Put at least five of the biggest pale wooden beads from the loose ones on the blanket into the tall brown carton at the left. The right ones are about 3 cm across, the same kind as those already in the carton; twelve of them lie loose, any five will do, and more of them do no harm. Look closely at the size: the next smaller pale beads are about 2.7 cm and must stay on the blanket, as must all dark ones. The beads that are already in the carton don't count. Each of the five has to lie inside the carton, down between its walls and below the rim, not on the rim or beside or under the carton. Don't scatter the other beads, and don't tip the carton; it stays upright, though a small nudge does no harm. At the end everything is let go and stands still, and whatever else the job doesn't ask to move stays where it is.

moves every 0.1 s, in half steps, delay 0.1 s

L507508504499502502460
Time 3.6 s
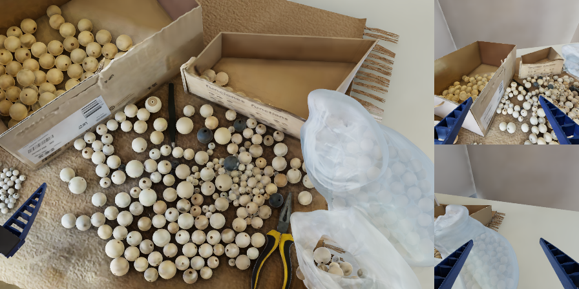C571 R590661278500528596600499500101e547644160 L435662298551526582585500447101e413628179

L516518506496504507460
L523520508496506507460e458484512
L523518508498508507469e452482516
L522522504493512510481
L520524505490512515493
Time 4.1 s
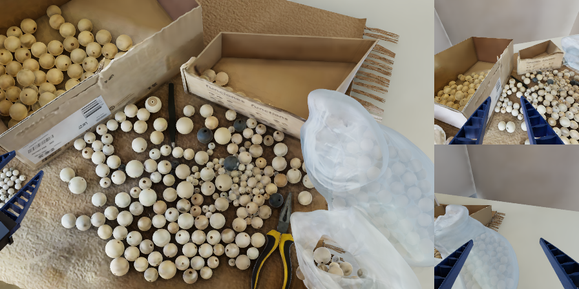C571 R590661278500528596600499500101e547644160 L438666300553532579582503444042e405625182

L523520506490516522500
L524520506490518524500
L523518508490520524500
L523520508488520522500
L523518508488520524500
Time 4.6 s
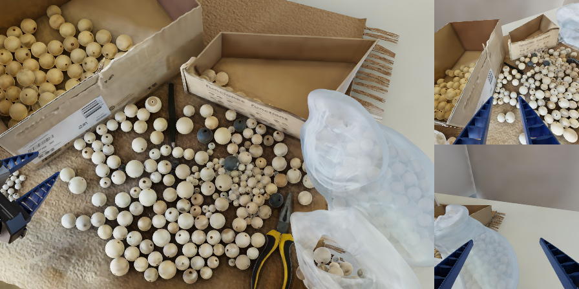C571 R590661278500528596600499500101e547644160 L443672301555551567573511432038e391622192

L523518508490520524500
L521518509490520524500
L521518509488520524500
L524516510488520524500
L524516510490520524500
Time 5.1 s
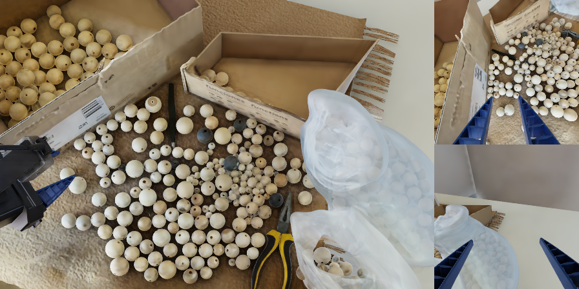C571 R590661278500528596600499500101e547644160 L447678302551570550557516419038e384625210

L522518510490518524500
L522518510488518522500
L522518510488520522500
L520518511490520524500
L519518509490518524500
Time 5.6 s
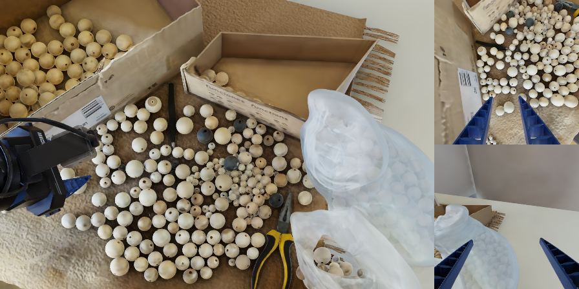C571 R590661278500528596600499500101e547644160 L452683304541585534539517410038e381627233

L522518510488518524500
L522518510488520524500e515474610
L522518510488520524500e520466607
L515520510488520524500
L519518509488518522500
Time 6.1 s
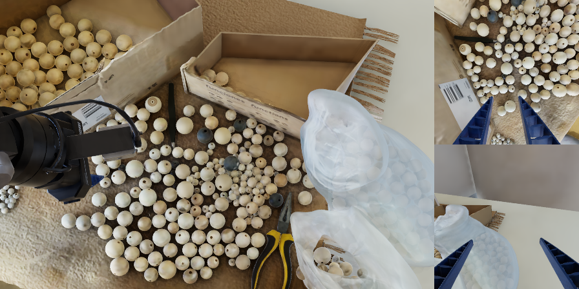C571 R590661278500528596600499500101e547644160 L456689306525595518521513403038e386624258

L523518508488518522500e550488579
L525518507490518522500e551480577
L510510507494510514500
L511510503494508508500
L511516503495508510500
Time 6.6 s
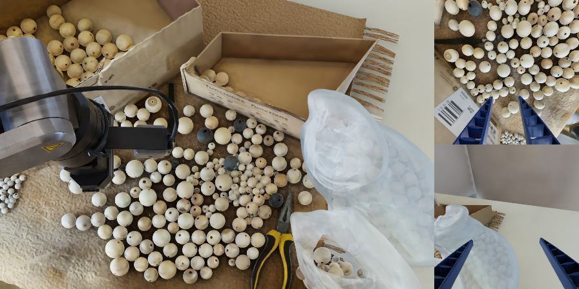C571 R590661278500528596600499500101e547644160 L460693308510599507507506400038e397623274

L515516502495508510500e527480538
L513514502495506510500e525476537
L508510506496506509500
L509510504498506507500
L508510500497506505500
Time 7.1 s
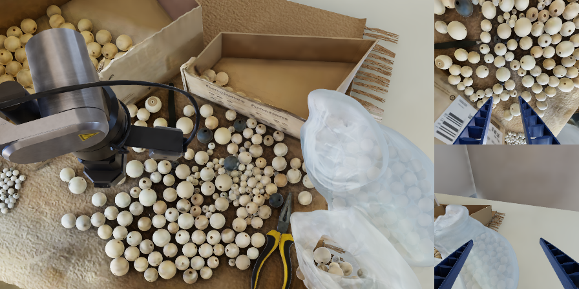C571 R590661278500528596600499500101e547644160 L462696309503600502501502400038e404620281

L507510502e512474521
L507508502e509466524
L499506504499500502500
L503508503
L505508503499502502500
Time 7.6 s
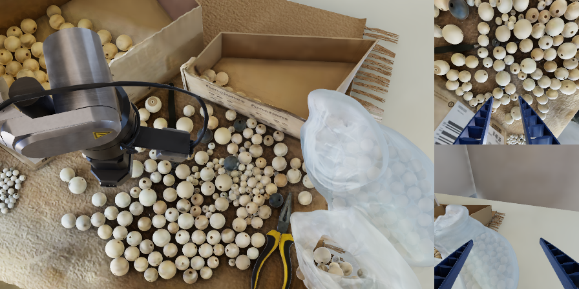C571 R590661278500528596600499500101e547644160 L464699309501600501499501400038e406616285

L506506500e511474518
L504504501e508464521
L497504503
L499506502
L501508502
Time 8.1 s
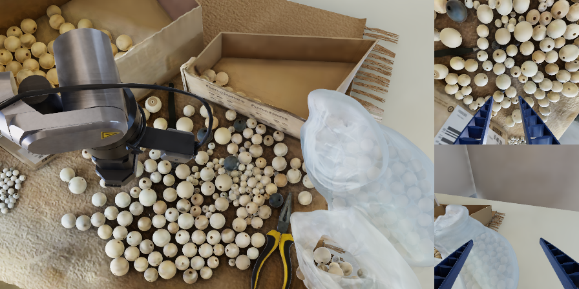C571 R590661278500528596600499500101e547644160 L465700309500600500498500400038e408612288

L504508501e508478512
L504510499e508474514
L497506503
L499506502
L502504499
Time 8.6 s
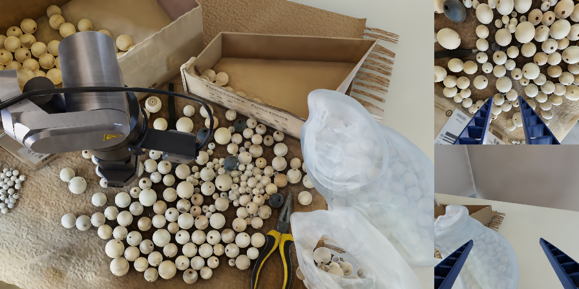C571 R590661278500528596600499500101e547644160 L465702310500600500498500400038e410610290

L504504499
Le504488507
Le504488505
hold
hold
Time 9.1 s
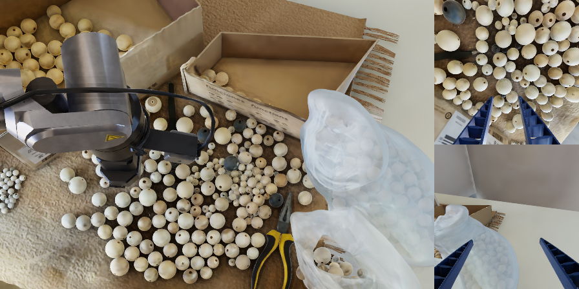C571 R590661278500528596600499500101e547644160 L466703310500600500498500400038e411609290

hold
hold
L501510502
L501520504
L504526501
L504526499
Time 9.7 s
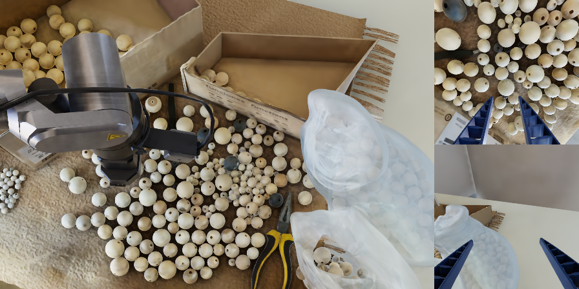C571 R590661278500528596600499500101e547644160 L466705311500600501498501400038e411610290

L503526497
L501528498
L501528498e511504503
L501526498e511502503
L501518498
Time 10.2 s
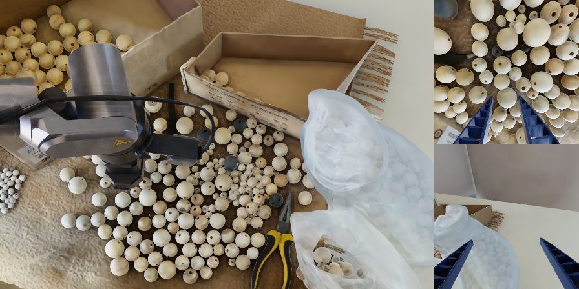C571 R590661278500528596600499500101e547644160 L466711311500600500498500400038e413613290

L503514497
L501510498500500500462
L501506496500500500462
L501502496500500500473
L501502496498502501473
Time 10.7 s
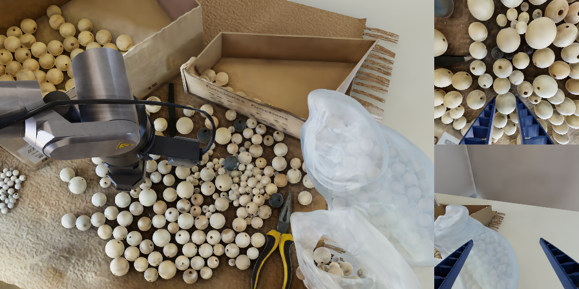C571 R590661278500528596600499500101e547644160 L466713311500600501498501400028e414613290

L501502496498502501473
L501490496
L501478496
L500456500
L501440504
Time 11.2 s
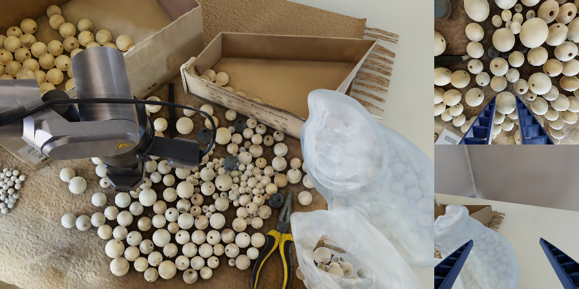C571 R590661278500528596600499500101e547644160 L466711310499600500497500400028e414612291

L504442505
L504452505
L503472503
L502488501
L500498500
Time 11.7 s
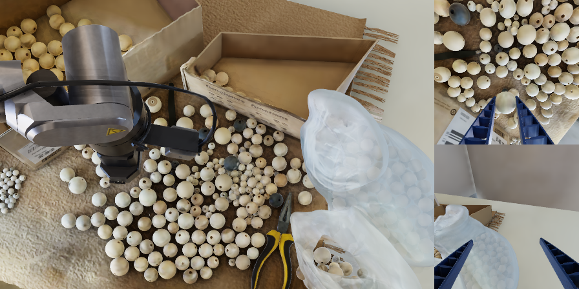C571 R590661278500528596600499500101e547644160 L466700311499600500497500400028e411606292

hold
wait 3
L497474505
L493452510
L482424526
L474406532502498499490
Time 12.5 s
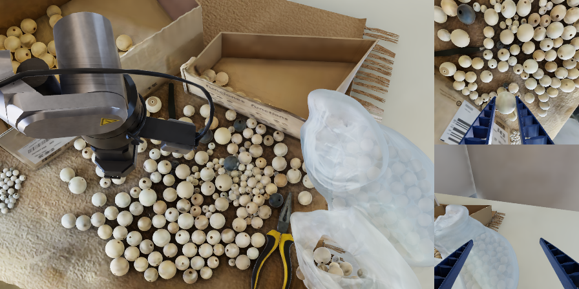C571 R590661278500528596600499500101e547644160 L464694312499600499497499400028e409602292

L466400547
L463404552e477428494
L455410561504496499490e481430491
L450414564504494501490
L453432553504494501490
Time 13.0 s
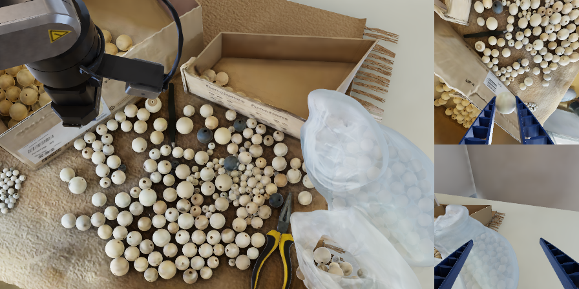C571 R590661278500528596600499500101e547644160 L455670324500600501499501400028e404587290

L466444547504494499490
L474466532504494499490
L480480526504494499490e499470496
L489492513e503470497
L485496515502496501490
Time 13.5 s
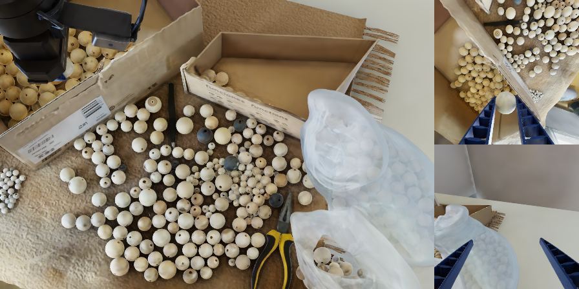C571 R590661278500528596600499500101e547644160 L447660333500600503504503400028e402580288

L484500517502496501490
L479504521502494501490
L479510521504494501490
L480516518504494501490
L482520516e504492501
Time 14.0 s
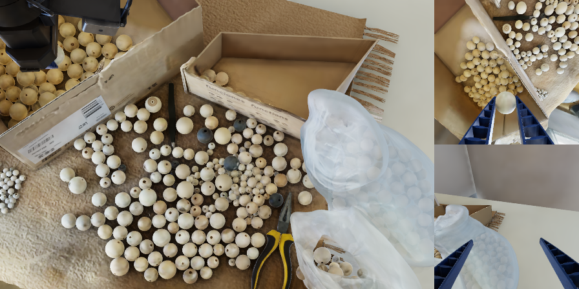C571 R590661278500528596600499500101e547644160 L444660338500600507508506401028e402579288

L484524515502494501490e505492503
L485522515502494501490
L485524515502494501490
L487526512502496501490
L488528510502496499490
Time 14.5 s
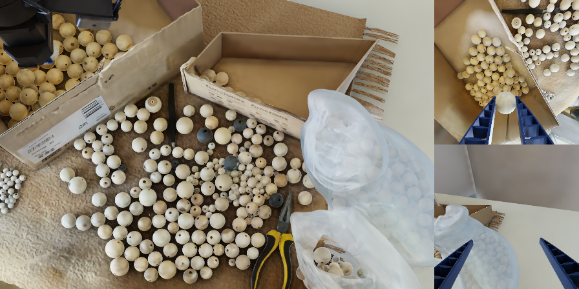C571 R590661278500528596600499500101e547644160 L440665342500600509513509401028e402579288

L488528510502494499490
L488530510502494501490
L490528509502496501490
L490528509502496501490
L488528510502494501490
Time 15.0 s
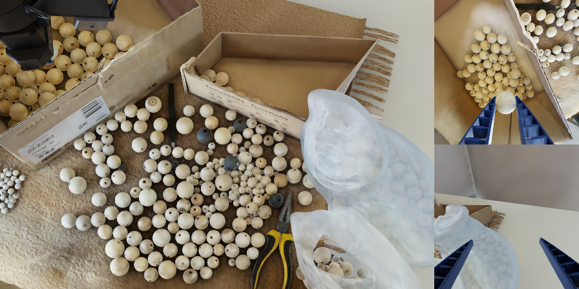C571 R590661278500528596600499500101e547644160 L438671345500599512517512402028e402581288

L488530510502494501490
L488528510
L488528508500496500490
L488528510502494499490
L488530510502494501490
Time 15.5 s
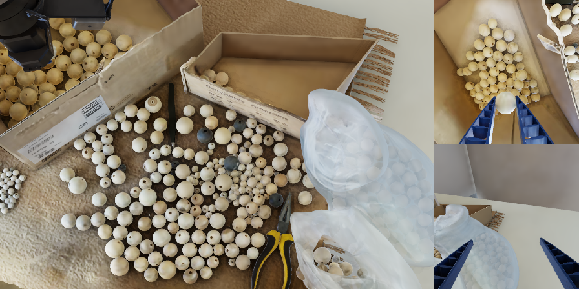C571 R590661278500528596600499500101e547644160 L435677348499599514522514403028e403584289

L490528509502496501490
L490528509502496501490
L488528510
L488528508500496500490
L488528508
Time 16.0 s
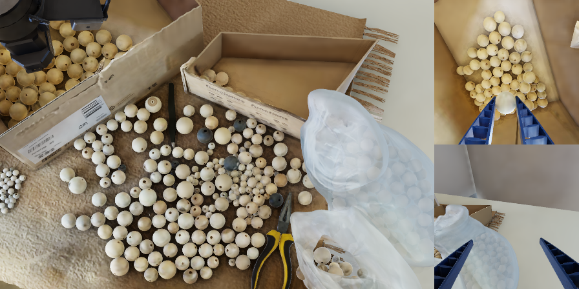C571 R590661278500528596600499500101e547644160 L432683351498599517526517405028e404588290

L490528507
L492530509501498502490
L490530509
L490528507
L490526507
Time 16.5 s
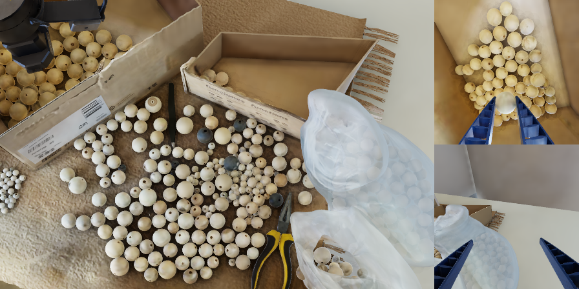C571 R590661278500528596600499500101e547644160 L429689354498598518528518406028e406592291

L491528507
L491526507
L493524506
L495520505
L499518502
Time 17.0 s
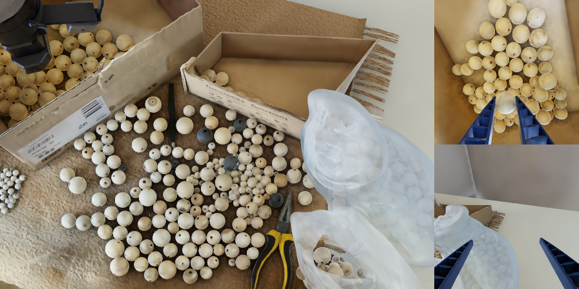C571 R590661278500528596600499500101e547644160 L427695357497598517528517405028e408596292

L499516502
L499516502
L499516504
L501514502
L501512502
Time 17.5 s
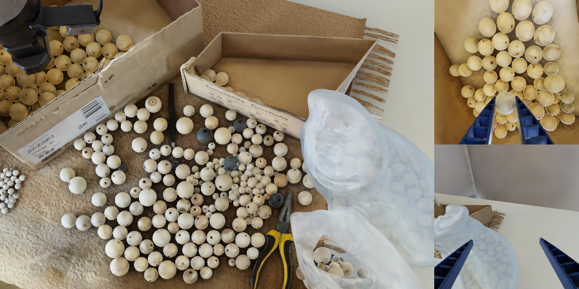C571 R590661278500528596600499500101e547644160 L426698358497598517528517406028e410598292

L501512502
L501512502
L502510499
L500510500
L502508499
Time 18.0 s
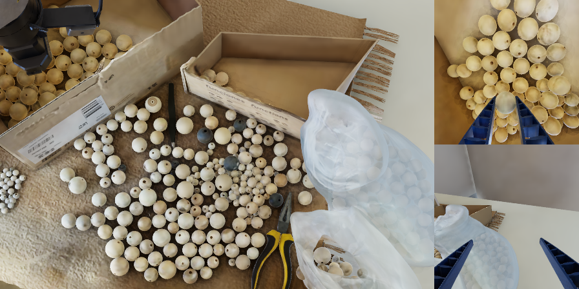C571 R590661278500528596600499500101e547644160 L425700359497598517528517406028e411600293

L502508499
L504510501
L502510499
L502510499
L502510499
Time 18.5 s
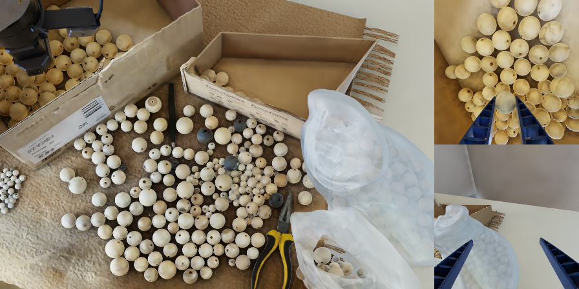C571 R590661278500528596600499500101e547644160 L425702359497598517528517406028e412602293

L504512499
L502512499
L502508499
L504504499499500498514
L504502499499500498510
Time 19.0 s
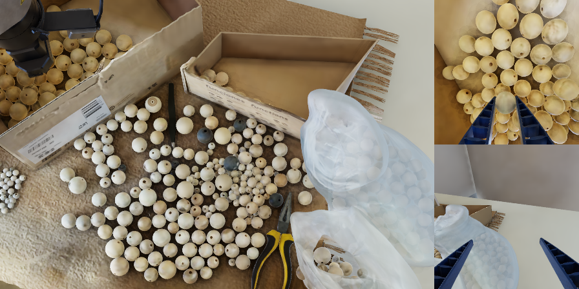C571 R590661278500528596600499500101e547644160 L425704359497598517528517406029e413603293

L502502499500500500507
hold
hold
hold
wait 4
L502478491
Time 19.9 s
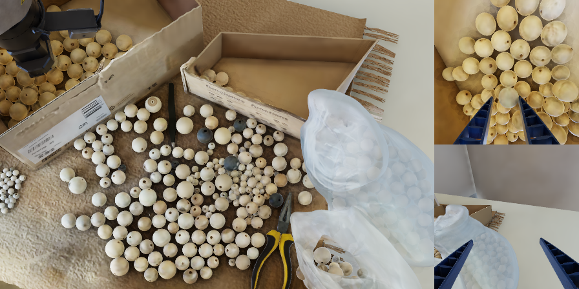C571 R590661278500528596600499500101e547644160 L425704359498598517528517406037e412602293

L504456484
L504422476
L509404464500504500500
L513398452500510500500
L517402443500512500500
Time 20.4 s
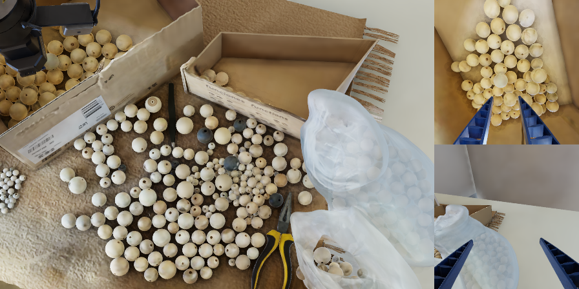C571 R590661278500528596600499500101e547644160 L427688352498599516526516405037e403590289

L520408432498518501500
L523412429499522502500
L522422431499524502500
L522428438498526501500e469472465
L516450454496526501500e478484473
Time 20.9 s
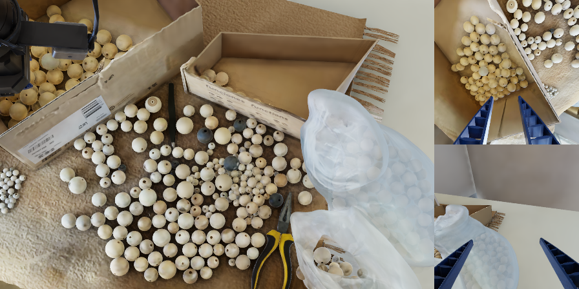C571 R590661278500528596600499500101e547644160 L432667334499599514508514401037e393577281

L511470466496526501500
L506484471496526501500
L507486475498526501500
L507492475496526501500
L509496474496526501500
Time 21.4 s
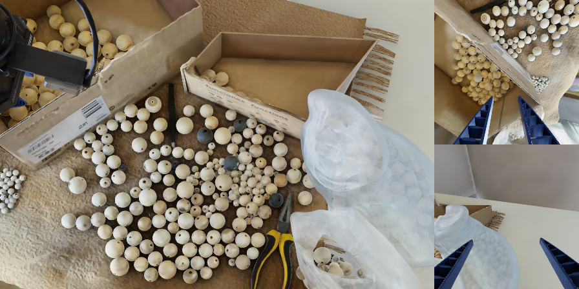C571 R590661278500528596600499500101e547644160 L435662325501599511483511402037e390574277

L508502477496526501500
L508508477496526501500
L506514477496526501500
L504518478496526501500
L501520481495524504500
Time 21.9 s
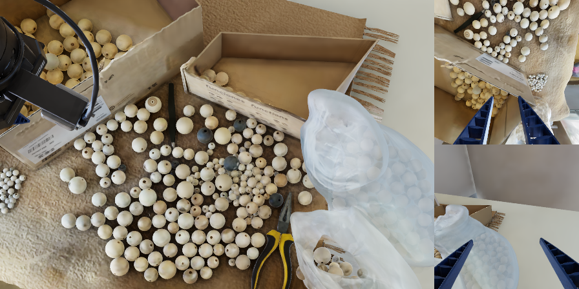C571 R590661278500528596600499500101e547644160 L438664319502600507459507409037e389574276

L501522483495526504500
L503524482494526502500
L503524482496526501500
L504524484497524503500
L504526484497520503500
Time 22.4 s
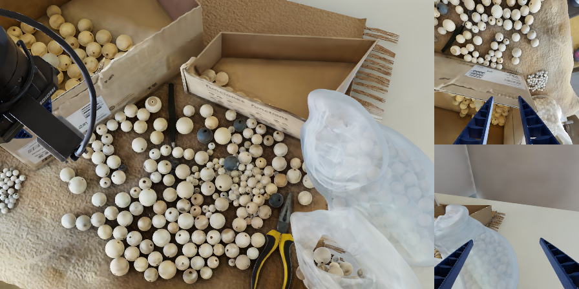C571 R590661278500528596600499500101e547644160 L438669315501600503439503421037e390576277

L504526484496520501500
L504524484496518501500
L504524484498510501500
L504526484
L501526483
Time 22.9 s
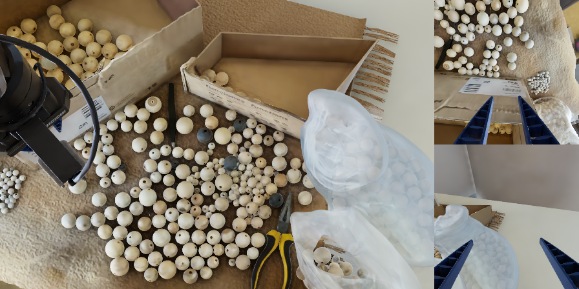C571 R590661278500528596600499500101e547644160 L440676311500600501429501430037e391579279

L502524485498502501500
L502524485
L504526486
L504528484
L502526487
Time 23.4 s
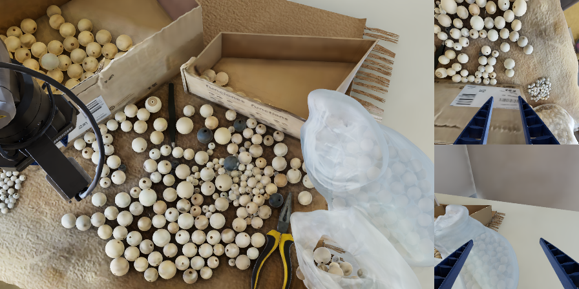C571 R590661278500528596600499500101e547644160 L440682308500600501428501431037e391581280

L501526487
L501526489
L503528489
L503528489
L502528491
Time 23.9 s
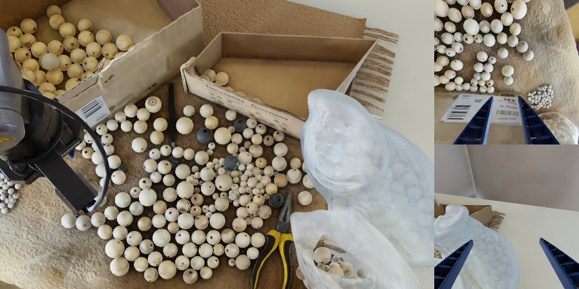C571 R590661278500528596600499500101e547644160 L441689305500600501428501431037e392585281

L498526494
L498524494
L498522494
L500520494
L499518496
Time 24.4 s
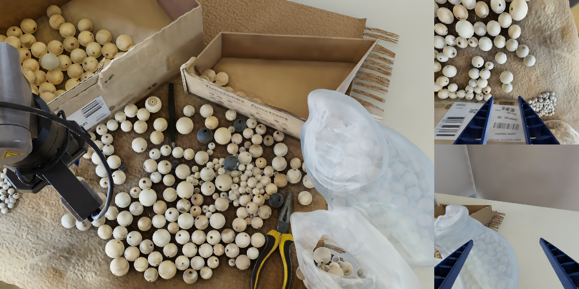C571 R590661278500528596600499500101e547644160 L442695304500600500428501431037e393588282

L499516498
L499514498
L499514498e499518498
L498514499e498518499
L500510500
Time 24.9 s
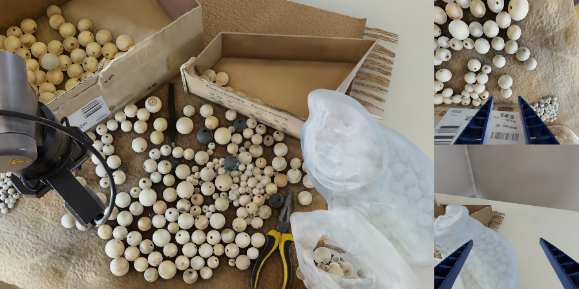C571 R590661278500528596600499500101e547644160 L442699303500600500428500431037e393591283

L501508502
L502508501
L500508500
L500508500
L498506501
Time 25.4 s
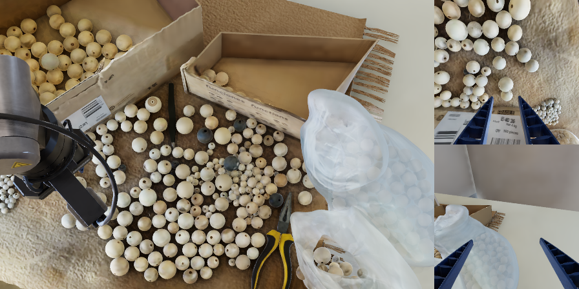C571 R590661278500528596600499500101e547644160 L442701303500600500428500431037e394593283

L500506500
L498508501
L498508499
L498508499
L500508500
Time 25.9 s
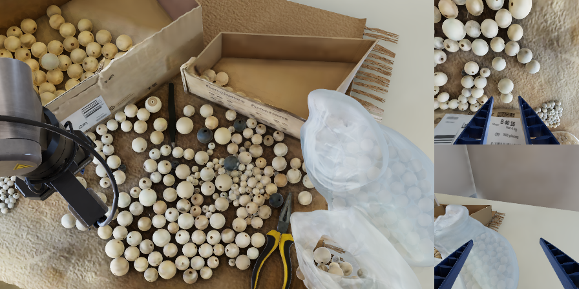C571 R590661278500528596600499500101e547644160 L442702303500600500428500431037e394594283

L500508500
L498508501
L498506501
hold
hold
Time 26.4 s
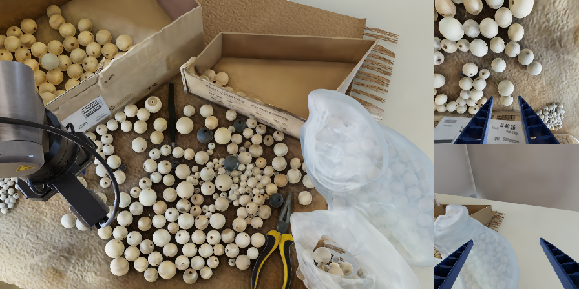C571 R590661278500528596600499500101e547644160 L442704303500600500428500431037e395595283

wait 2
L500512500
L500524500
L499530498
L499528498
L499526498
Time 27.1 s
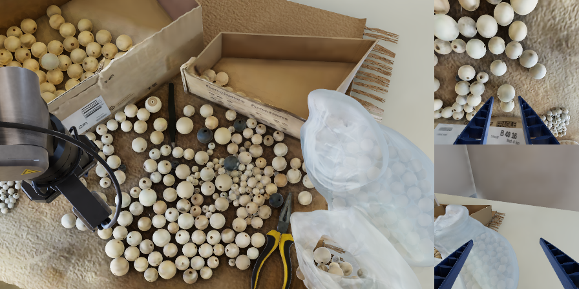C571 R590661278500528596600499500101e547644160 L442709303500600500428500431037e396598284

L499526498
L499522498
L499518498
L500508500500500500463
L500502500500500500463
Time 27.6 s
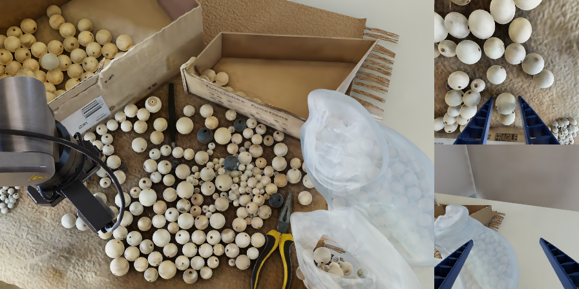C571 R590661278500528596600499500101e547644160 L442714303500600500428500431033e397601284

L500500500500500500473
L500500500500500500473
L500500500500500500473
L500488500
L500476500
L499454504
L502438506
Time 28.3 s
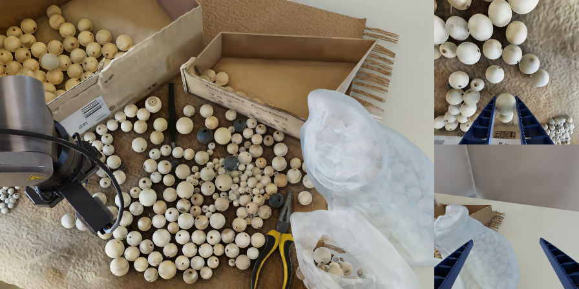C571 R590661278500528596600499500101e547644160 L442711302500600500428500431028e396599284

L502442506
L502450506
L501472504
L502488506e494502493
Le495508495
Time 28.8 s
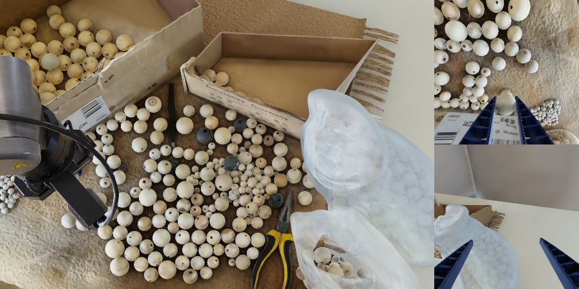C571 R590661278500528596600499500101e547644160 L442701303500600500428500431028e394593283

hold
hold
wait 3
L499476504
L498452509
L498422523
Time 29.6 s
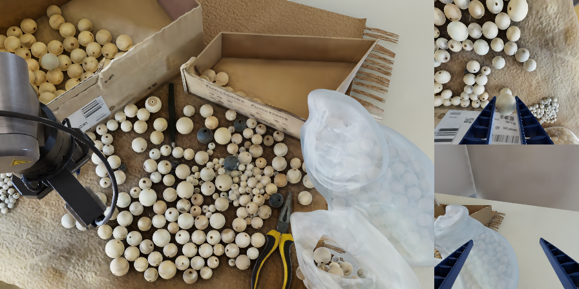C571 R590661278500528596600499500101e547644160 L442697303500600500428500431028e393592282

L497402532
L496396551
L495400562
L494414573
L492426575
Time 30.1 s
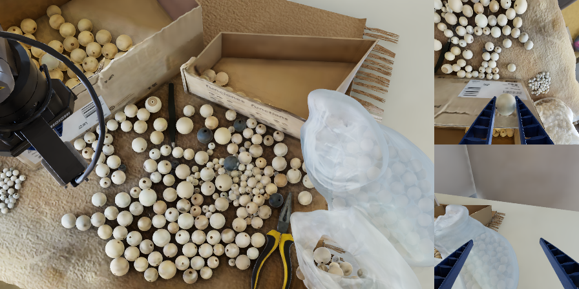C571 R590661278500528596600499500101e547644160 L440674314500600499427499431028e391581280

L494450558
L500468544
L501484531
L502488529500498500490
L501494525502492499490
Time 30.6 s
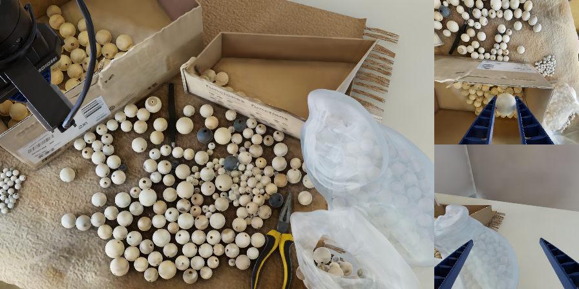C571 R590661278500528596600499500101e547644160 L438664326500600500428500431028e394579282

L501496527501490498490
L498500528503486497490
L499502527503484497490
L499508527503480497490e510494507
L499514527505476496490e510494507
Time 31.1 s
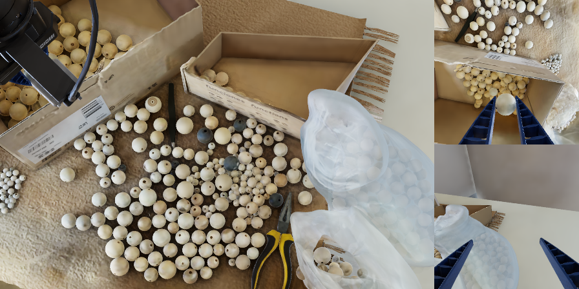C571 R590661278500528596600499500101e547644160 L437664333501600503437503423028e396580284

L496516524506476498490
L498518521504478499490
L497520520503478497490
L497522518503476497490
L496524516503476497490
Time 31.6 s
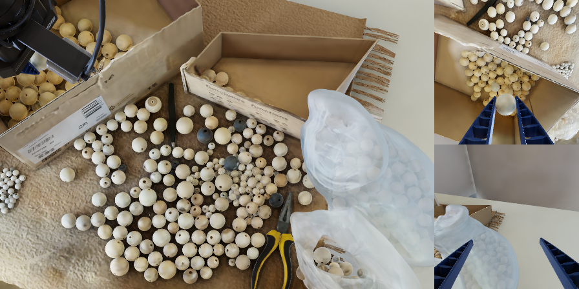C571 R590661278500528596600499500101e547644160 L437668339503600508455508411028e397580285

L499524517505478496490
L496524516506476498490
L496524516504476499490
L496526516503478497490
L497526518503478497490
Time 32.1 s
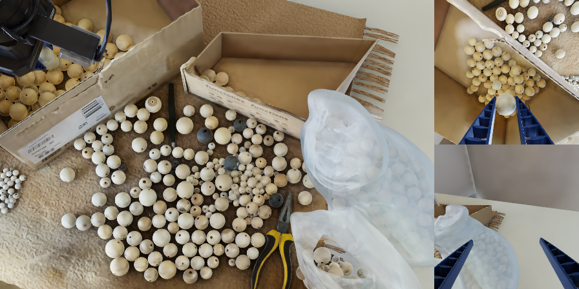C571 R590661278500528596600499500101e547644160 L436673344503599513475514404028e398583286

L496526516504476499490
L497524518504476499490
L496524516503478497490
L496524516503478497490
L496526516504476499490
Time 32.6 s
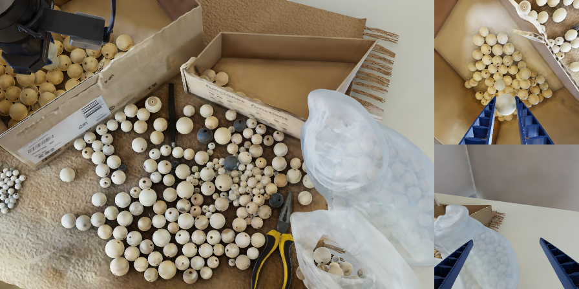C571 R590661278500528596600499500101e547644160 L435679349502598518497518402028e400586288

L499524517506476498490
L498524515505478496490
L496524516503478497490
L494526516502482499490
L497526518502486499490
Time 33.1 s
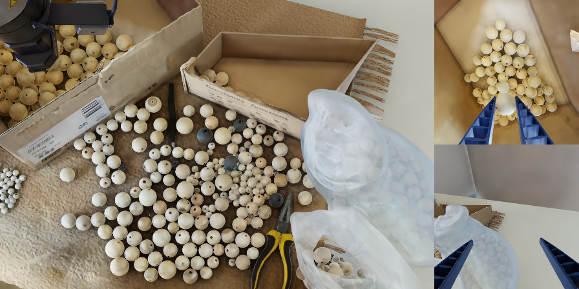C571 R590661278500528596600499500101e547644160 L435684354500597523518522404028e402590289

L497526518501486498490
L498524515501486498490
L498526513502492499490
L498526513
L496528514
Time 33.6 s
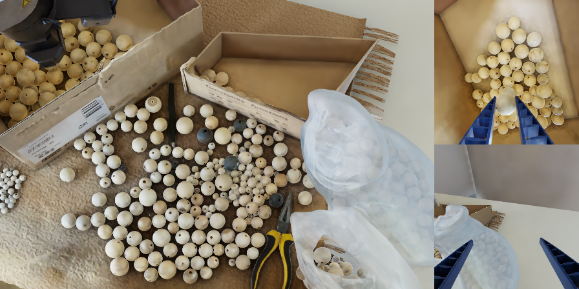C571 R590661278500528596600499500101e547644160 L434689358499597525527524407028e406594291

L498526513
L500516506
L501514504
L502518506
L502522506
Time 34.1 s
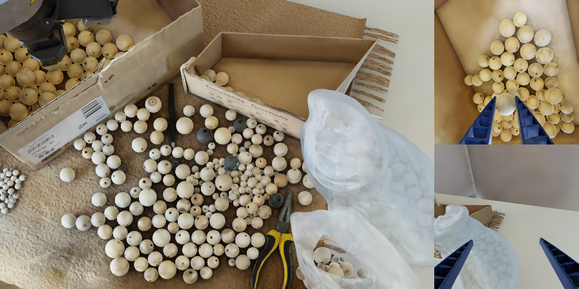C571 R590661278500528596600499500101e547644160 L433694361498597525527524407028e409597292

L500520506
L502516506
L504514505
L503512503
L502512501
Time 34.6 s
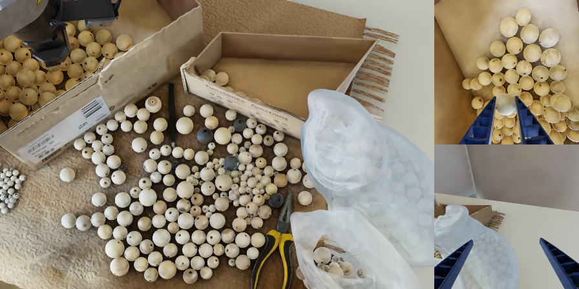C571 R590661278500528596600499500101e547644160 L433698363498597525527524407028e412600293

L502512501
L502512501
L502510501
L502508501
L504508501
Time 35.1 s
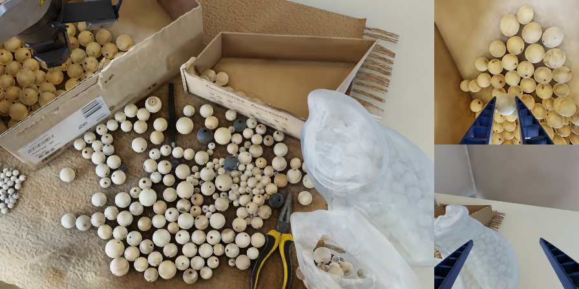C571 R590661278500528596600499500101e547644160 L433700364498597525527524407028e414602293

L502508501
L504508499
L502510499
L504510499
L504510499
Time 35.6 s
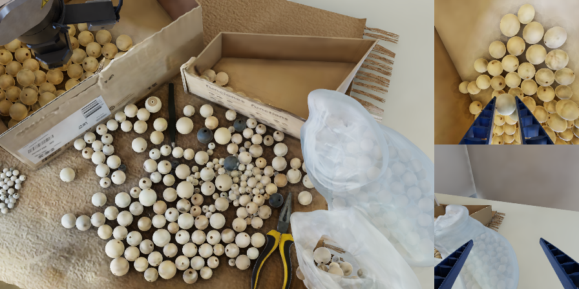C571 R590661278500528596600499500101e547644160 L433702364498597525527524407028e415604294

L502510501
L502510499
L504510499
L504506499
L502504499499498498514
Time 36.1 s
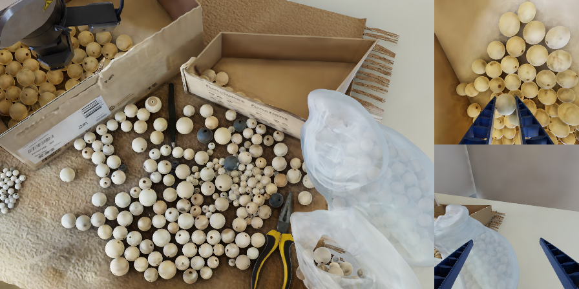C571 R590661278500528596600499500101e547644160 L433704364498597525527524407028e416605294

L502502499499498498510
L504502499500498500508
L504502499
hold
hold
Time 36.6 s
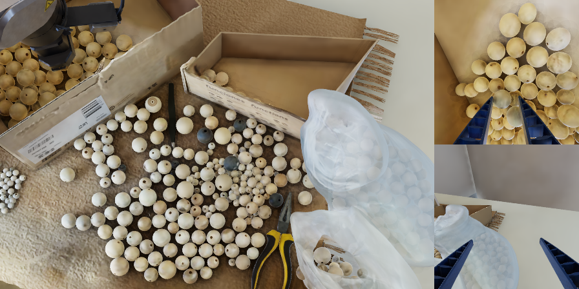C571 R590661278500528596600499500101e547644160 L433704364498597524528524407037e416605294

hold
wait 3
L504478493
L508454485
L509422481
L513404473500502500500
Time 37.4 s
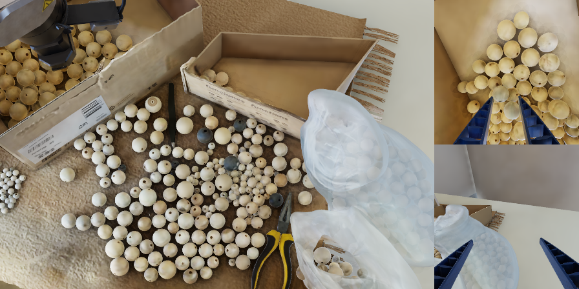C571 R590661278500528596600499500101e547644160 L435698362498597524529523407037e412600293

L522396467500504500500
L526396459
L535402448500506500500
L537412442500506500500
L537434446500506500500e479474483
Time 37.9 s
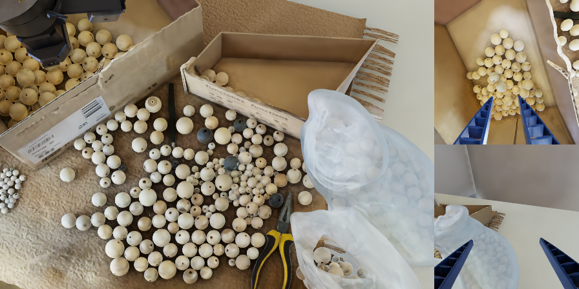C571 R590661278500528596600499500101e547644160 L441674350498597523526522406037e403585290

L531450454500508500500e484484488
L522470467498508501500
L514480475498506501500
L515486479498506499500
L512488478496508499500
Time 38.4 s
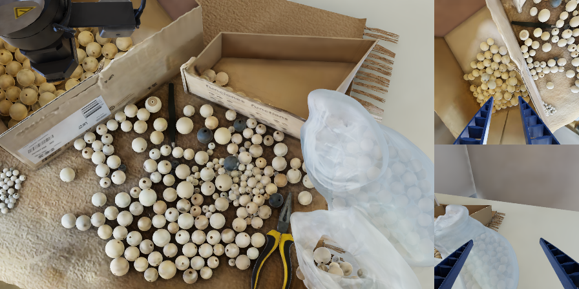C571 R590661278500528596600499500101e547644160 L448665340499598521520521404037e400581287

L512490478496508501500
L514492477498508501500
L516498477498508501500
L514500477498508501500
L512504478498508501500e504486501
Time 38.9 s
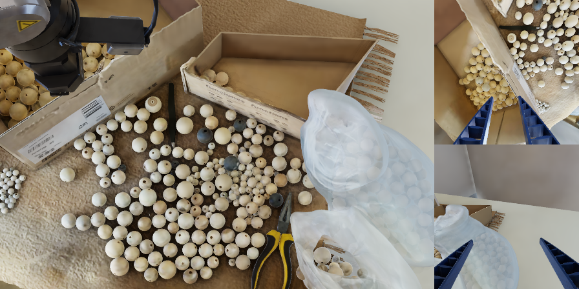C571 R590661278500528596600499500101e547644160 L451664334500598518513518403037e400580287

L512508478496508501500e507486502
L509512479496506501500
L513514480496508501500
L513518480496508501500
L511520480496508501500
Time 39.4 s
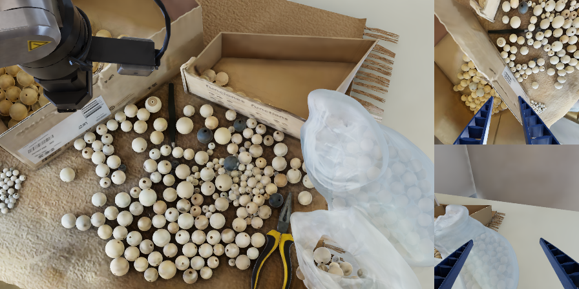C571 R590661278500528596600499500101e547644160 L455666329501599515507515401037e402579288

L509522479496508501500
L509520481496508501500
L509522481496508501500
L510522483496510501500
L509522481496510501500
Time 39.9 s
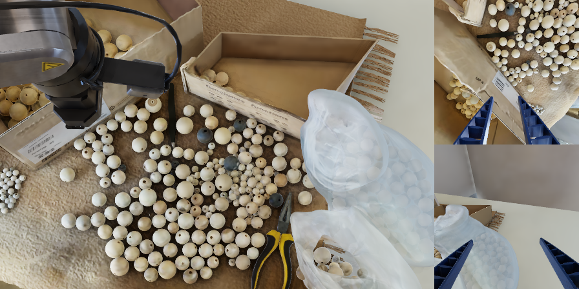C571 R590661278500528596600499500101e547644160 L457671324501599512500512401037e403581289

L510520483498508501500
L509522481496508501500
L509522481496508501500
L511522480496508501500e510502507
L509522481496508501500e510502505
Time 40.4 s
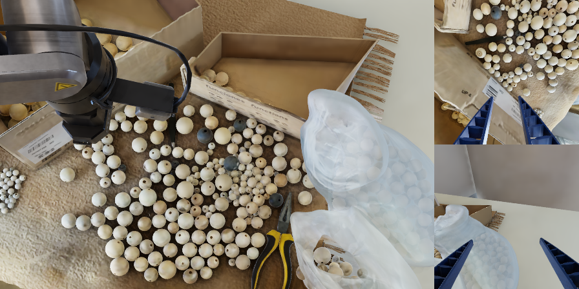C571 R590661278500528596600499500101e547644160 L460676320501600509492509401037e405583291

L509520481496508501500
L510520483496508501500
L509522481496508501500
L510520483498508501500
L509520481496508501500
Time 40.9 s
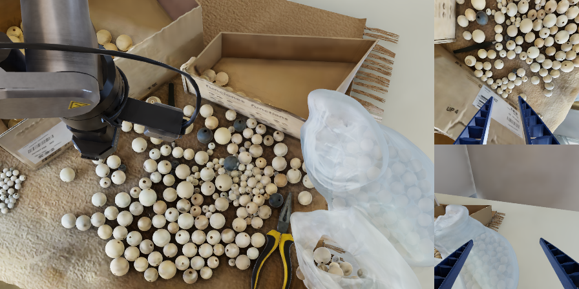C571 R590661278500528596600499500101e547644160 L462681315501600506486506401037e408585292

L509522479496508501500
L509524481496508501500
L509522481496508501500
L510520483496508501500
L510520483496508501500
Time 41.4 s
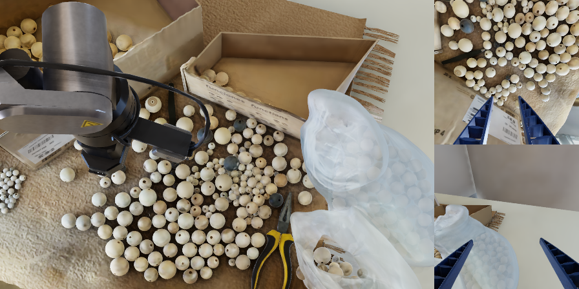C571 R590661278500528596600499500101e547644160 L465687311500600503479503402037e410588294

L509522481498506501500
L508522483498506501500
L509522481
L510522483498504501500
L509522481
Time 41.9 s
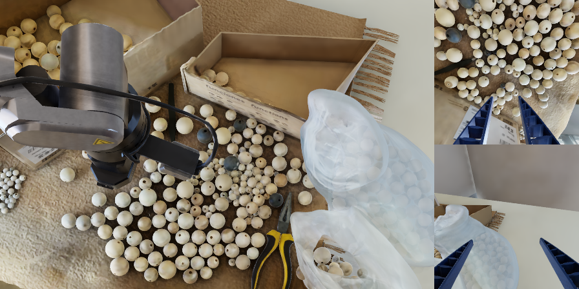C571 R590661278500528596600499500101e547644160 L468692306500600501474501403037e413591295

L509520481498504501500
L505512488
L504512491
L505514490
L506516486
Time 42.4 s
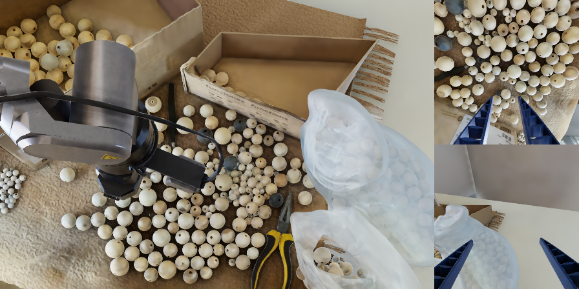C571 R590661278500528596600499500101e547644160 L469695303499600501472500404037e415594295

L505516488
L503514489
L504512491
L504510493
L502510493
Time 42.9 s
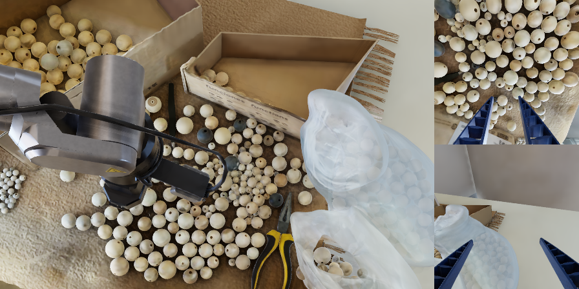C571 R590661278500528596600499500101e547644160 L471699301499600501472500404037e417596296

L500510494e497514497
L502510493
L505508495
L503506497
L503506497
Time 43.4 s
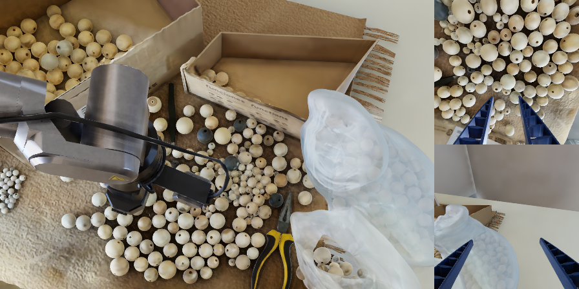C571 R590661278500528596600499500101e547644160 L471701299499600500472500404037e417599295

L503504497
L501506498
L499508498
L499510498
L501508498
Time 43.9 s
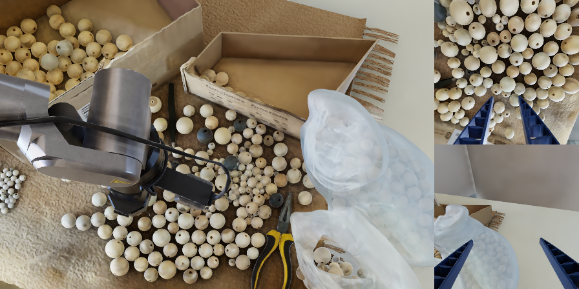C571 R590661278500528596600499500101e547644160 L472702299499600500472500404037e418600295

L501508498
L501508496
L499510496
L499506498
hold
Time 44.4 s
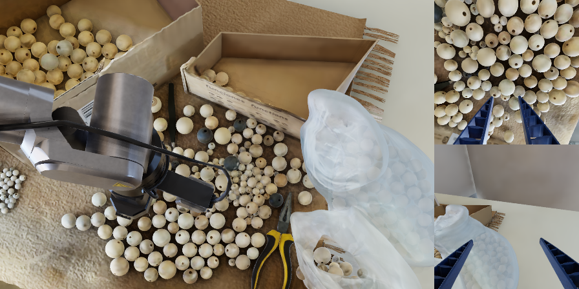C571 R590661278500528596600499500101e547644160 L472704299499600500472500404037e418601295

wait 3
L501512498
L501524498
L501530496
L501528496
L501524498
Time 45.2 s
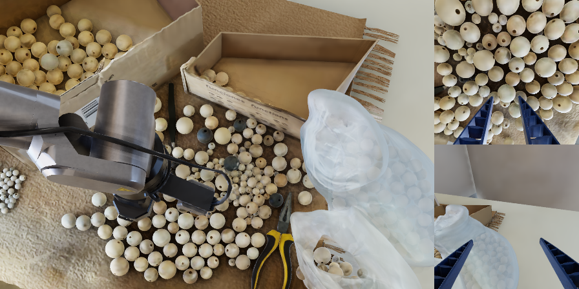C571 R590661278500528596600499500101e547644160 L473709298500600501472500404037e419604295

L499524498
L498522501
L498518499
L499508498500500500463
L499502498500500500463
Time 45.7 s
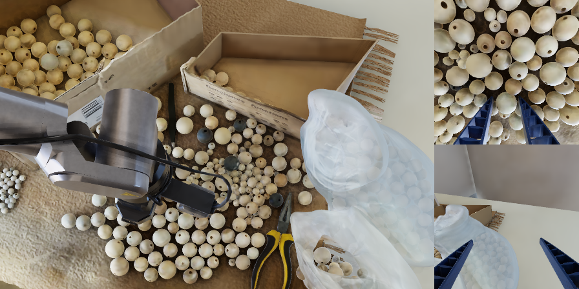C571 R590661278500528596600499500101e547644160 L473714298500600500472500404033e421607295

L500500500500500500472
L500500500500500500473
L500500500500500500473
L500488500
L500476500
L499454504
L501440504
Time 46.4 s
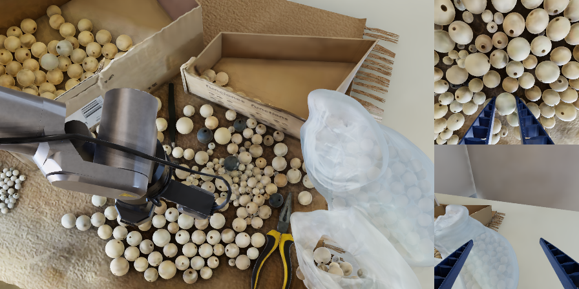C571 R590661278500528596600499500101e547644160 L472711297499600500472500404028e420605295

L504442505e481476499
L502452506e483482499
L501474504
L501490504
L501496502
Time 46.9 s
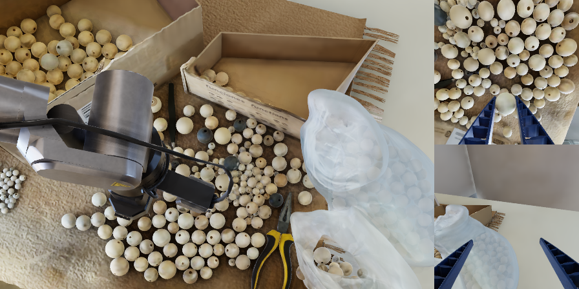C571 R590661278500528596600499500101e547644160 L472701298499600500472500404028e417600295

hold
L501496502
L501496502
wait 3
L496478509
L490456517
L483434544
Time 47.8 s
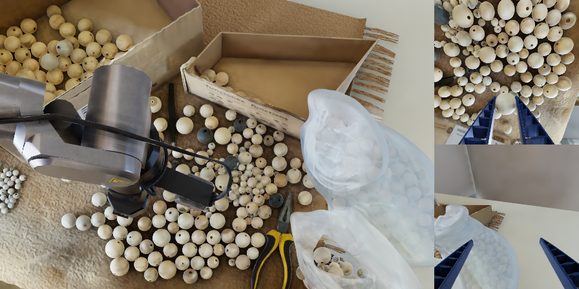C571 R590661278500528596600499500101e547644160 L472697299499600500472500404028e416598295

L474422562
L467420580
L465424583
L464426585
L464424585
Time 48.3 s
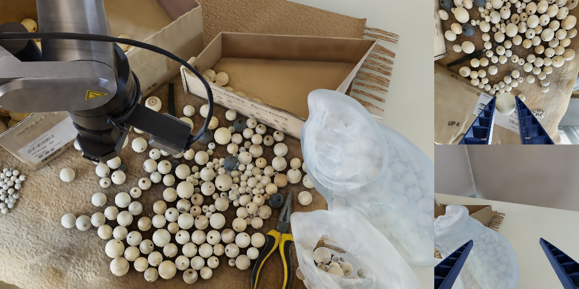C571 R590661278500528596600499500101e547644160 L464679315499600500471499404028e410587293

L463424583
L463426583
L469436573
L472446564e515468502
L482466545501496498490e515470502
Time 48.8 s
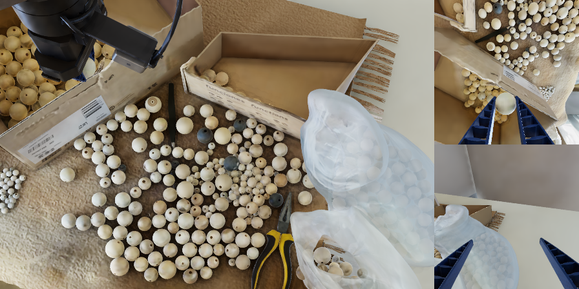C571 R590661278500528596600499500101e547644160 L455661335500600500472500404028e409580292

L486482531502494499490
L492494515
L492496515502494499490
L491498519502492499490
L489500526504486499490e508484500
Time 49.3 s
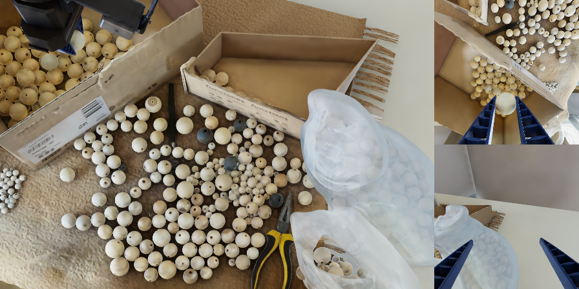C571 R590661278500528596600499500101e547644160 L452656342501600502476502403028e411576293

L489504526506484498490e508484500
L486510525506484498490
L488514522506482498490
L487520520506480498490
L485522519506482498490
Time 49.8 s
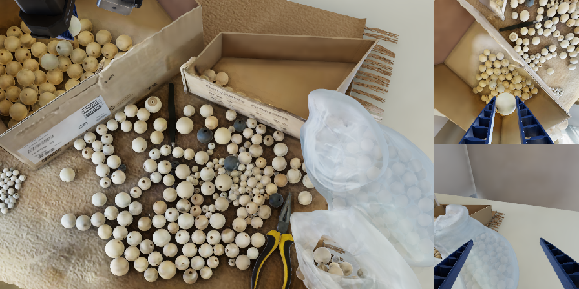C571 R590661278500528596600499500101e547644160 L450658348503600507491507401028e412575293

L486526516506482498490
L485528515506480498490
L487530514504480499490
L489528512504482499490
L491528511506482498490
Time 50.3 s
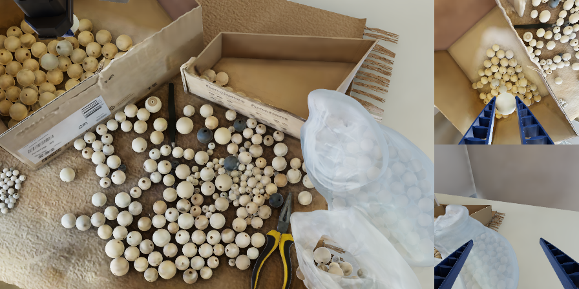C571 R590661278500528596600499500101e547644160 L447663352504599513509512401028e411577293

L491530511506482498490
L489530512506482498490
L491528511506484498490
L491528511504484499490
L491530511504482499490
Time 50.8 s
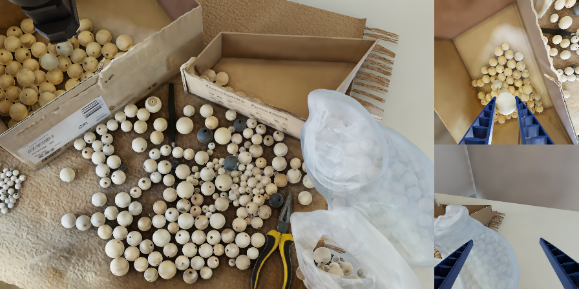C571 R590661278500528596600499500101e547644160 L446669356504598519526517405028e410580293

L491532511506482498490
L490530509506482498490
L492530509504482499490
L493530510506484498490
L493530510506482498490
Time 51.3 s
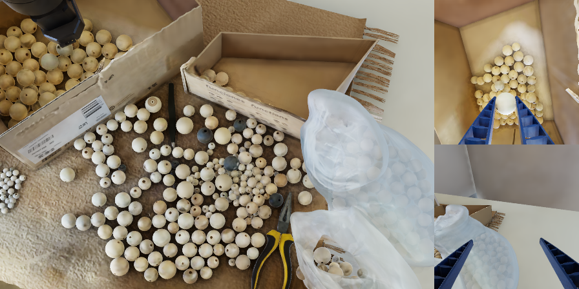C571 R590661278500528596600499500101e547644160 L444676359503597525543521412028e410582293

L490530509504482499490
L493530510504486499490
L491530511504488499490
L493530510504488499490
L493530510504488499490
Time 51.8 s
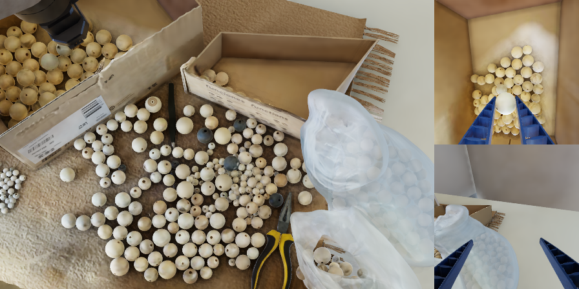C571 R590661278500528596600499500101e547644160 L443682362501596529556524421028e411586294

L492530509502494499490
L490530509
L493530510501498502490
L496530509
L496530507
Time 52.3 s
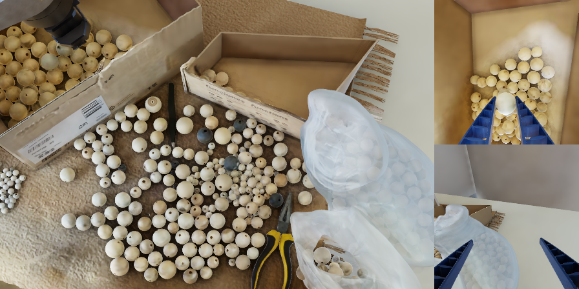C571 R590661278500528596600499500101e547644160 L441688366500595531560525424028e414590295

L493530506
L495528505
L498524507
L498520507
L499520504
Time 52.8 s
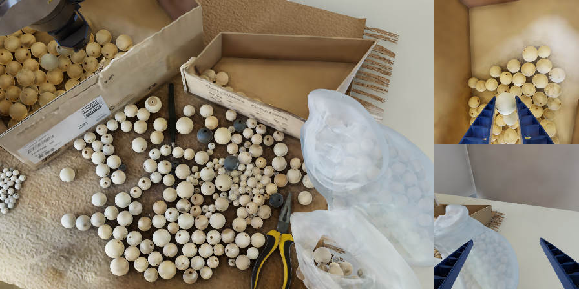C571 R590661278500528596600499500101e547644160 L439694368499595531560525424028e417595296

L501520502
L502518501
L501516502
L501514502
L500514500
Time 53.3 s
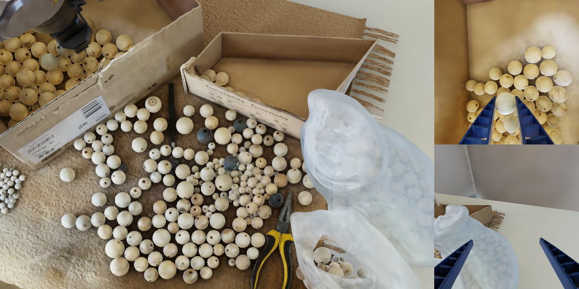C571 R590661278500528596600499500101e547644160 L439698369499595531560525424028e419598296

L502512499
L502512499
L502512501
L502512501
L502508499
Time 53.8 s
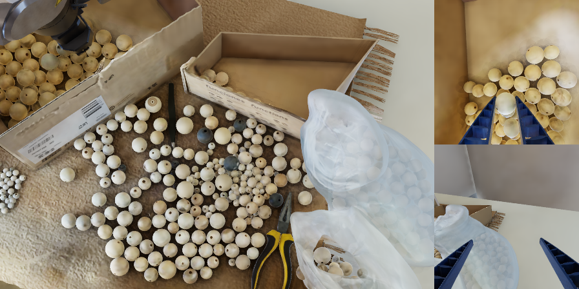C571 R590661278500528596600499500101e547644160 L439700370499595531560525424028e420600296

L502508499
L502510499
L501512498
L501512498
L502512499
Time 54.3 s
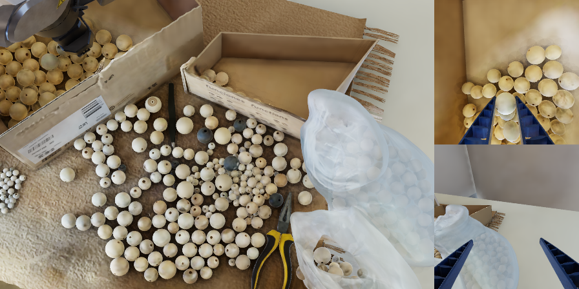C571 R590661278500528596600499500101e547644160 L439702370499595531560525424028e421602296

L502510499
L502510499
L502508499
L504506499499500498514
L504504499499500498510
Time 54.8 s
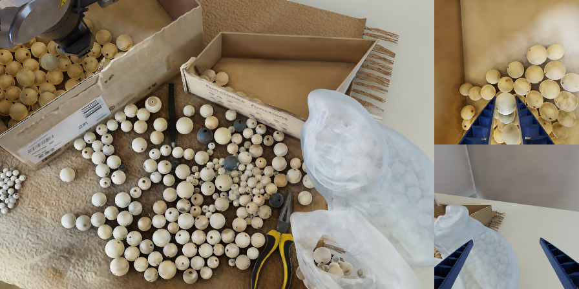C571 R590661278500528596600499500101e547644160 L439703370500595531560525424029e422603296

L501504498500500500507
L501504498
hold
hold
hold
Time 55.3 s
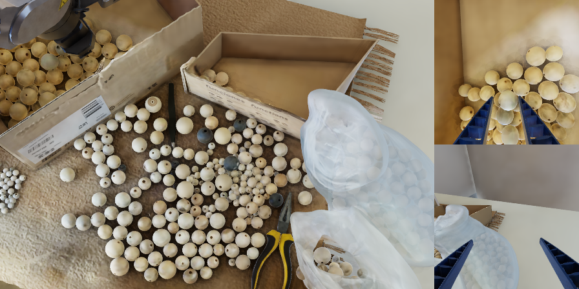C571 R590661278500528596600499500101e547644160 L439704370500595531560525424037e421602296

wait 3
L503476495
L504452491
L504414491
L506394486
L515388473500502500500
L521392459
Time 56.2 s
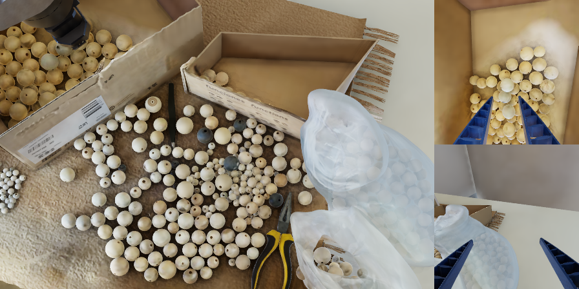C571 R590661278500528596600499500101e547644160 L441687365500595530560524424037e414590295

L527404442500504500500
L533414432501506502500e456452471
L529436435501508502500e466468476
L531450448499508498500
L518466462498506501500
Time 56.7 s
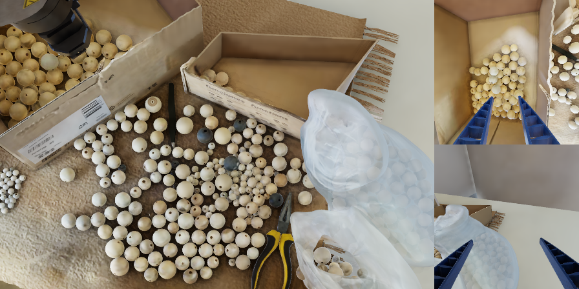C571 R590661278500528596600499500101e547644160 L448667350500596529557524421037e405577289

L516476475498508501500
L507488488
L507488488500504500500
L509486481498506501500
L512486478498510501500
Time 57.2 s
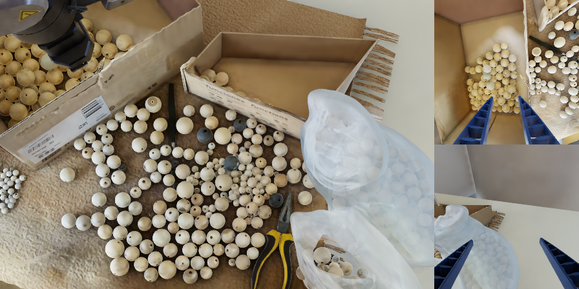C571 R590661278500528596600499500101e547644160 L451663344501596527552523418037e403574288

L512488476498510501500
L512492476496510501500
L514494475496510501500
L514496475498510501500
L514498475498510501500
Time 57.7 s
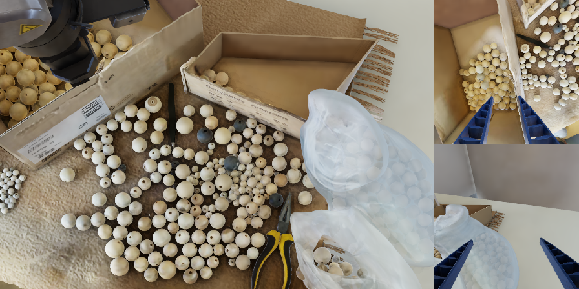C571 R590661278500528596600499500101e547644160 L454662337502597524544521412037e403573287

L510502478498510501500
L512506478496510501500
L512508476496510501500
L511510474496510501500
L510512476496512501500
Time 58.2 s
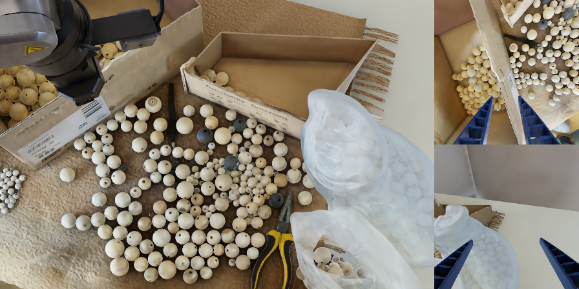C571 R590661278500528596600499500101e547644160 L457664331503598522535519408037e403573287

L510514478496512501500
L510516476497510503500
L510516476497510503500e501516504
L510516476496510501500e499516504
L510516478498512501500
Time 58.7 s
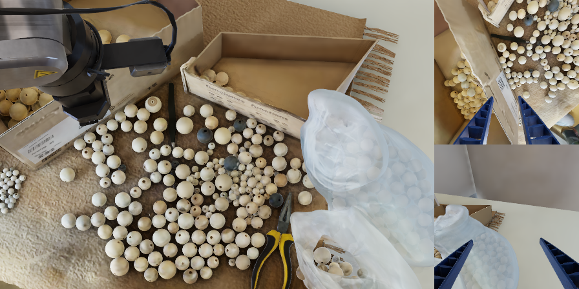C571 R590661278500528596600499500101e547644160 L459668325503598518526517405037e403575288

L510516478498512501500
L510516476496510501500
L510516478496510501500
L510516478497512503500
L510516476497510503500
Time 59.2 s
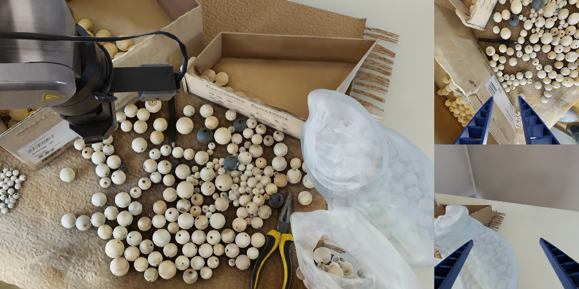C571 R590661278500528596600499500101e547644160 L462672320504599515516515402037e404577289

L508516477496510501500
L508516477496510501500
L508516477497510503500
L510516476497512503500
L509516479496510501500
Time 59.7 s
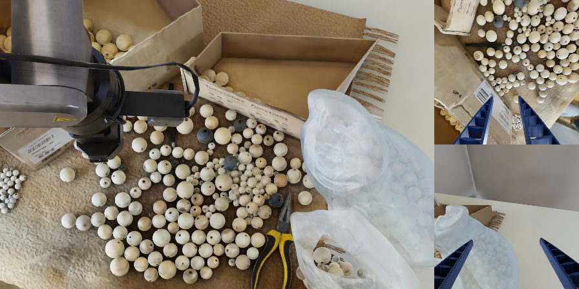C571 R590661278500528596600499500101e547644160 L464676314503599512507512401037e406579291

L509516479496510501500
L508518477496512501500
L510518476497512503500
L508516477497510503500
L510516476496510501500
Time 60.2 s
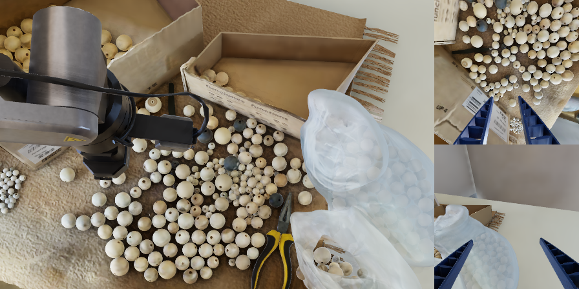C571 R590661278500528596600499500101e547644160 L466680309503600509497509400037e409581292

L508516477496510501500
L510516476496510501500
L510516478497510503500
L510516478497512503500e510522505
L509516479496512501500e507522504
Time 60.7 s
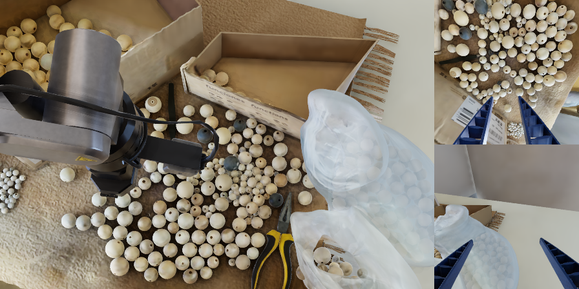C571 R590661278500528596600499500101e547644160 L469684303502600506488506401037e412584294

L510516476496510501500
L510514478496510501500
L510516476496508501500
L509516479498508501500
L510516476498508501500
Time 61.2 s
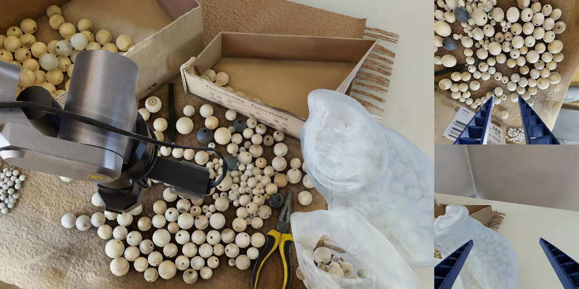C571 R590661278500528596600499500101e547644160 L471688298501600503479503402037e415588295

L508516477497506503500
L510516476497506503500
L509516479
L509516479498504501500
L508516477
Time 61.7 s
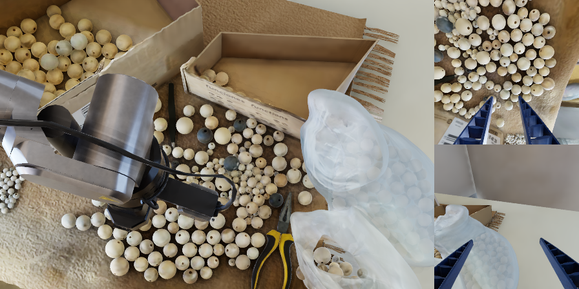C571 R590661278500528596600499500101e547644160 L474692292500600501474501403037e419591297

L509516479
L509516479500502500500
L507516481
L505514482
L504512484
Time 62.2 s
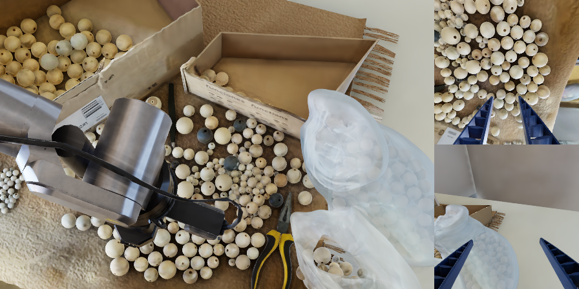C571 R590661278500528596600499500101e547644160 L476696287500600501473501404037e422595297

L504512486
L505512488
L503510489
L502508491
L502508493
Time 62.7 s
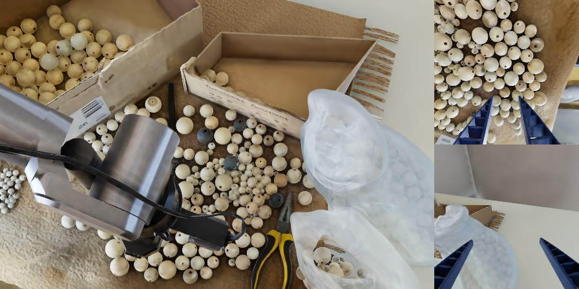C571 R590661278500528596600499500101e547644160 L478699284500600500473500404037e424597297

L502508493
L500508494
L501506496
L501506496
L501506496
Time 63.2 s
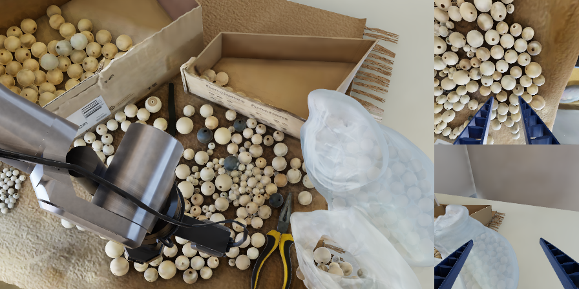C571 R590661278500528596600499500101e547644160 L478701282500600500472500404037e425599297

L501504496
L499504498
L500506500
L499508498
L501508498
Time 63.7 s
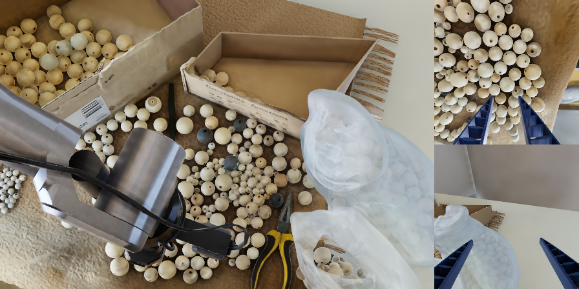C571 R590661278500528596600499500101e547644160 L478702282500600500472500404037e426600297

L501508498
L501506498
L501506498
L499504498
hold
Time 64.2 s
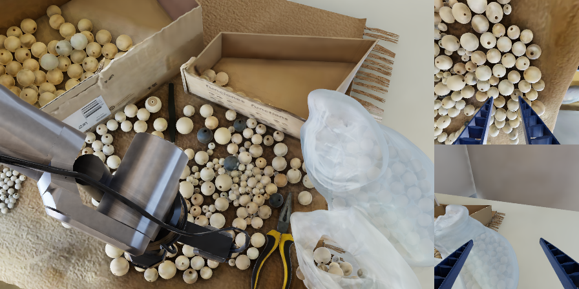C571 R590661278500528596600499500101e547644160 L479704281500600500472500404037e426602297

hold
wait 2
L502512499
L502524499
L501530498
L501528498
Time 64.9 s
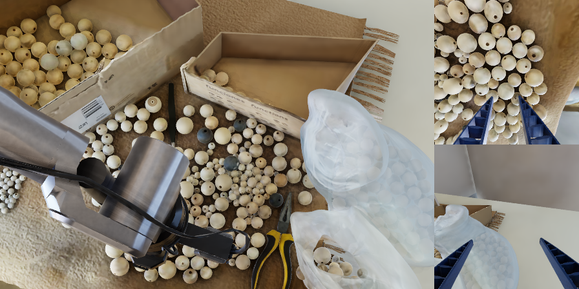C571 R590661278500528596600499500101e547644160 L479707281500600500473501404037e427604297

L501526498
L500524500
L498520501
L500518500e496522493
L500510500500502500463e496518495
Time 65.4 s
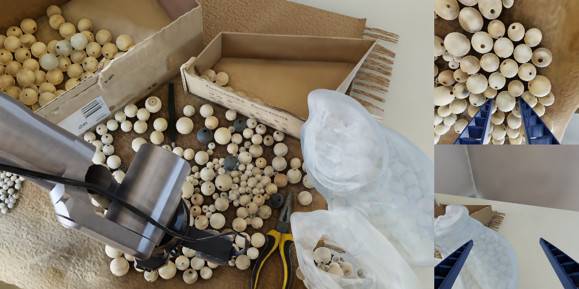C571 R590661278500528596600499500101e547644160 L479713281500600500473500404037e428607296

L502502499500502500463
L502498501500500500473
L502498501500500500473
L502498501500500500473
L502486501
L502474501
L503454503
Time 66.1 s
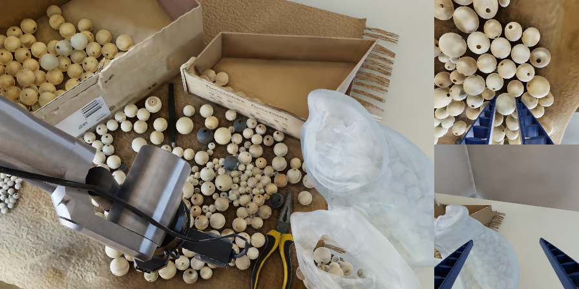C571 R590661278500528596600499500101e547644160 L479712280500600500472500404028e428608296

L501442504
L502444506
L499452504
L501474502
L501492504
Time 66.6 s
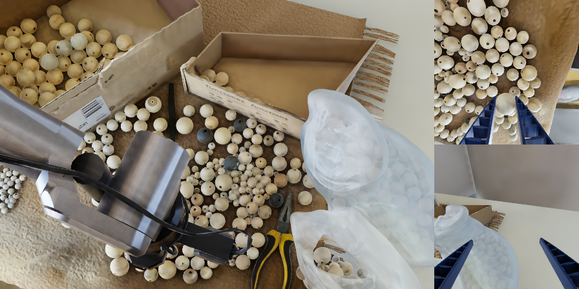C571 R590661278500528596600499500101e547644160 L479701280500600500472500404028e425601297

hold
hold
L488486518
L476472534
L463454558
L454442571
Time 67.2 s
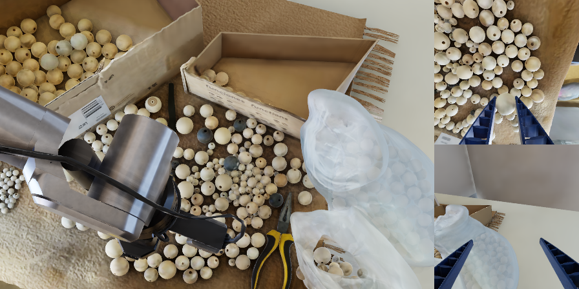C571 R590661278500528596600499500101e547644160 L476696285499600500471499404028e421597297

L446436582502500499490
L447434584
L447434584504500499490
L445434584504502501490
L444434582504504501490
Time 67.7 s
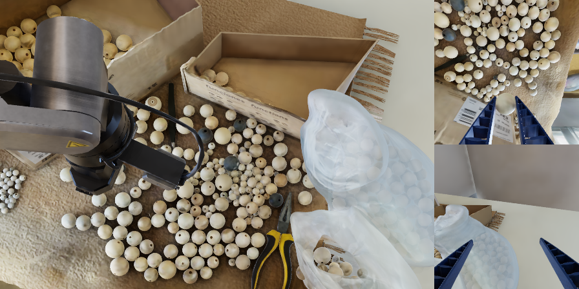C571 R590661278500528596600499500101e547644160 L462681304499600500468500405028e407583292

L446434582504504499490
L447436577504504501490
L449438577504504501490
L463452558502506501490
L471466544502506501490
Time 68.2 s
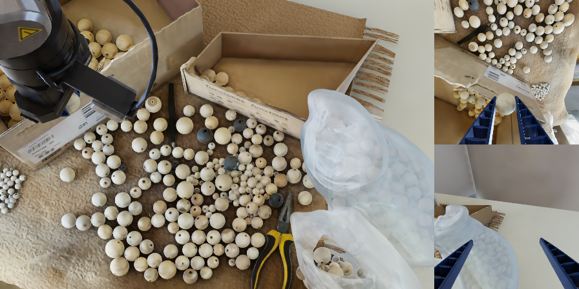C571 R590661278500528596600499500101e547644160 L449665323498600503462502407028e401576287

L481480528502508501490
L482484526504508501490
L486488523504508501490
L484488523504508501490
L482492524502508501490
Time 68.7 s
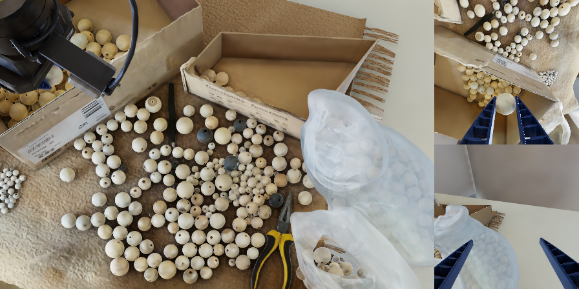C571 R590661278500528596600499500101e547644160 L444661330497600505455504411028e400575286

L480494526502508501490
L482500526504508501490
L484504523504508501490e502490499
L481506522502508501490e504490499
L481506522502508501490
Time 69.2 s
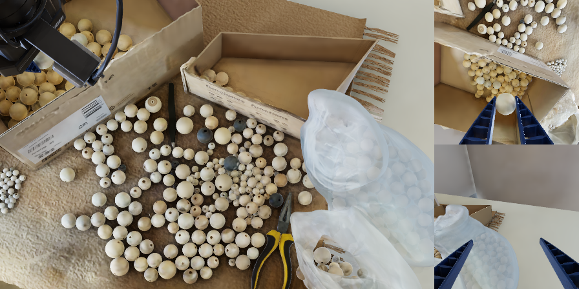C571 R590661278500528596600499500101e547644160 L440661337497600508447506415028e400574286

L483512521502508501490
L483516519502508501490
L484520517502508501490
L486520516503508503490
L486522516503508503490
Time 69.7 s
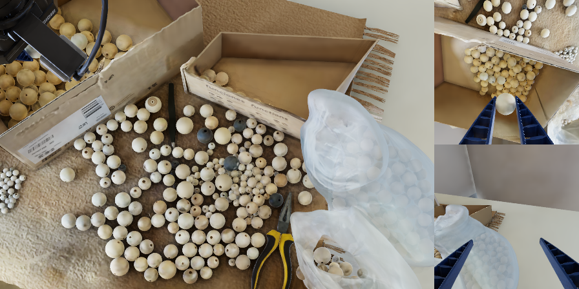C571 R590661278500528596600499500101e547644160 L436664342497599512441508420028e400575286

L485522515501508502490
L485522515501508502490
L488522516502510501490
L486524516502510501490
L485522513502508501490
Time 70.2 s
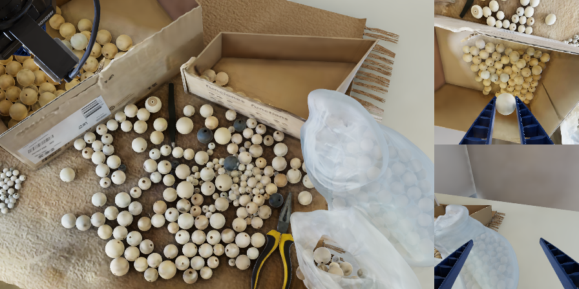C571 R590661278500528596600499500101e547644160 L433668347497599514434509425028e400577287

L485522513503508503490
L485522515503508503490
L486524516502508501490
L485522515501508502490
L485522515501508502490
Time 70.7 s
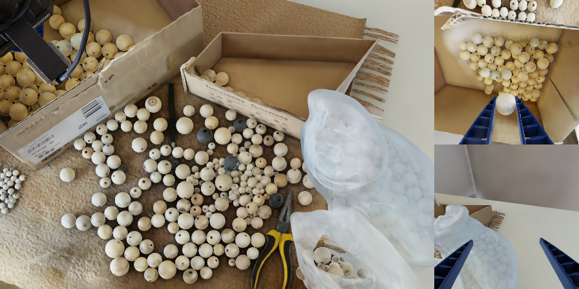C571 R590661278500528596600499500101e547644160 L430673351497598517428510431028e401580287

L488524516502508501490
L487524514502508501490
L487522512502508501490
L485522515501506502490
L485524515501506502490
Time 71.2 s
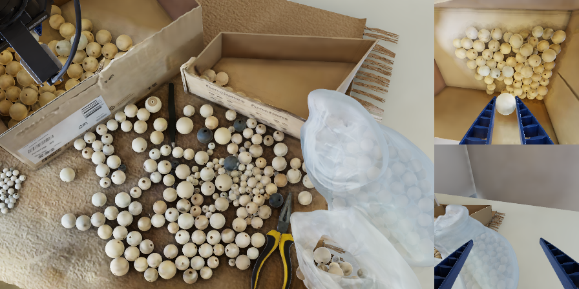C571 R590661278500528596600499500101e547644160 L427678355497598520423510437028e401583288

L487524514501506502490
L487524512
L489524512500502500490
L489524512
L489526512
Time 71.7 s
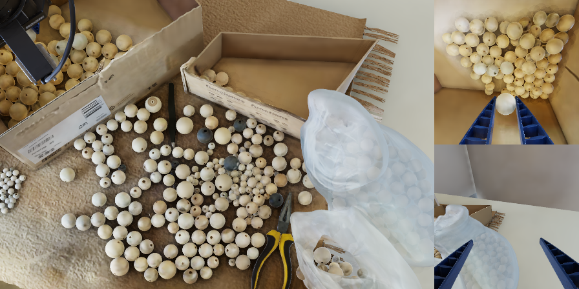C571 R590661278500528596600499500101e547644160 L424684359497598520420510440028e403587290

L493524512500502500490
L493524510
L493526510
L495528510
L496526509
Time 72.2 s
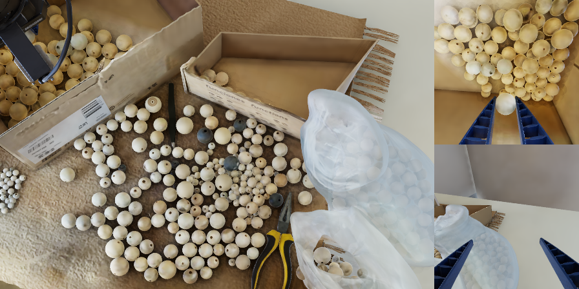C571 R590661278500528596600499500101e547644160 L421690362497598520420510441028e406592291

L497514505
L499514502
L499518504
L499522502
L499518502
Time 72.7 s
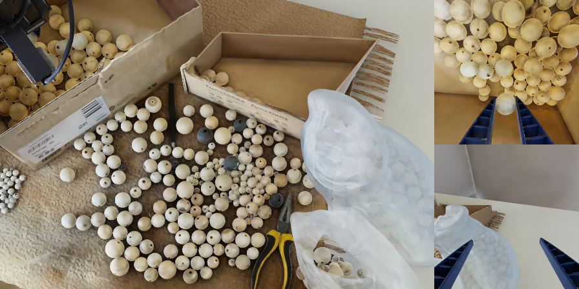C571 R590661278500528596600499500101e547644160 L420694364497598520420510441028e408595292

L499516502
L501516502
L501512502
L501510502
L501510502
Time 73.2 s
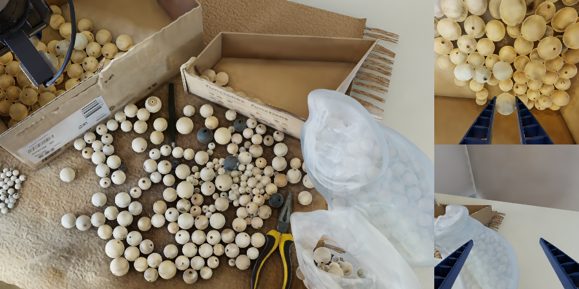C571 R590661278500528596600499500101e547644160 L420698364497598520420510441028e410598293

L502512499
L502512499
L502510499
L502508499
L502508501
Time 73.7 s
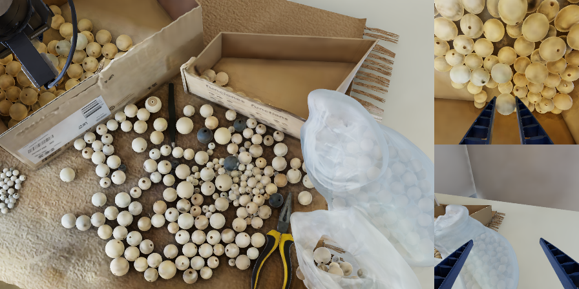C571 R590661278500528596600499500101e547644160 L419700365497598520420510441028e411600293

L501510502
L502510499
L502508499
L502508499
L500510500
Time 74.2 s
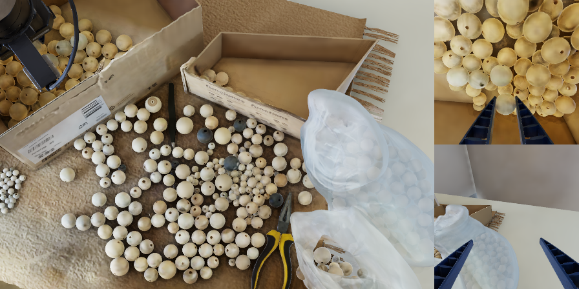C571 R590661278500528596600499500101e547644160 L419702365497598520420510441028e412602293

L500510500
L502508499
L502504499500498500514
L502502499500498500510
L500500500500500500508
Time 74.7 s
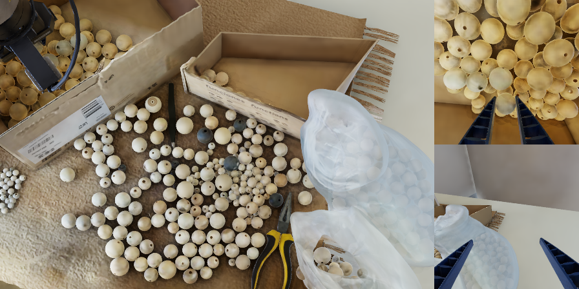C571 R590661278500528596600499500101e547644160 L419704365497598520420510440033e413603293

hold
hold
hold
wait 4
L502476499
L505452496
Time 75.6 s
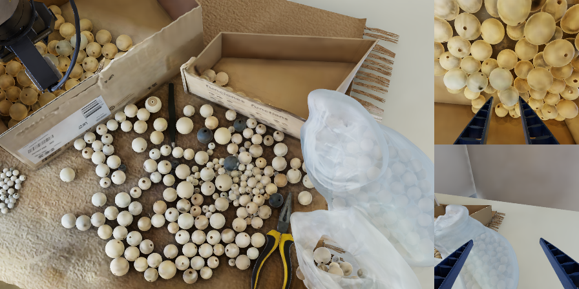C571 R590661278500528596600499500101e547644160 L420703364497598520420510441037e412601293

L514420490
L525404478
L544404465
L555412451
L563420443
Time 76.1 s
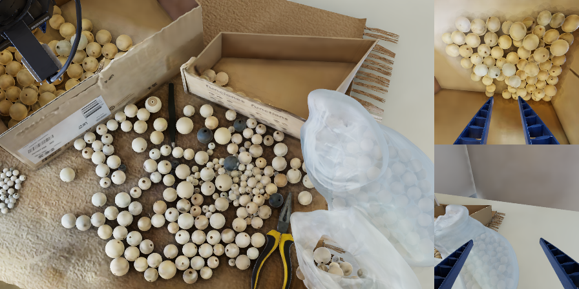C571 R590661278500528596600499500101e547644160 L427683358497598520421510440037e405587290

L565424442
L561430445e484472486
L557434452e488478489
L546454464
L532468474
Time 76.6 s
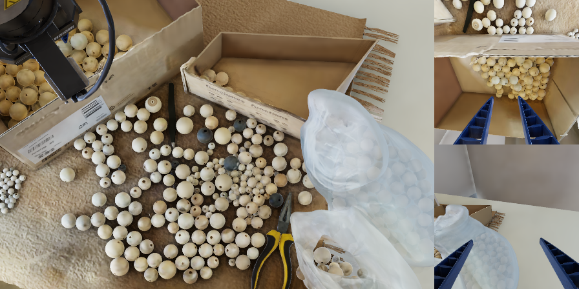C571 R590661278500528596600499500101e547644160 L442666344497598520420509440037e401577287

L522480481
L520484484
L520490484502498499500
L522492483502496499500
L524494481499492498500
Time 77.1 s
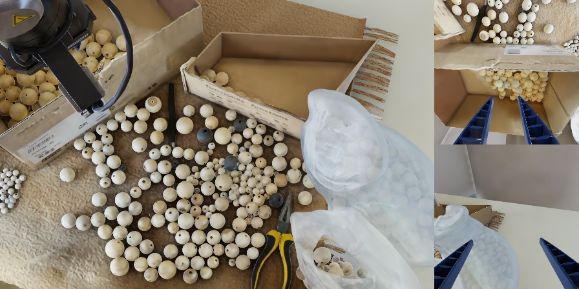C571 R590661278500528596600499500101e547644160 L447662339497598520421510439037e401575287

L526498480499492498500
L524502481498490499500
L522504481498486499500
L522508481498484499500
L522510481498482499500
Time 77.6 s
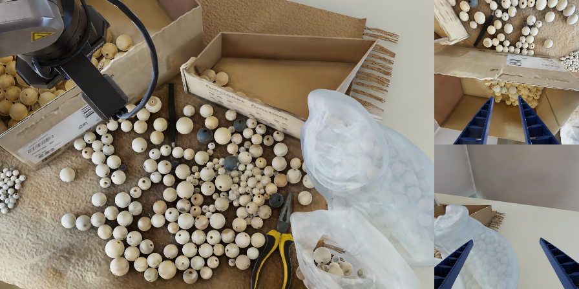C571 R590661278500528596600499500101e547644160 L452663334496598519429510430037e404575289

L522514481499480496500
L520516482499482496500
L516518483498482499500e519496509
L516520483496480499500e522494510
L516518485498480499500
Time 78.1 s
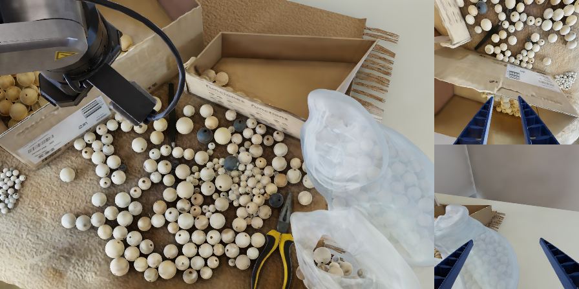C571 R590661278500528596600499500101e547644160 L457666330495599516443511418037e408576291

L516518485497480497500
L516518485497480497500
L516520483498478499500
L516520483498480499500
L516520483498480499500
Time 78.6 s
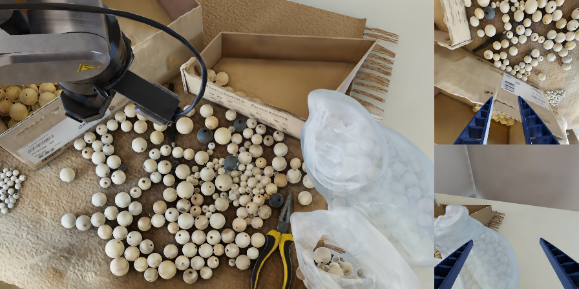C571 R590661278500528596600499500101e547644160 L462670326494599513461510408037e412577293

L514520484497478497500
L516520483497480497500
L514520484498480499500
L516522483498480499500
L516522483497480497500
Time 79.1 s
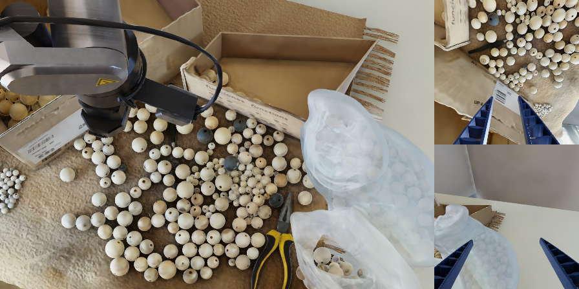C571 R590661278500528596600499500101e547644160 L466675322494599510480509402037e415580295

L516520483497480497500e518502505
L515520485498480499500e519502507
L515518485498480499500
L516518485497480497500
L516520483495478497500
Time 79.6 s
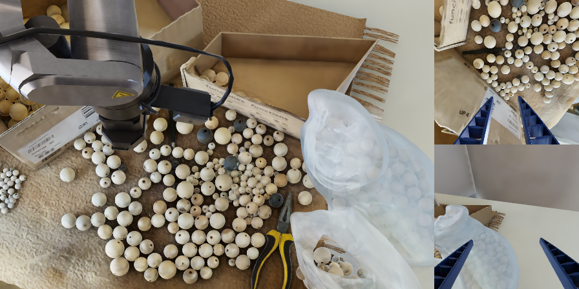C571 R590661278500528596600499500101e547644160 L470680319495600507499507400037e419582296

L515520481495478497500
L516520483498480499500
L516520483498480499500
L516520483497480497500
L516520483497480497500
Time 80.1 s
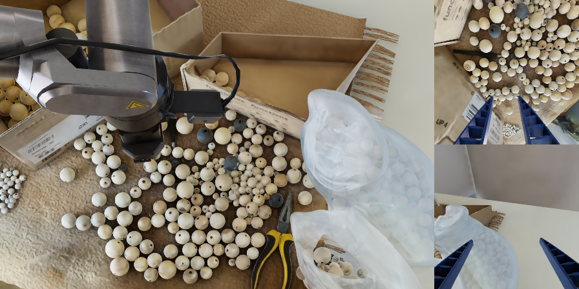C571 R590661278500528596600499500101e547644160 L474684315497600504519505402037e422585297

L516520483498480499500
L516520483498480499500
L516520483498482499500
L516522483498482499500
L514520484497484497500
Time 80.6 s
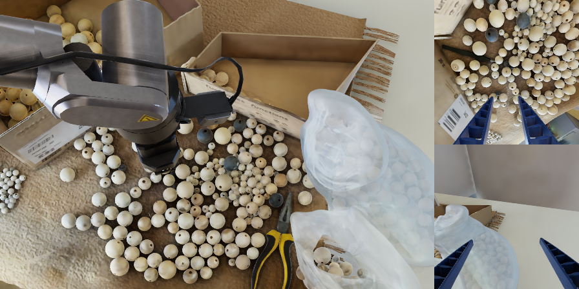C571 R590661278500528596600499500101e547644160 L478689311498600502538502407037e425588298

L514520484498488499500
L515520485500492500500
L516520483499494498500
L514520484498492499500
L509514487
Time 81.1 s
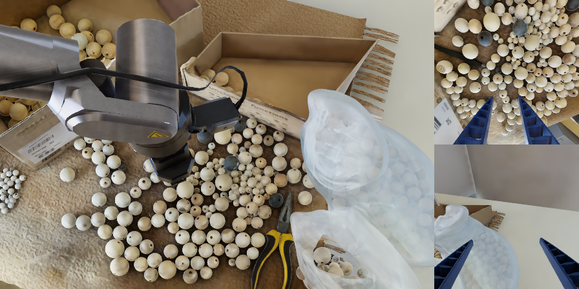C571 R590661278500528596600499500101e547644160 L482694307500600500547500412037e427591299

L508512491
L508514491
L509516489
L507514490
L507514490
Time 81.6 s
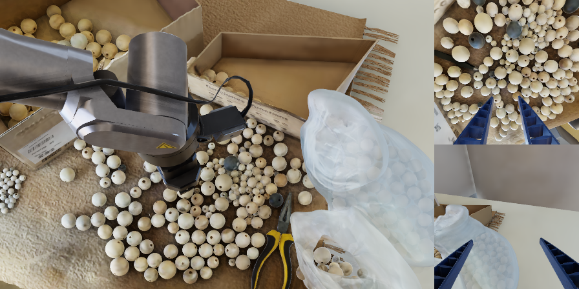C571 R590661278500528596600499500101e547644160 L485697305500600500548500412037e430594299

L508512491e504518499
L506510492e502516499
L507508494
L507508494
L505508495
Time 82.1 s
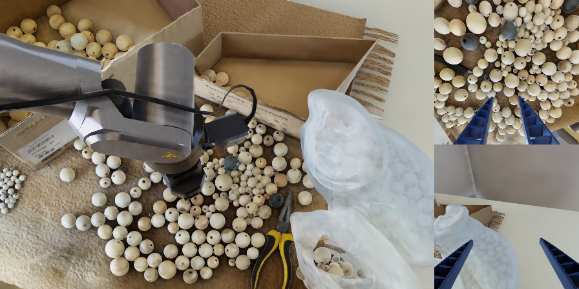C571 R590661278500528596600499500101e547644160 L486699303500600500548500412037e431597299

L505508495
L503508495
L503508495
L503508495
L503508497
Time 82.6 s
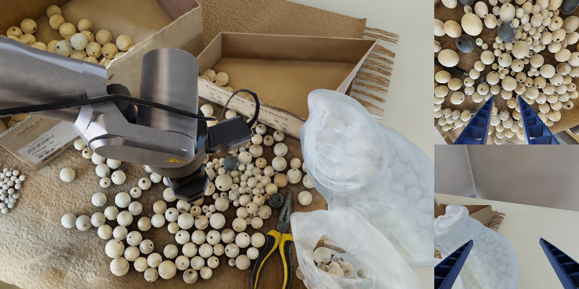C571 R590661278500528596600499500101e547644160 L487701302500600500548500412037e432598299

L501508498
L501508498
L501510496
L501510496
L501510496
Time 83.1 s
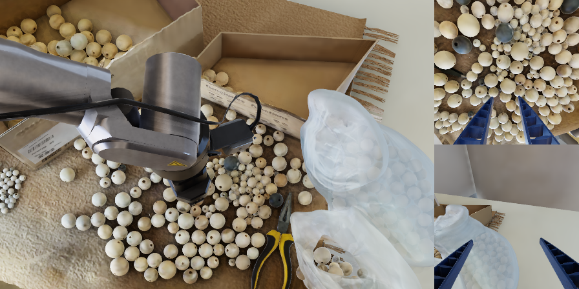C571 R590661278500528596600499500101e547644160 L488703302500600500548500412037e433599299

L503508497
L501506498
L499504498
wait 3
L502512499
L506522498
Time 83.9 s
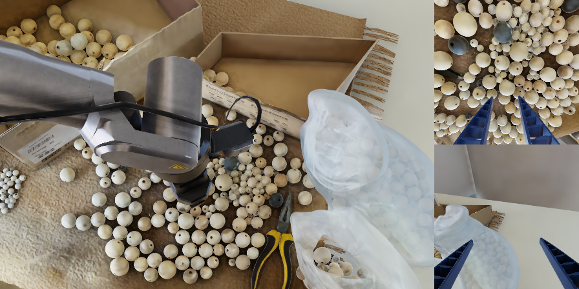C571 R590661278500528596600499500101e547644160 L488704302500600500548500412037e434600299

L503528497
L501530498
L500530500
L500526500
L500520500
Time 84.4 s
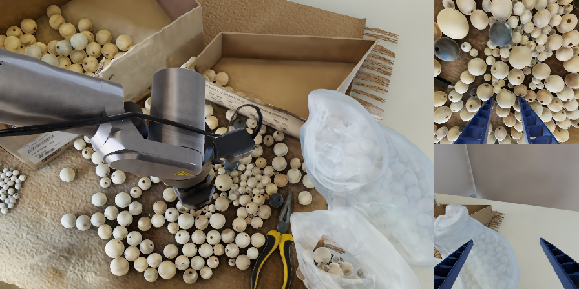C571 R590661278500528596600499500101e547644160 L489711302500600500548500412037e436604298

L498516499
L499508498500500500463
L500504500500500500463
L501500502500500500473
L500500500500500500473
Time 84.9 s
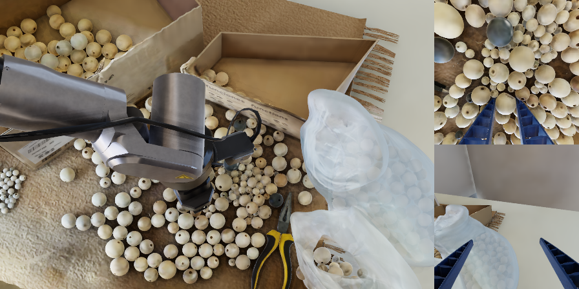C571 R590661278500528596600499500101e547644160 L489714301500600500548500412028e437606297

L500500500500500500473
L501488502
L501476502
L501454502
L501438502
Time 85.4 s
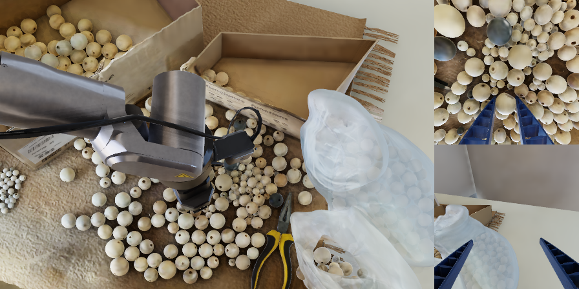C571 R590661278500528596600499500101e547644160 L488711301499600499548500412028e436605298

L504440505
L504450505e484482502
L502472501e487496499
L502490501
hold
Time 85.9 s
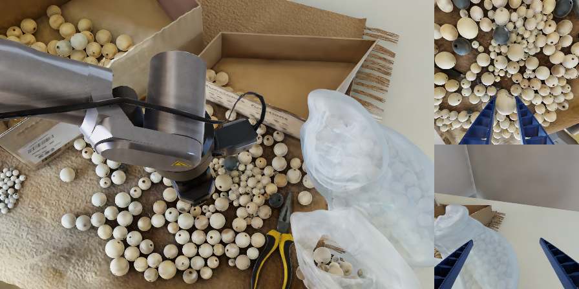C571 R590661278500528596600499500101e547644160 L489700301500600500548500412028e433599299

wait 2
L491478511
L482458518
L469436538
L458424549
L445422563504500499490
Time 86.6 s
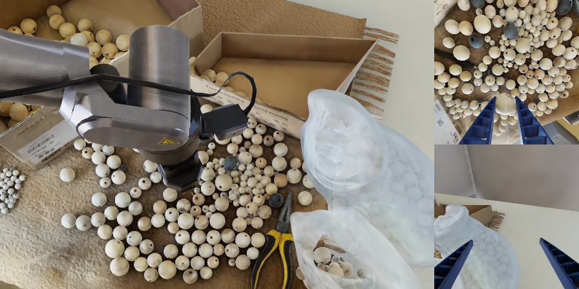C571 R590661278500528596600499500101e547644160 L484691306499600499548499412028e427594298

L442428566
L438430568502502499490
L439432569504502501490
L439432569504502501490
L440432567504504499490
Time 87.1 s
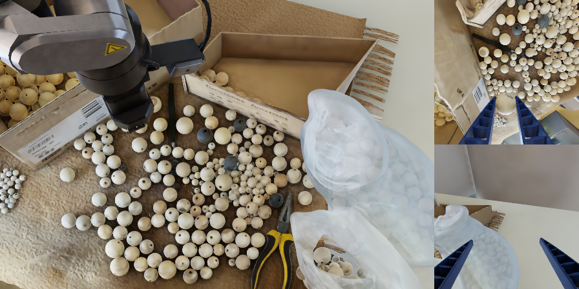C571 R590661278500528596600499500101e547644160 L468673323499600501545502411028e415583295

L445438563
L451444555504502499490
L466460541504504499490
L477474529504504499490
L483484519502504501490e501478496
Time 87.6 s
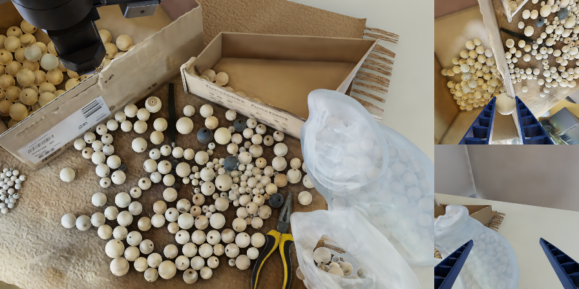C571 R590661278500528596600499500101e547644160 L455661336499600504541504409028e410578292

L483486519502504501490e503476495
L479492521502504501490
L479496521504504499490
L481502520504504499490
L481506520502504501490
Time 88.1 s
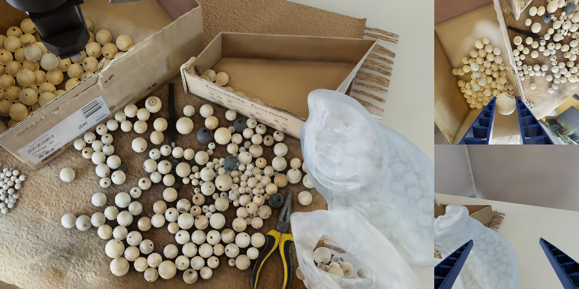C571 R590661278500528596600499500101e547644160 L451659341499600507537506407028e410575292

L482512518502504501490
L484518515502504501490
L485522513502506501490e502496501
L487522514e504496501
L489522512502504499490
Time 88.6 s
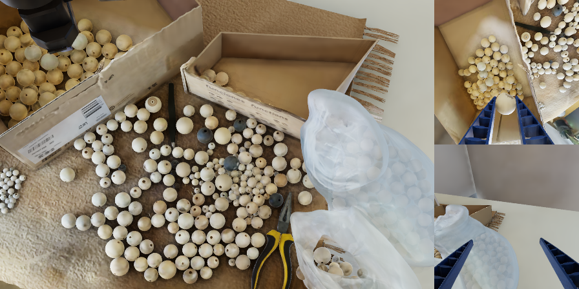C571 R590661278500528596600499500101e547644160 L446662345499600509533509406028e409576292

L491524511
L488528508501502502490
L490526509
L493526506
L490528507
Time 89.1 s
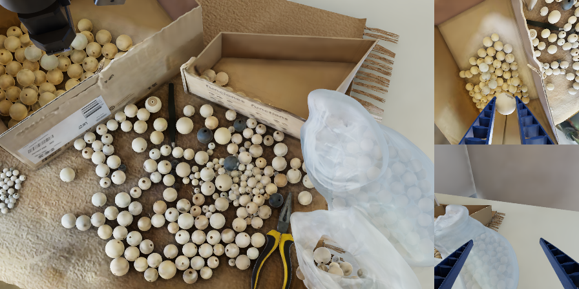C571 R590661278500528596600499500101e547644160 L444668348499599511531510405028e410578292

L490530507
L491526507
L492526509
L492528509
L490530507
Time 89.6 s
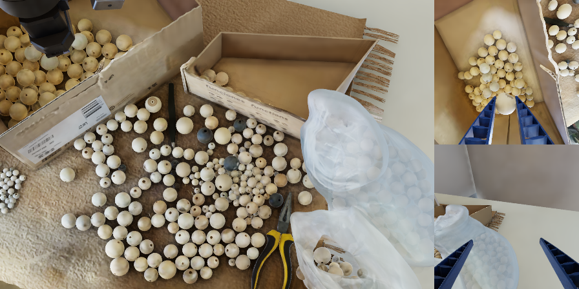C571 R590661278500528596600499500101e547644160 L442674351499599511531510405028e411581293

L491526507
L491526507
L493528506
L491530507
L493526506
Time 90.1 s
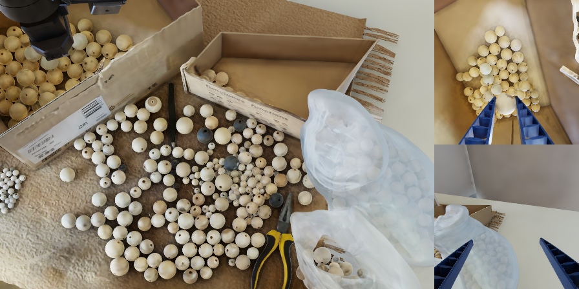C571 R590661278500528596600499500101e547644160 L440681353499599511531511405028e412586294

L493526506
L493528506
L493528506
L493526506
L497516503
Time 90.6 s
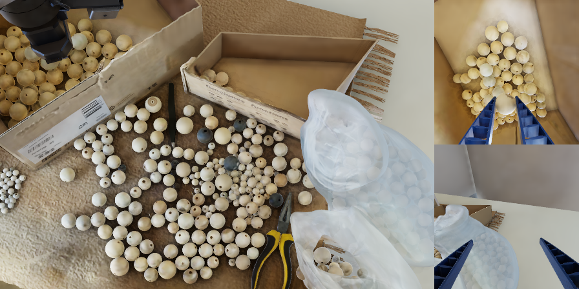C571 R590661278500528596600499500101e547644160 L437687355499599511531511405028e414590295

L499514502
L499516504
L499520504
L499518504
L501516504
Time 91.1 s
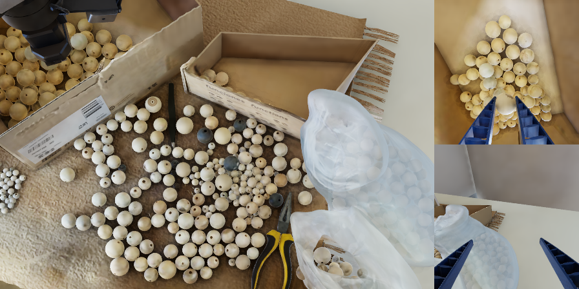C571 R590661278500528596600499500101e547644160 L436691356499599510531510405028e416593296

L501514504
L502510501
L502510501
L503510503
L502510501
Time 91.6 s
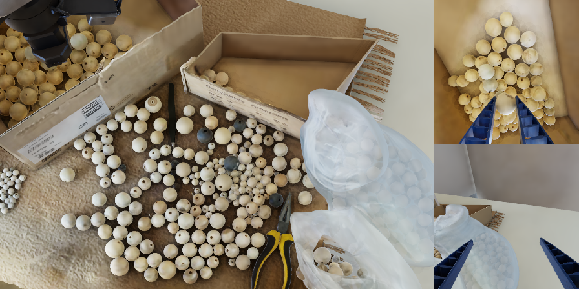C571 R590661278500528596600499500101e547644160 L435694357498599510531510405028e417595296

L502508501
L502508501
L502508501
L502506501
L502506501
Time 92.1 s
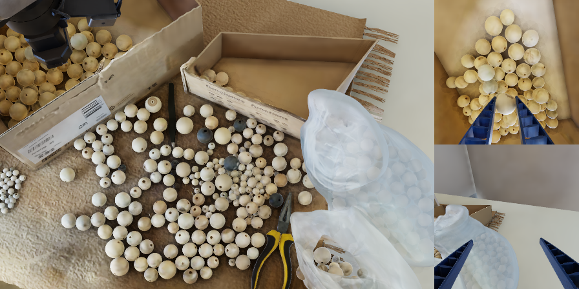C571 R590661278500528596600499500101e547644160 L434696357498599510531510405028e418597296

L504508501
L504510501
L504508501
L504508501
L504508501
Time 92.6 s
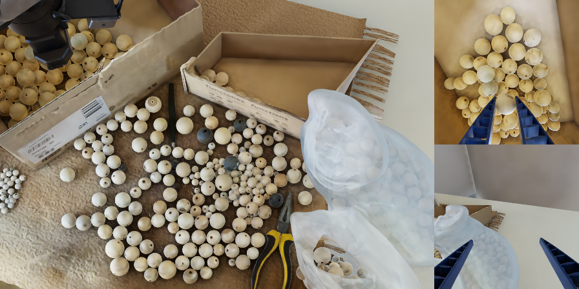C571 R590661278500528596600499500101e547644160 L434698358498599510531510405028e419599296

L504508499
L502506499499502498514
L504502501499502498510
L504500501500500500508
L506500498
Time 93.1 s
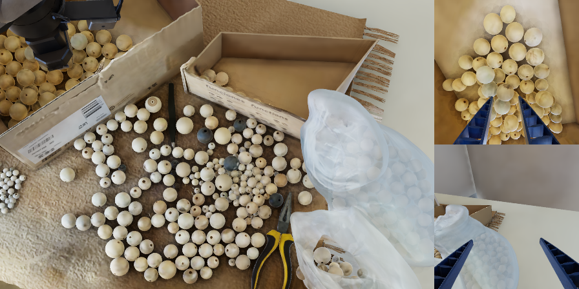C571 R590661278500528596600499500101e547644160 L434699358499599510530510405037e420600296

hold
hold
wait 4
L500478500
L500456500
L496424495
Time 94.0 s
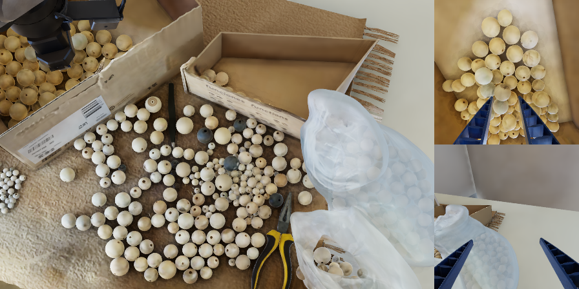C571 R590661278500528596600499500101e547644160 L435697357499600510530510405038e418597296

L498406484
L499400467502500499540
L501402454502500499540
L501410444500502500530
L502416443502502499511
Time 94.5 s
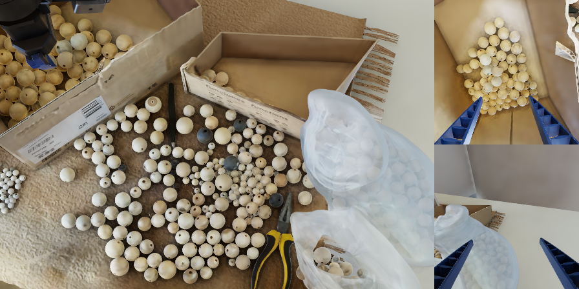C571 R590661278500528596600499500101e547644160 L435674349499599510530510405074e407581291

L501436454e457470466
L501450468e470482475
L501476483
L501492496
hold
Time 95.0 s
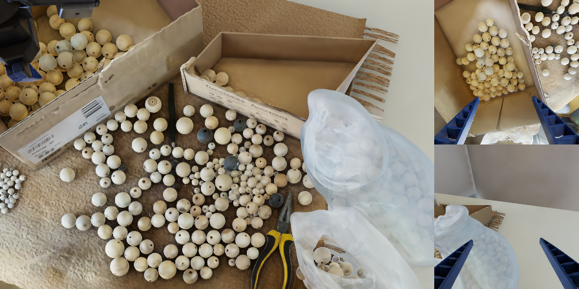C571 R590661278500528596600499500101e547644160 L435662340499599511530511405080e399574285

hold
hold
hold
hold
hold
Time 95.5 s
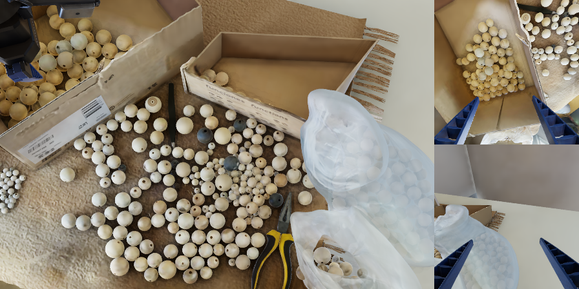C571 R590661278500528596600499500101e547644160 L435662340499599511530511405080e399574285

hold
hold
hold
hold
hold
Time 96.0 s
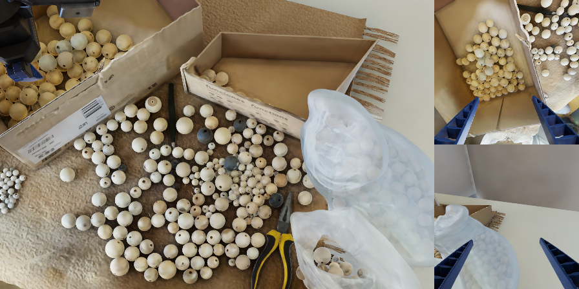C571 R590661278500528596600499500101e547644160 L435662340499599511530511405080e399574285

hold
hold
hold
hold
hold
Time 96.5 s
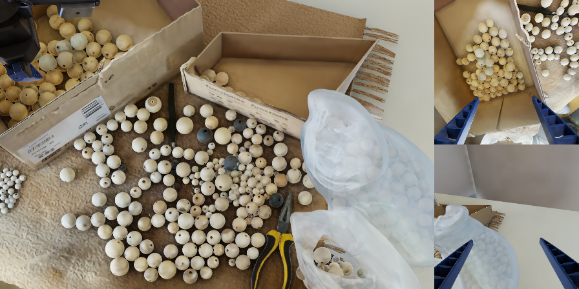C571 R590661278500528596600499500101e547644160 L435662340499599511530511405080e399574285

done
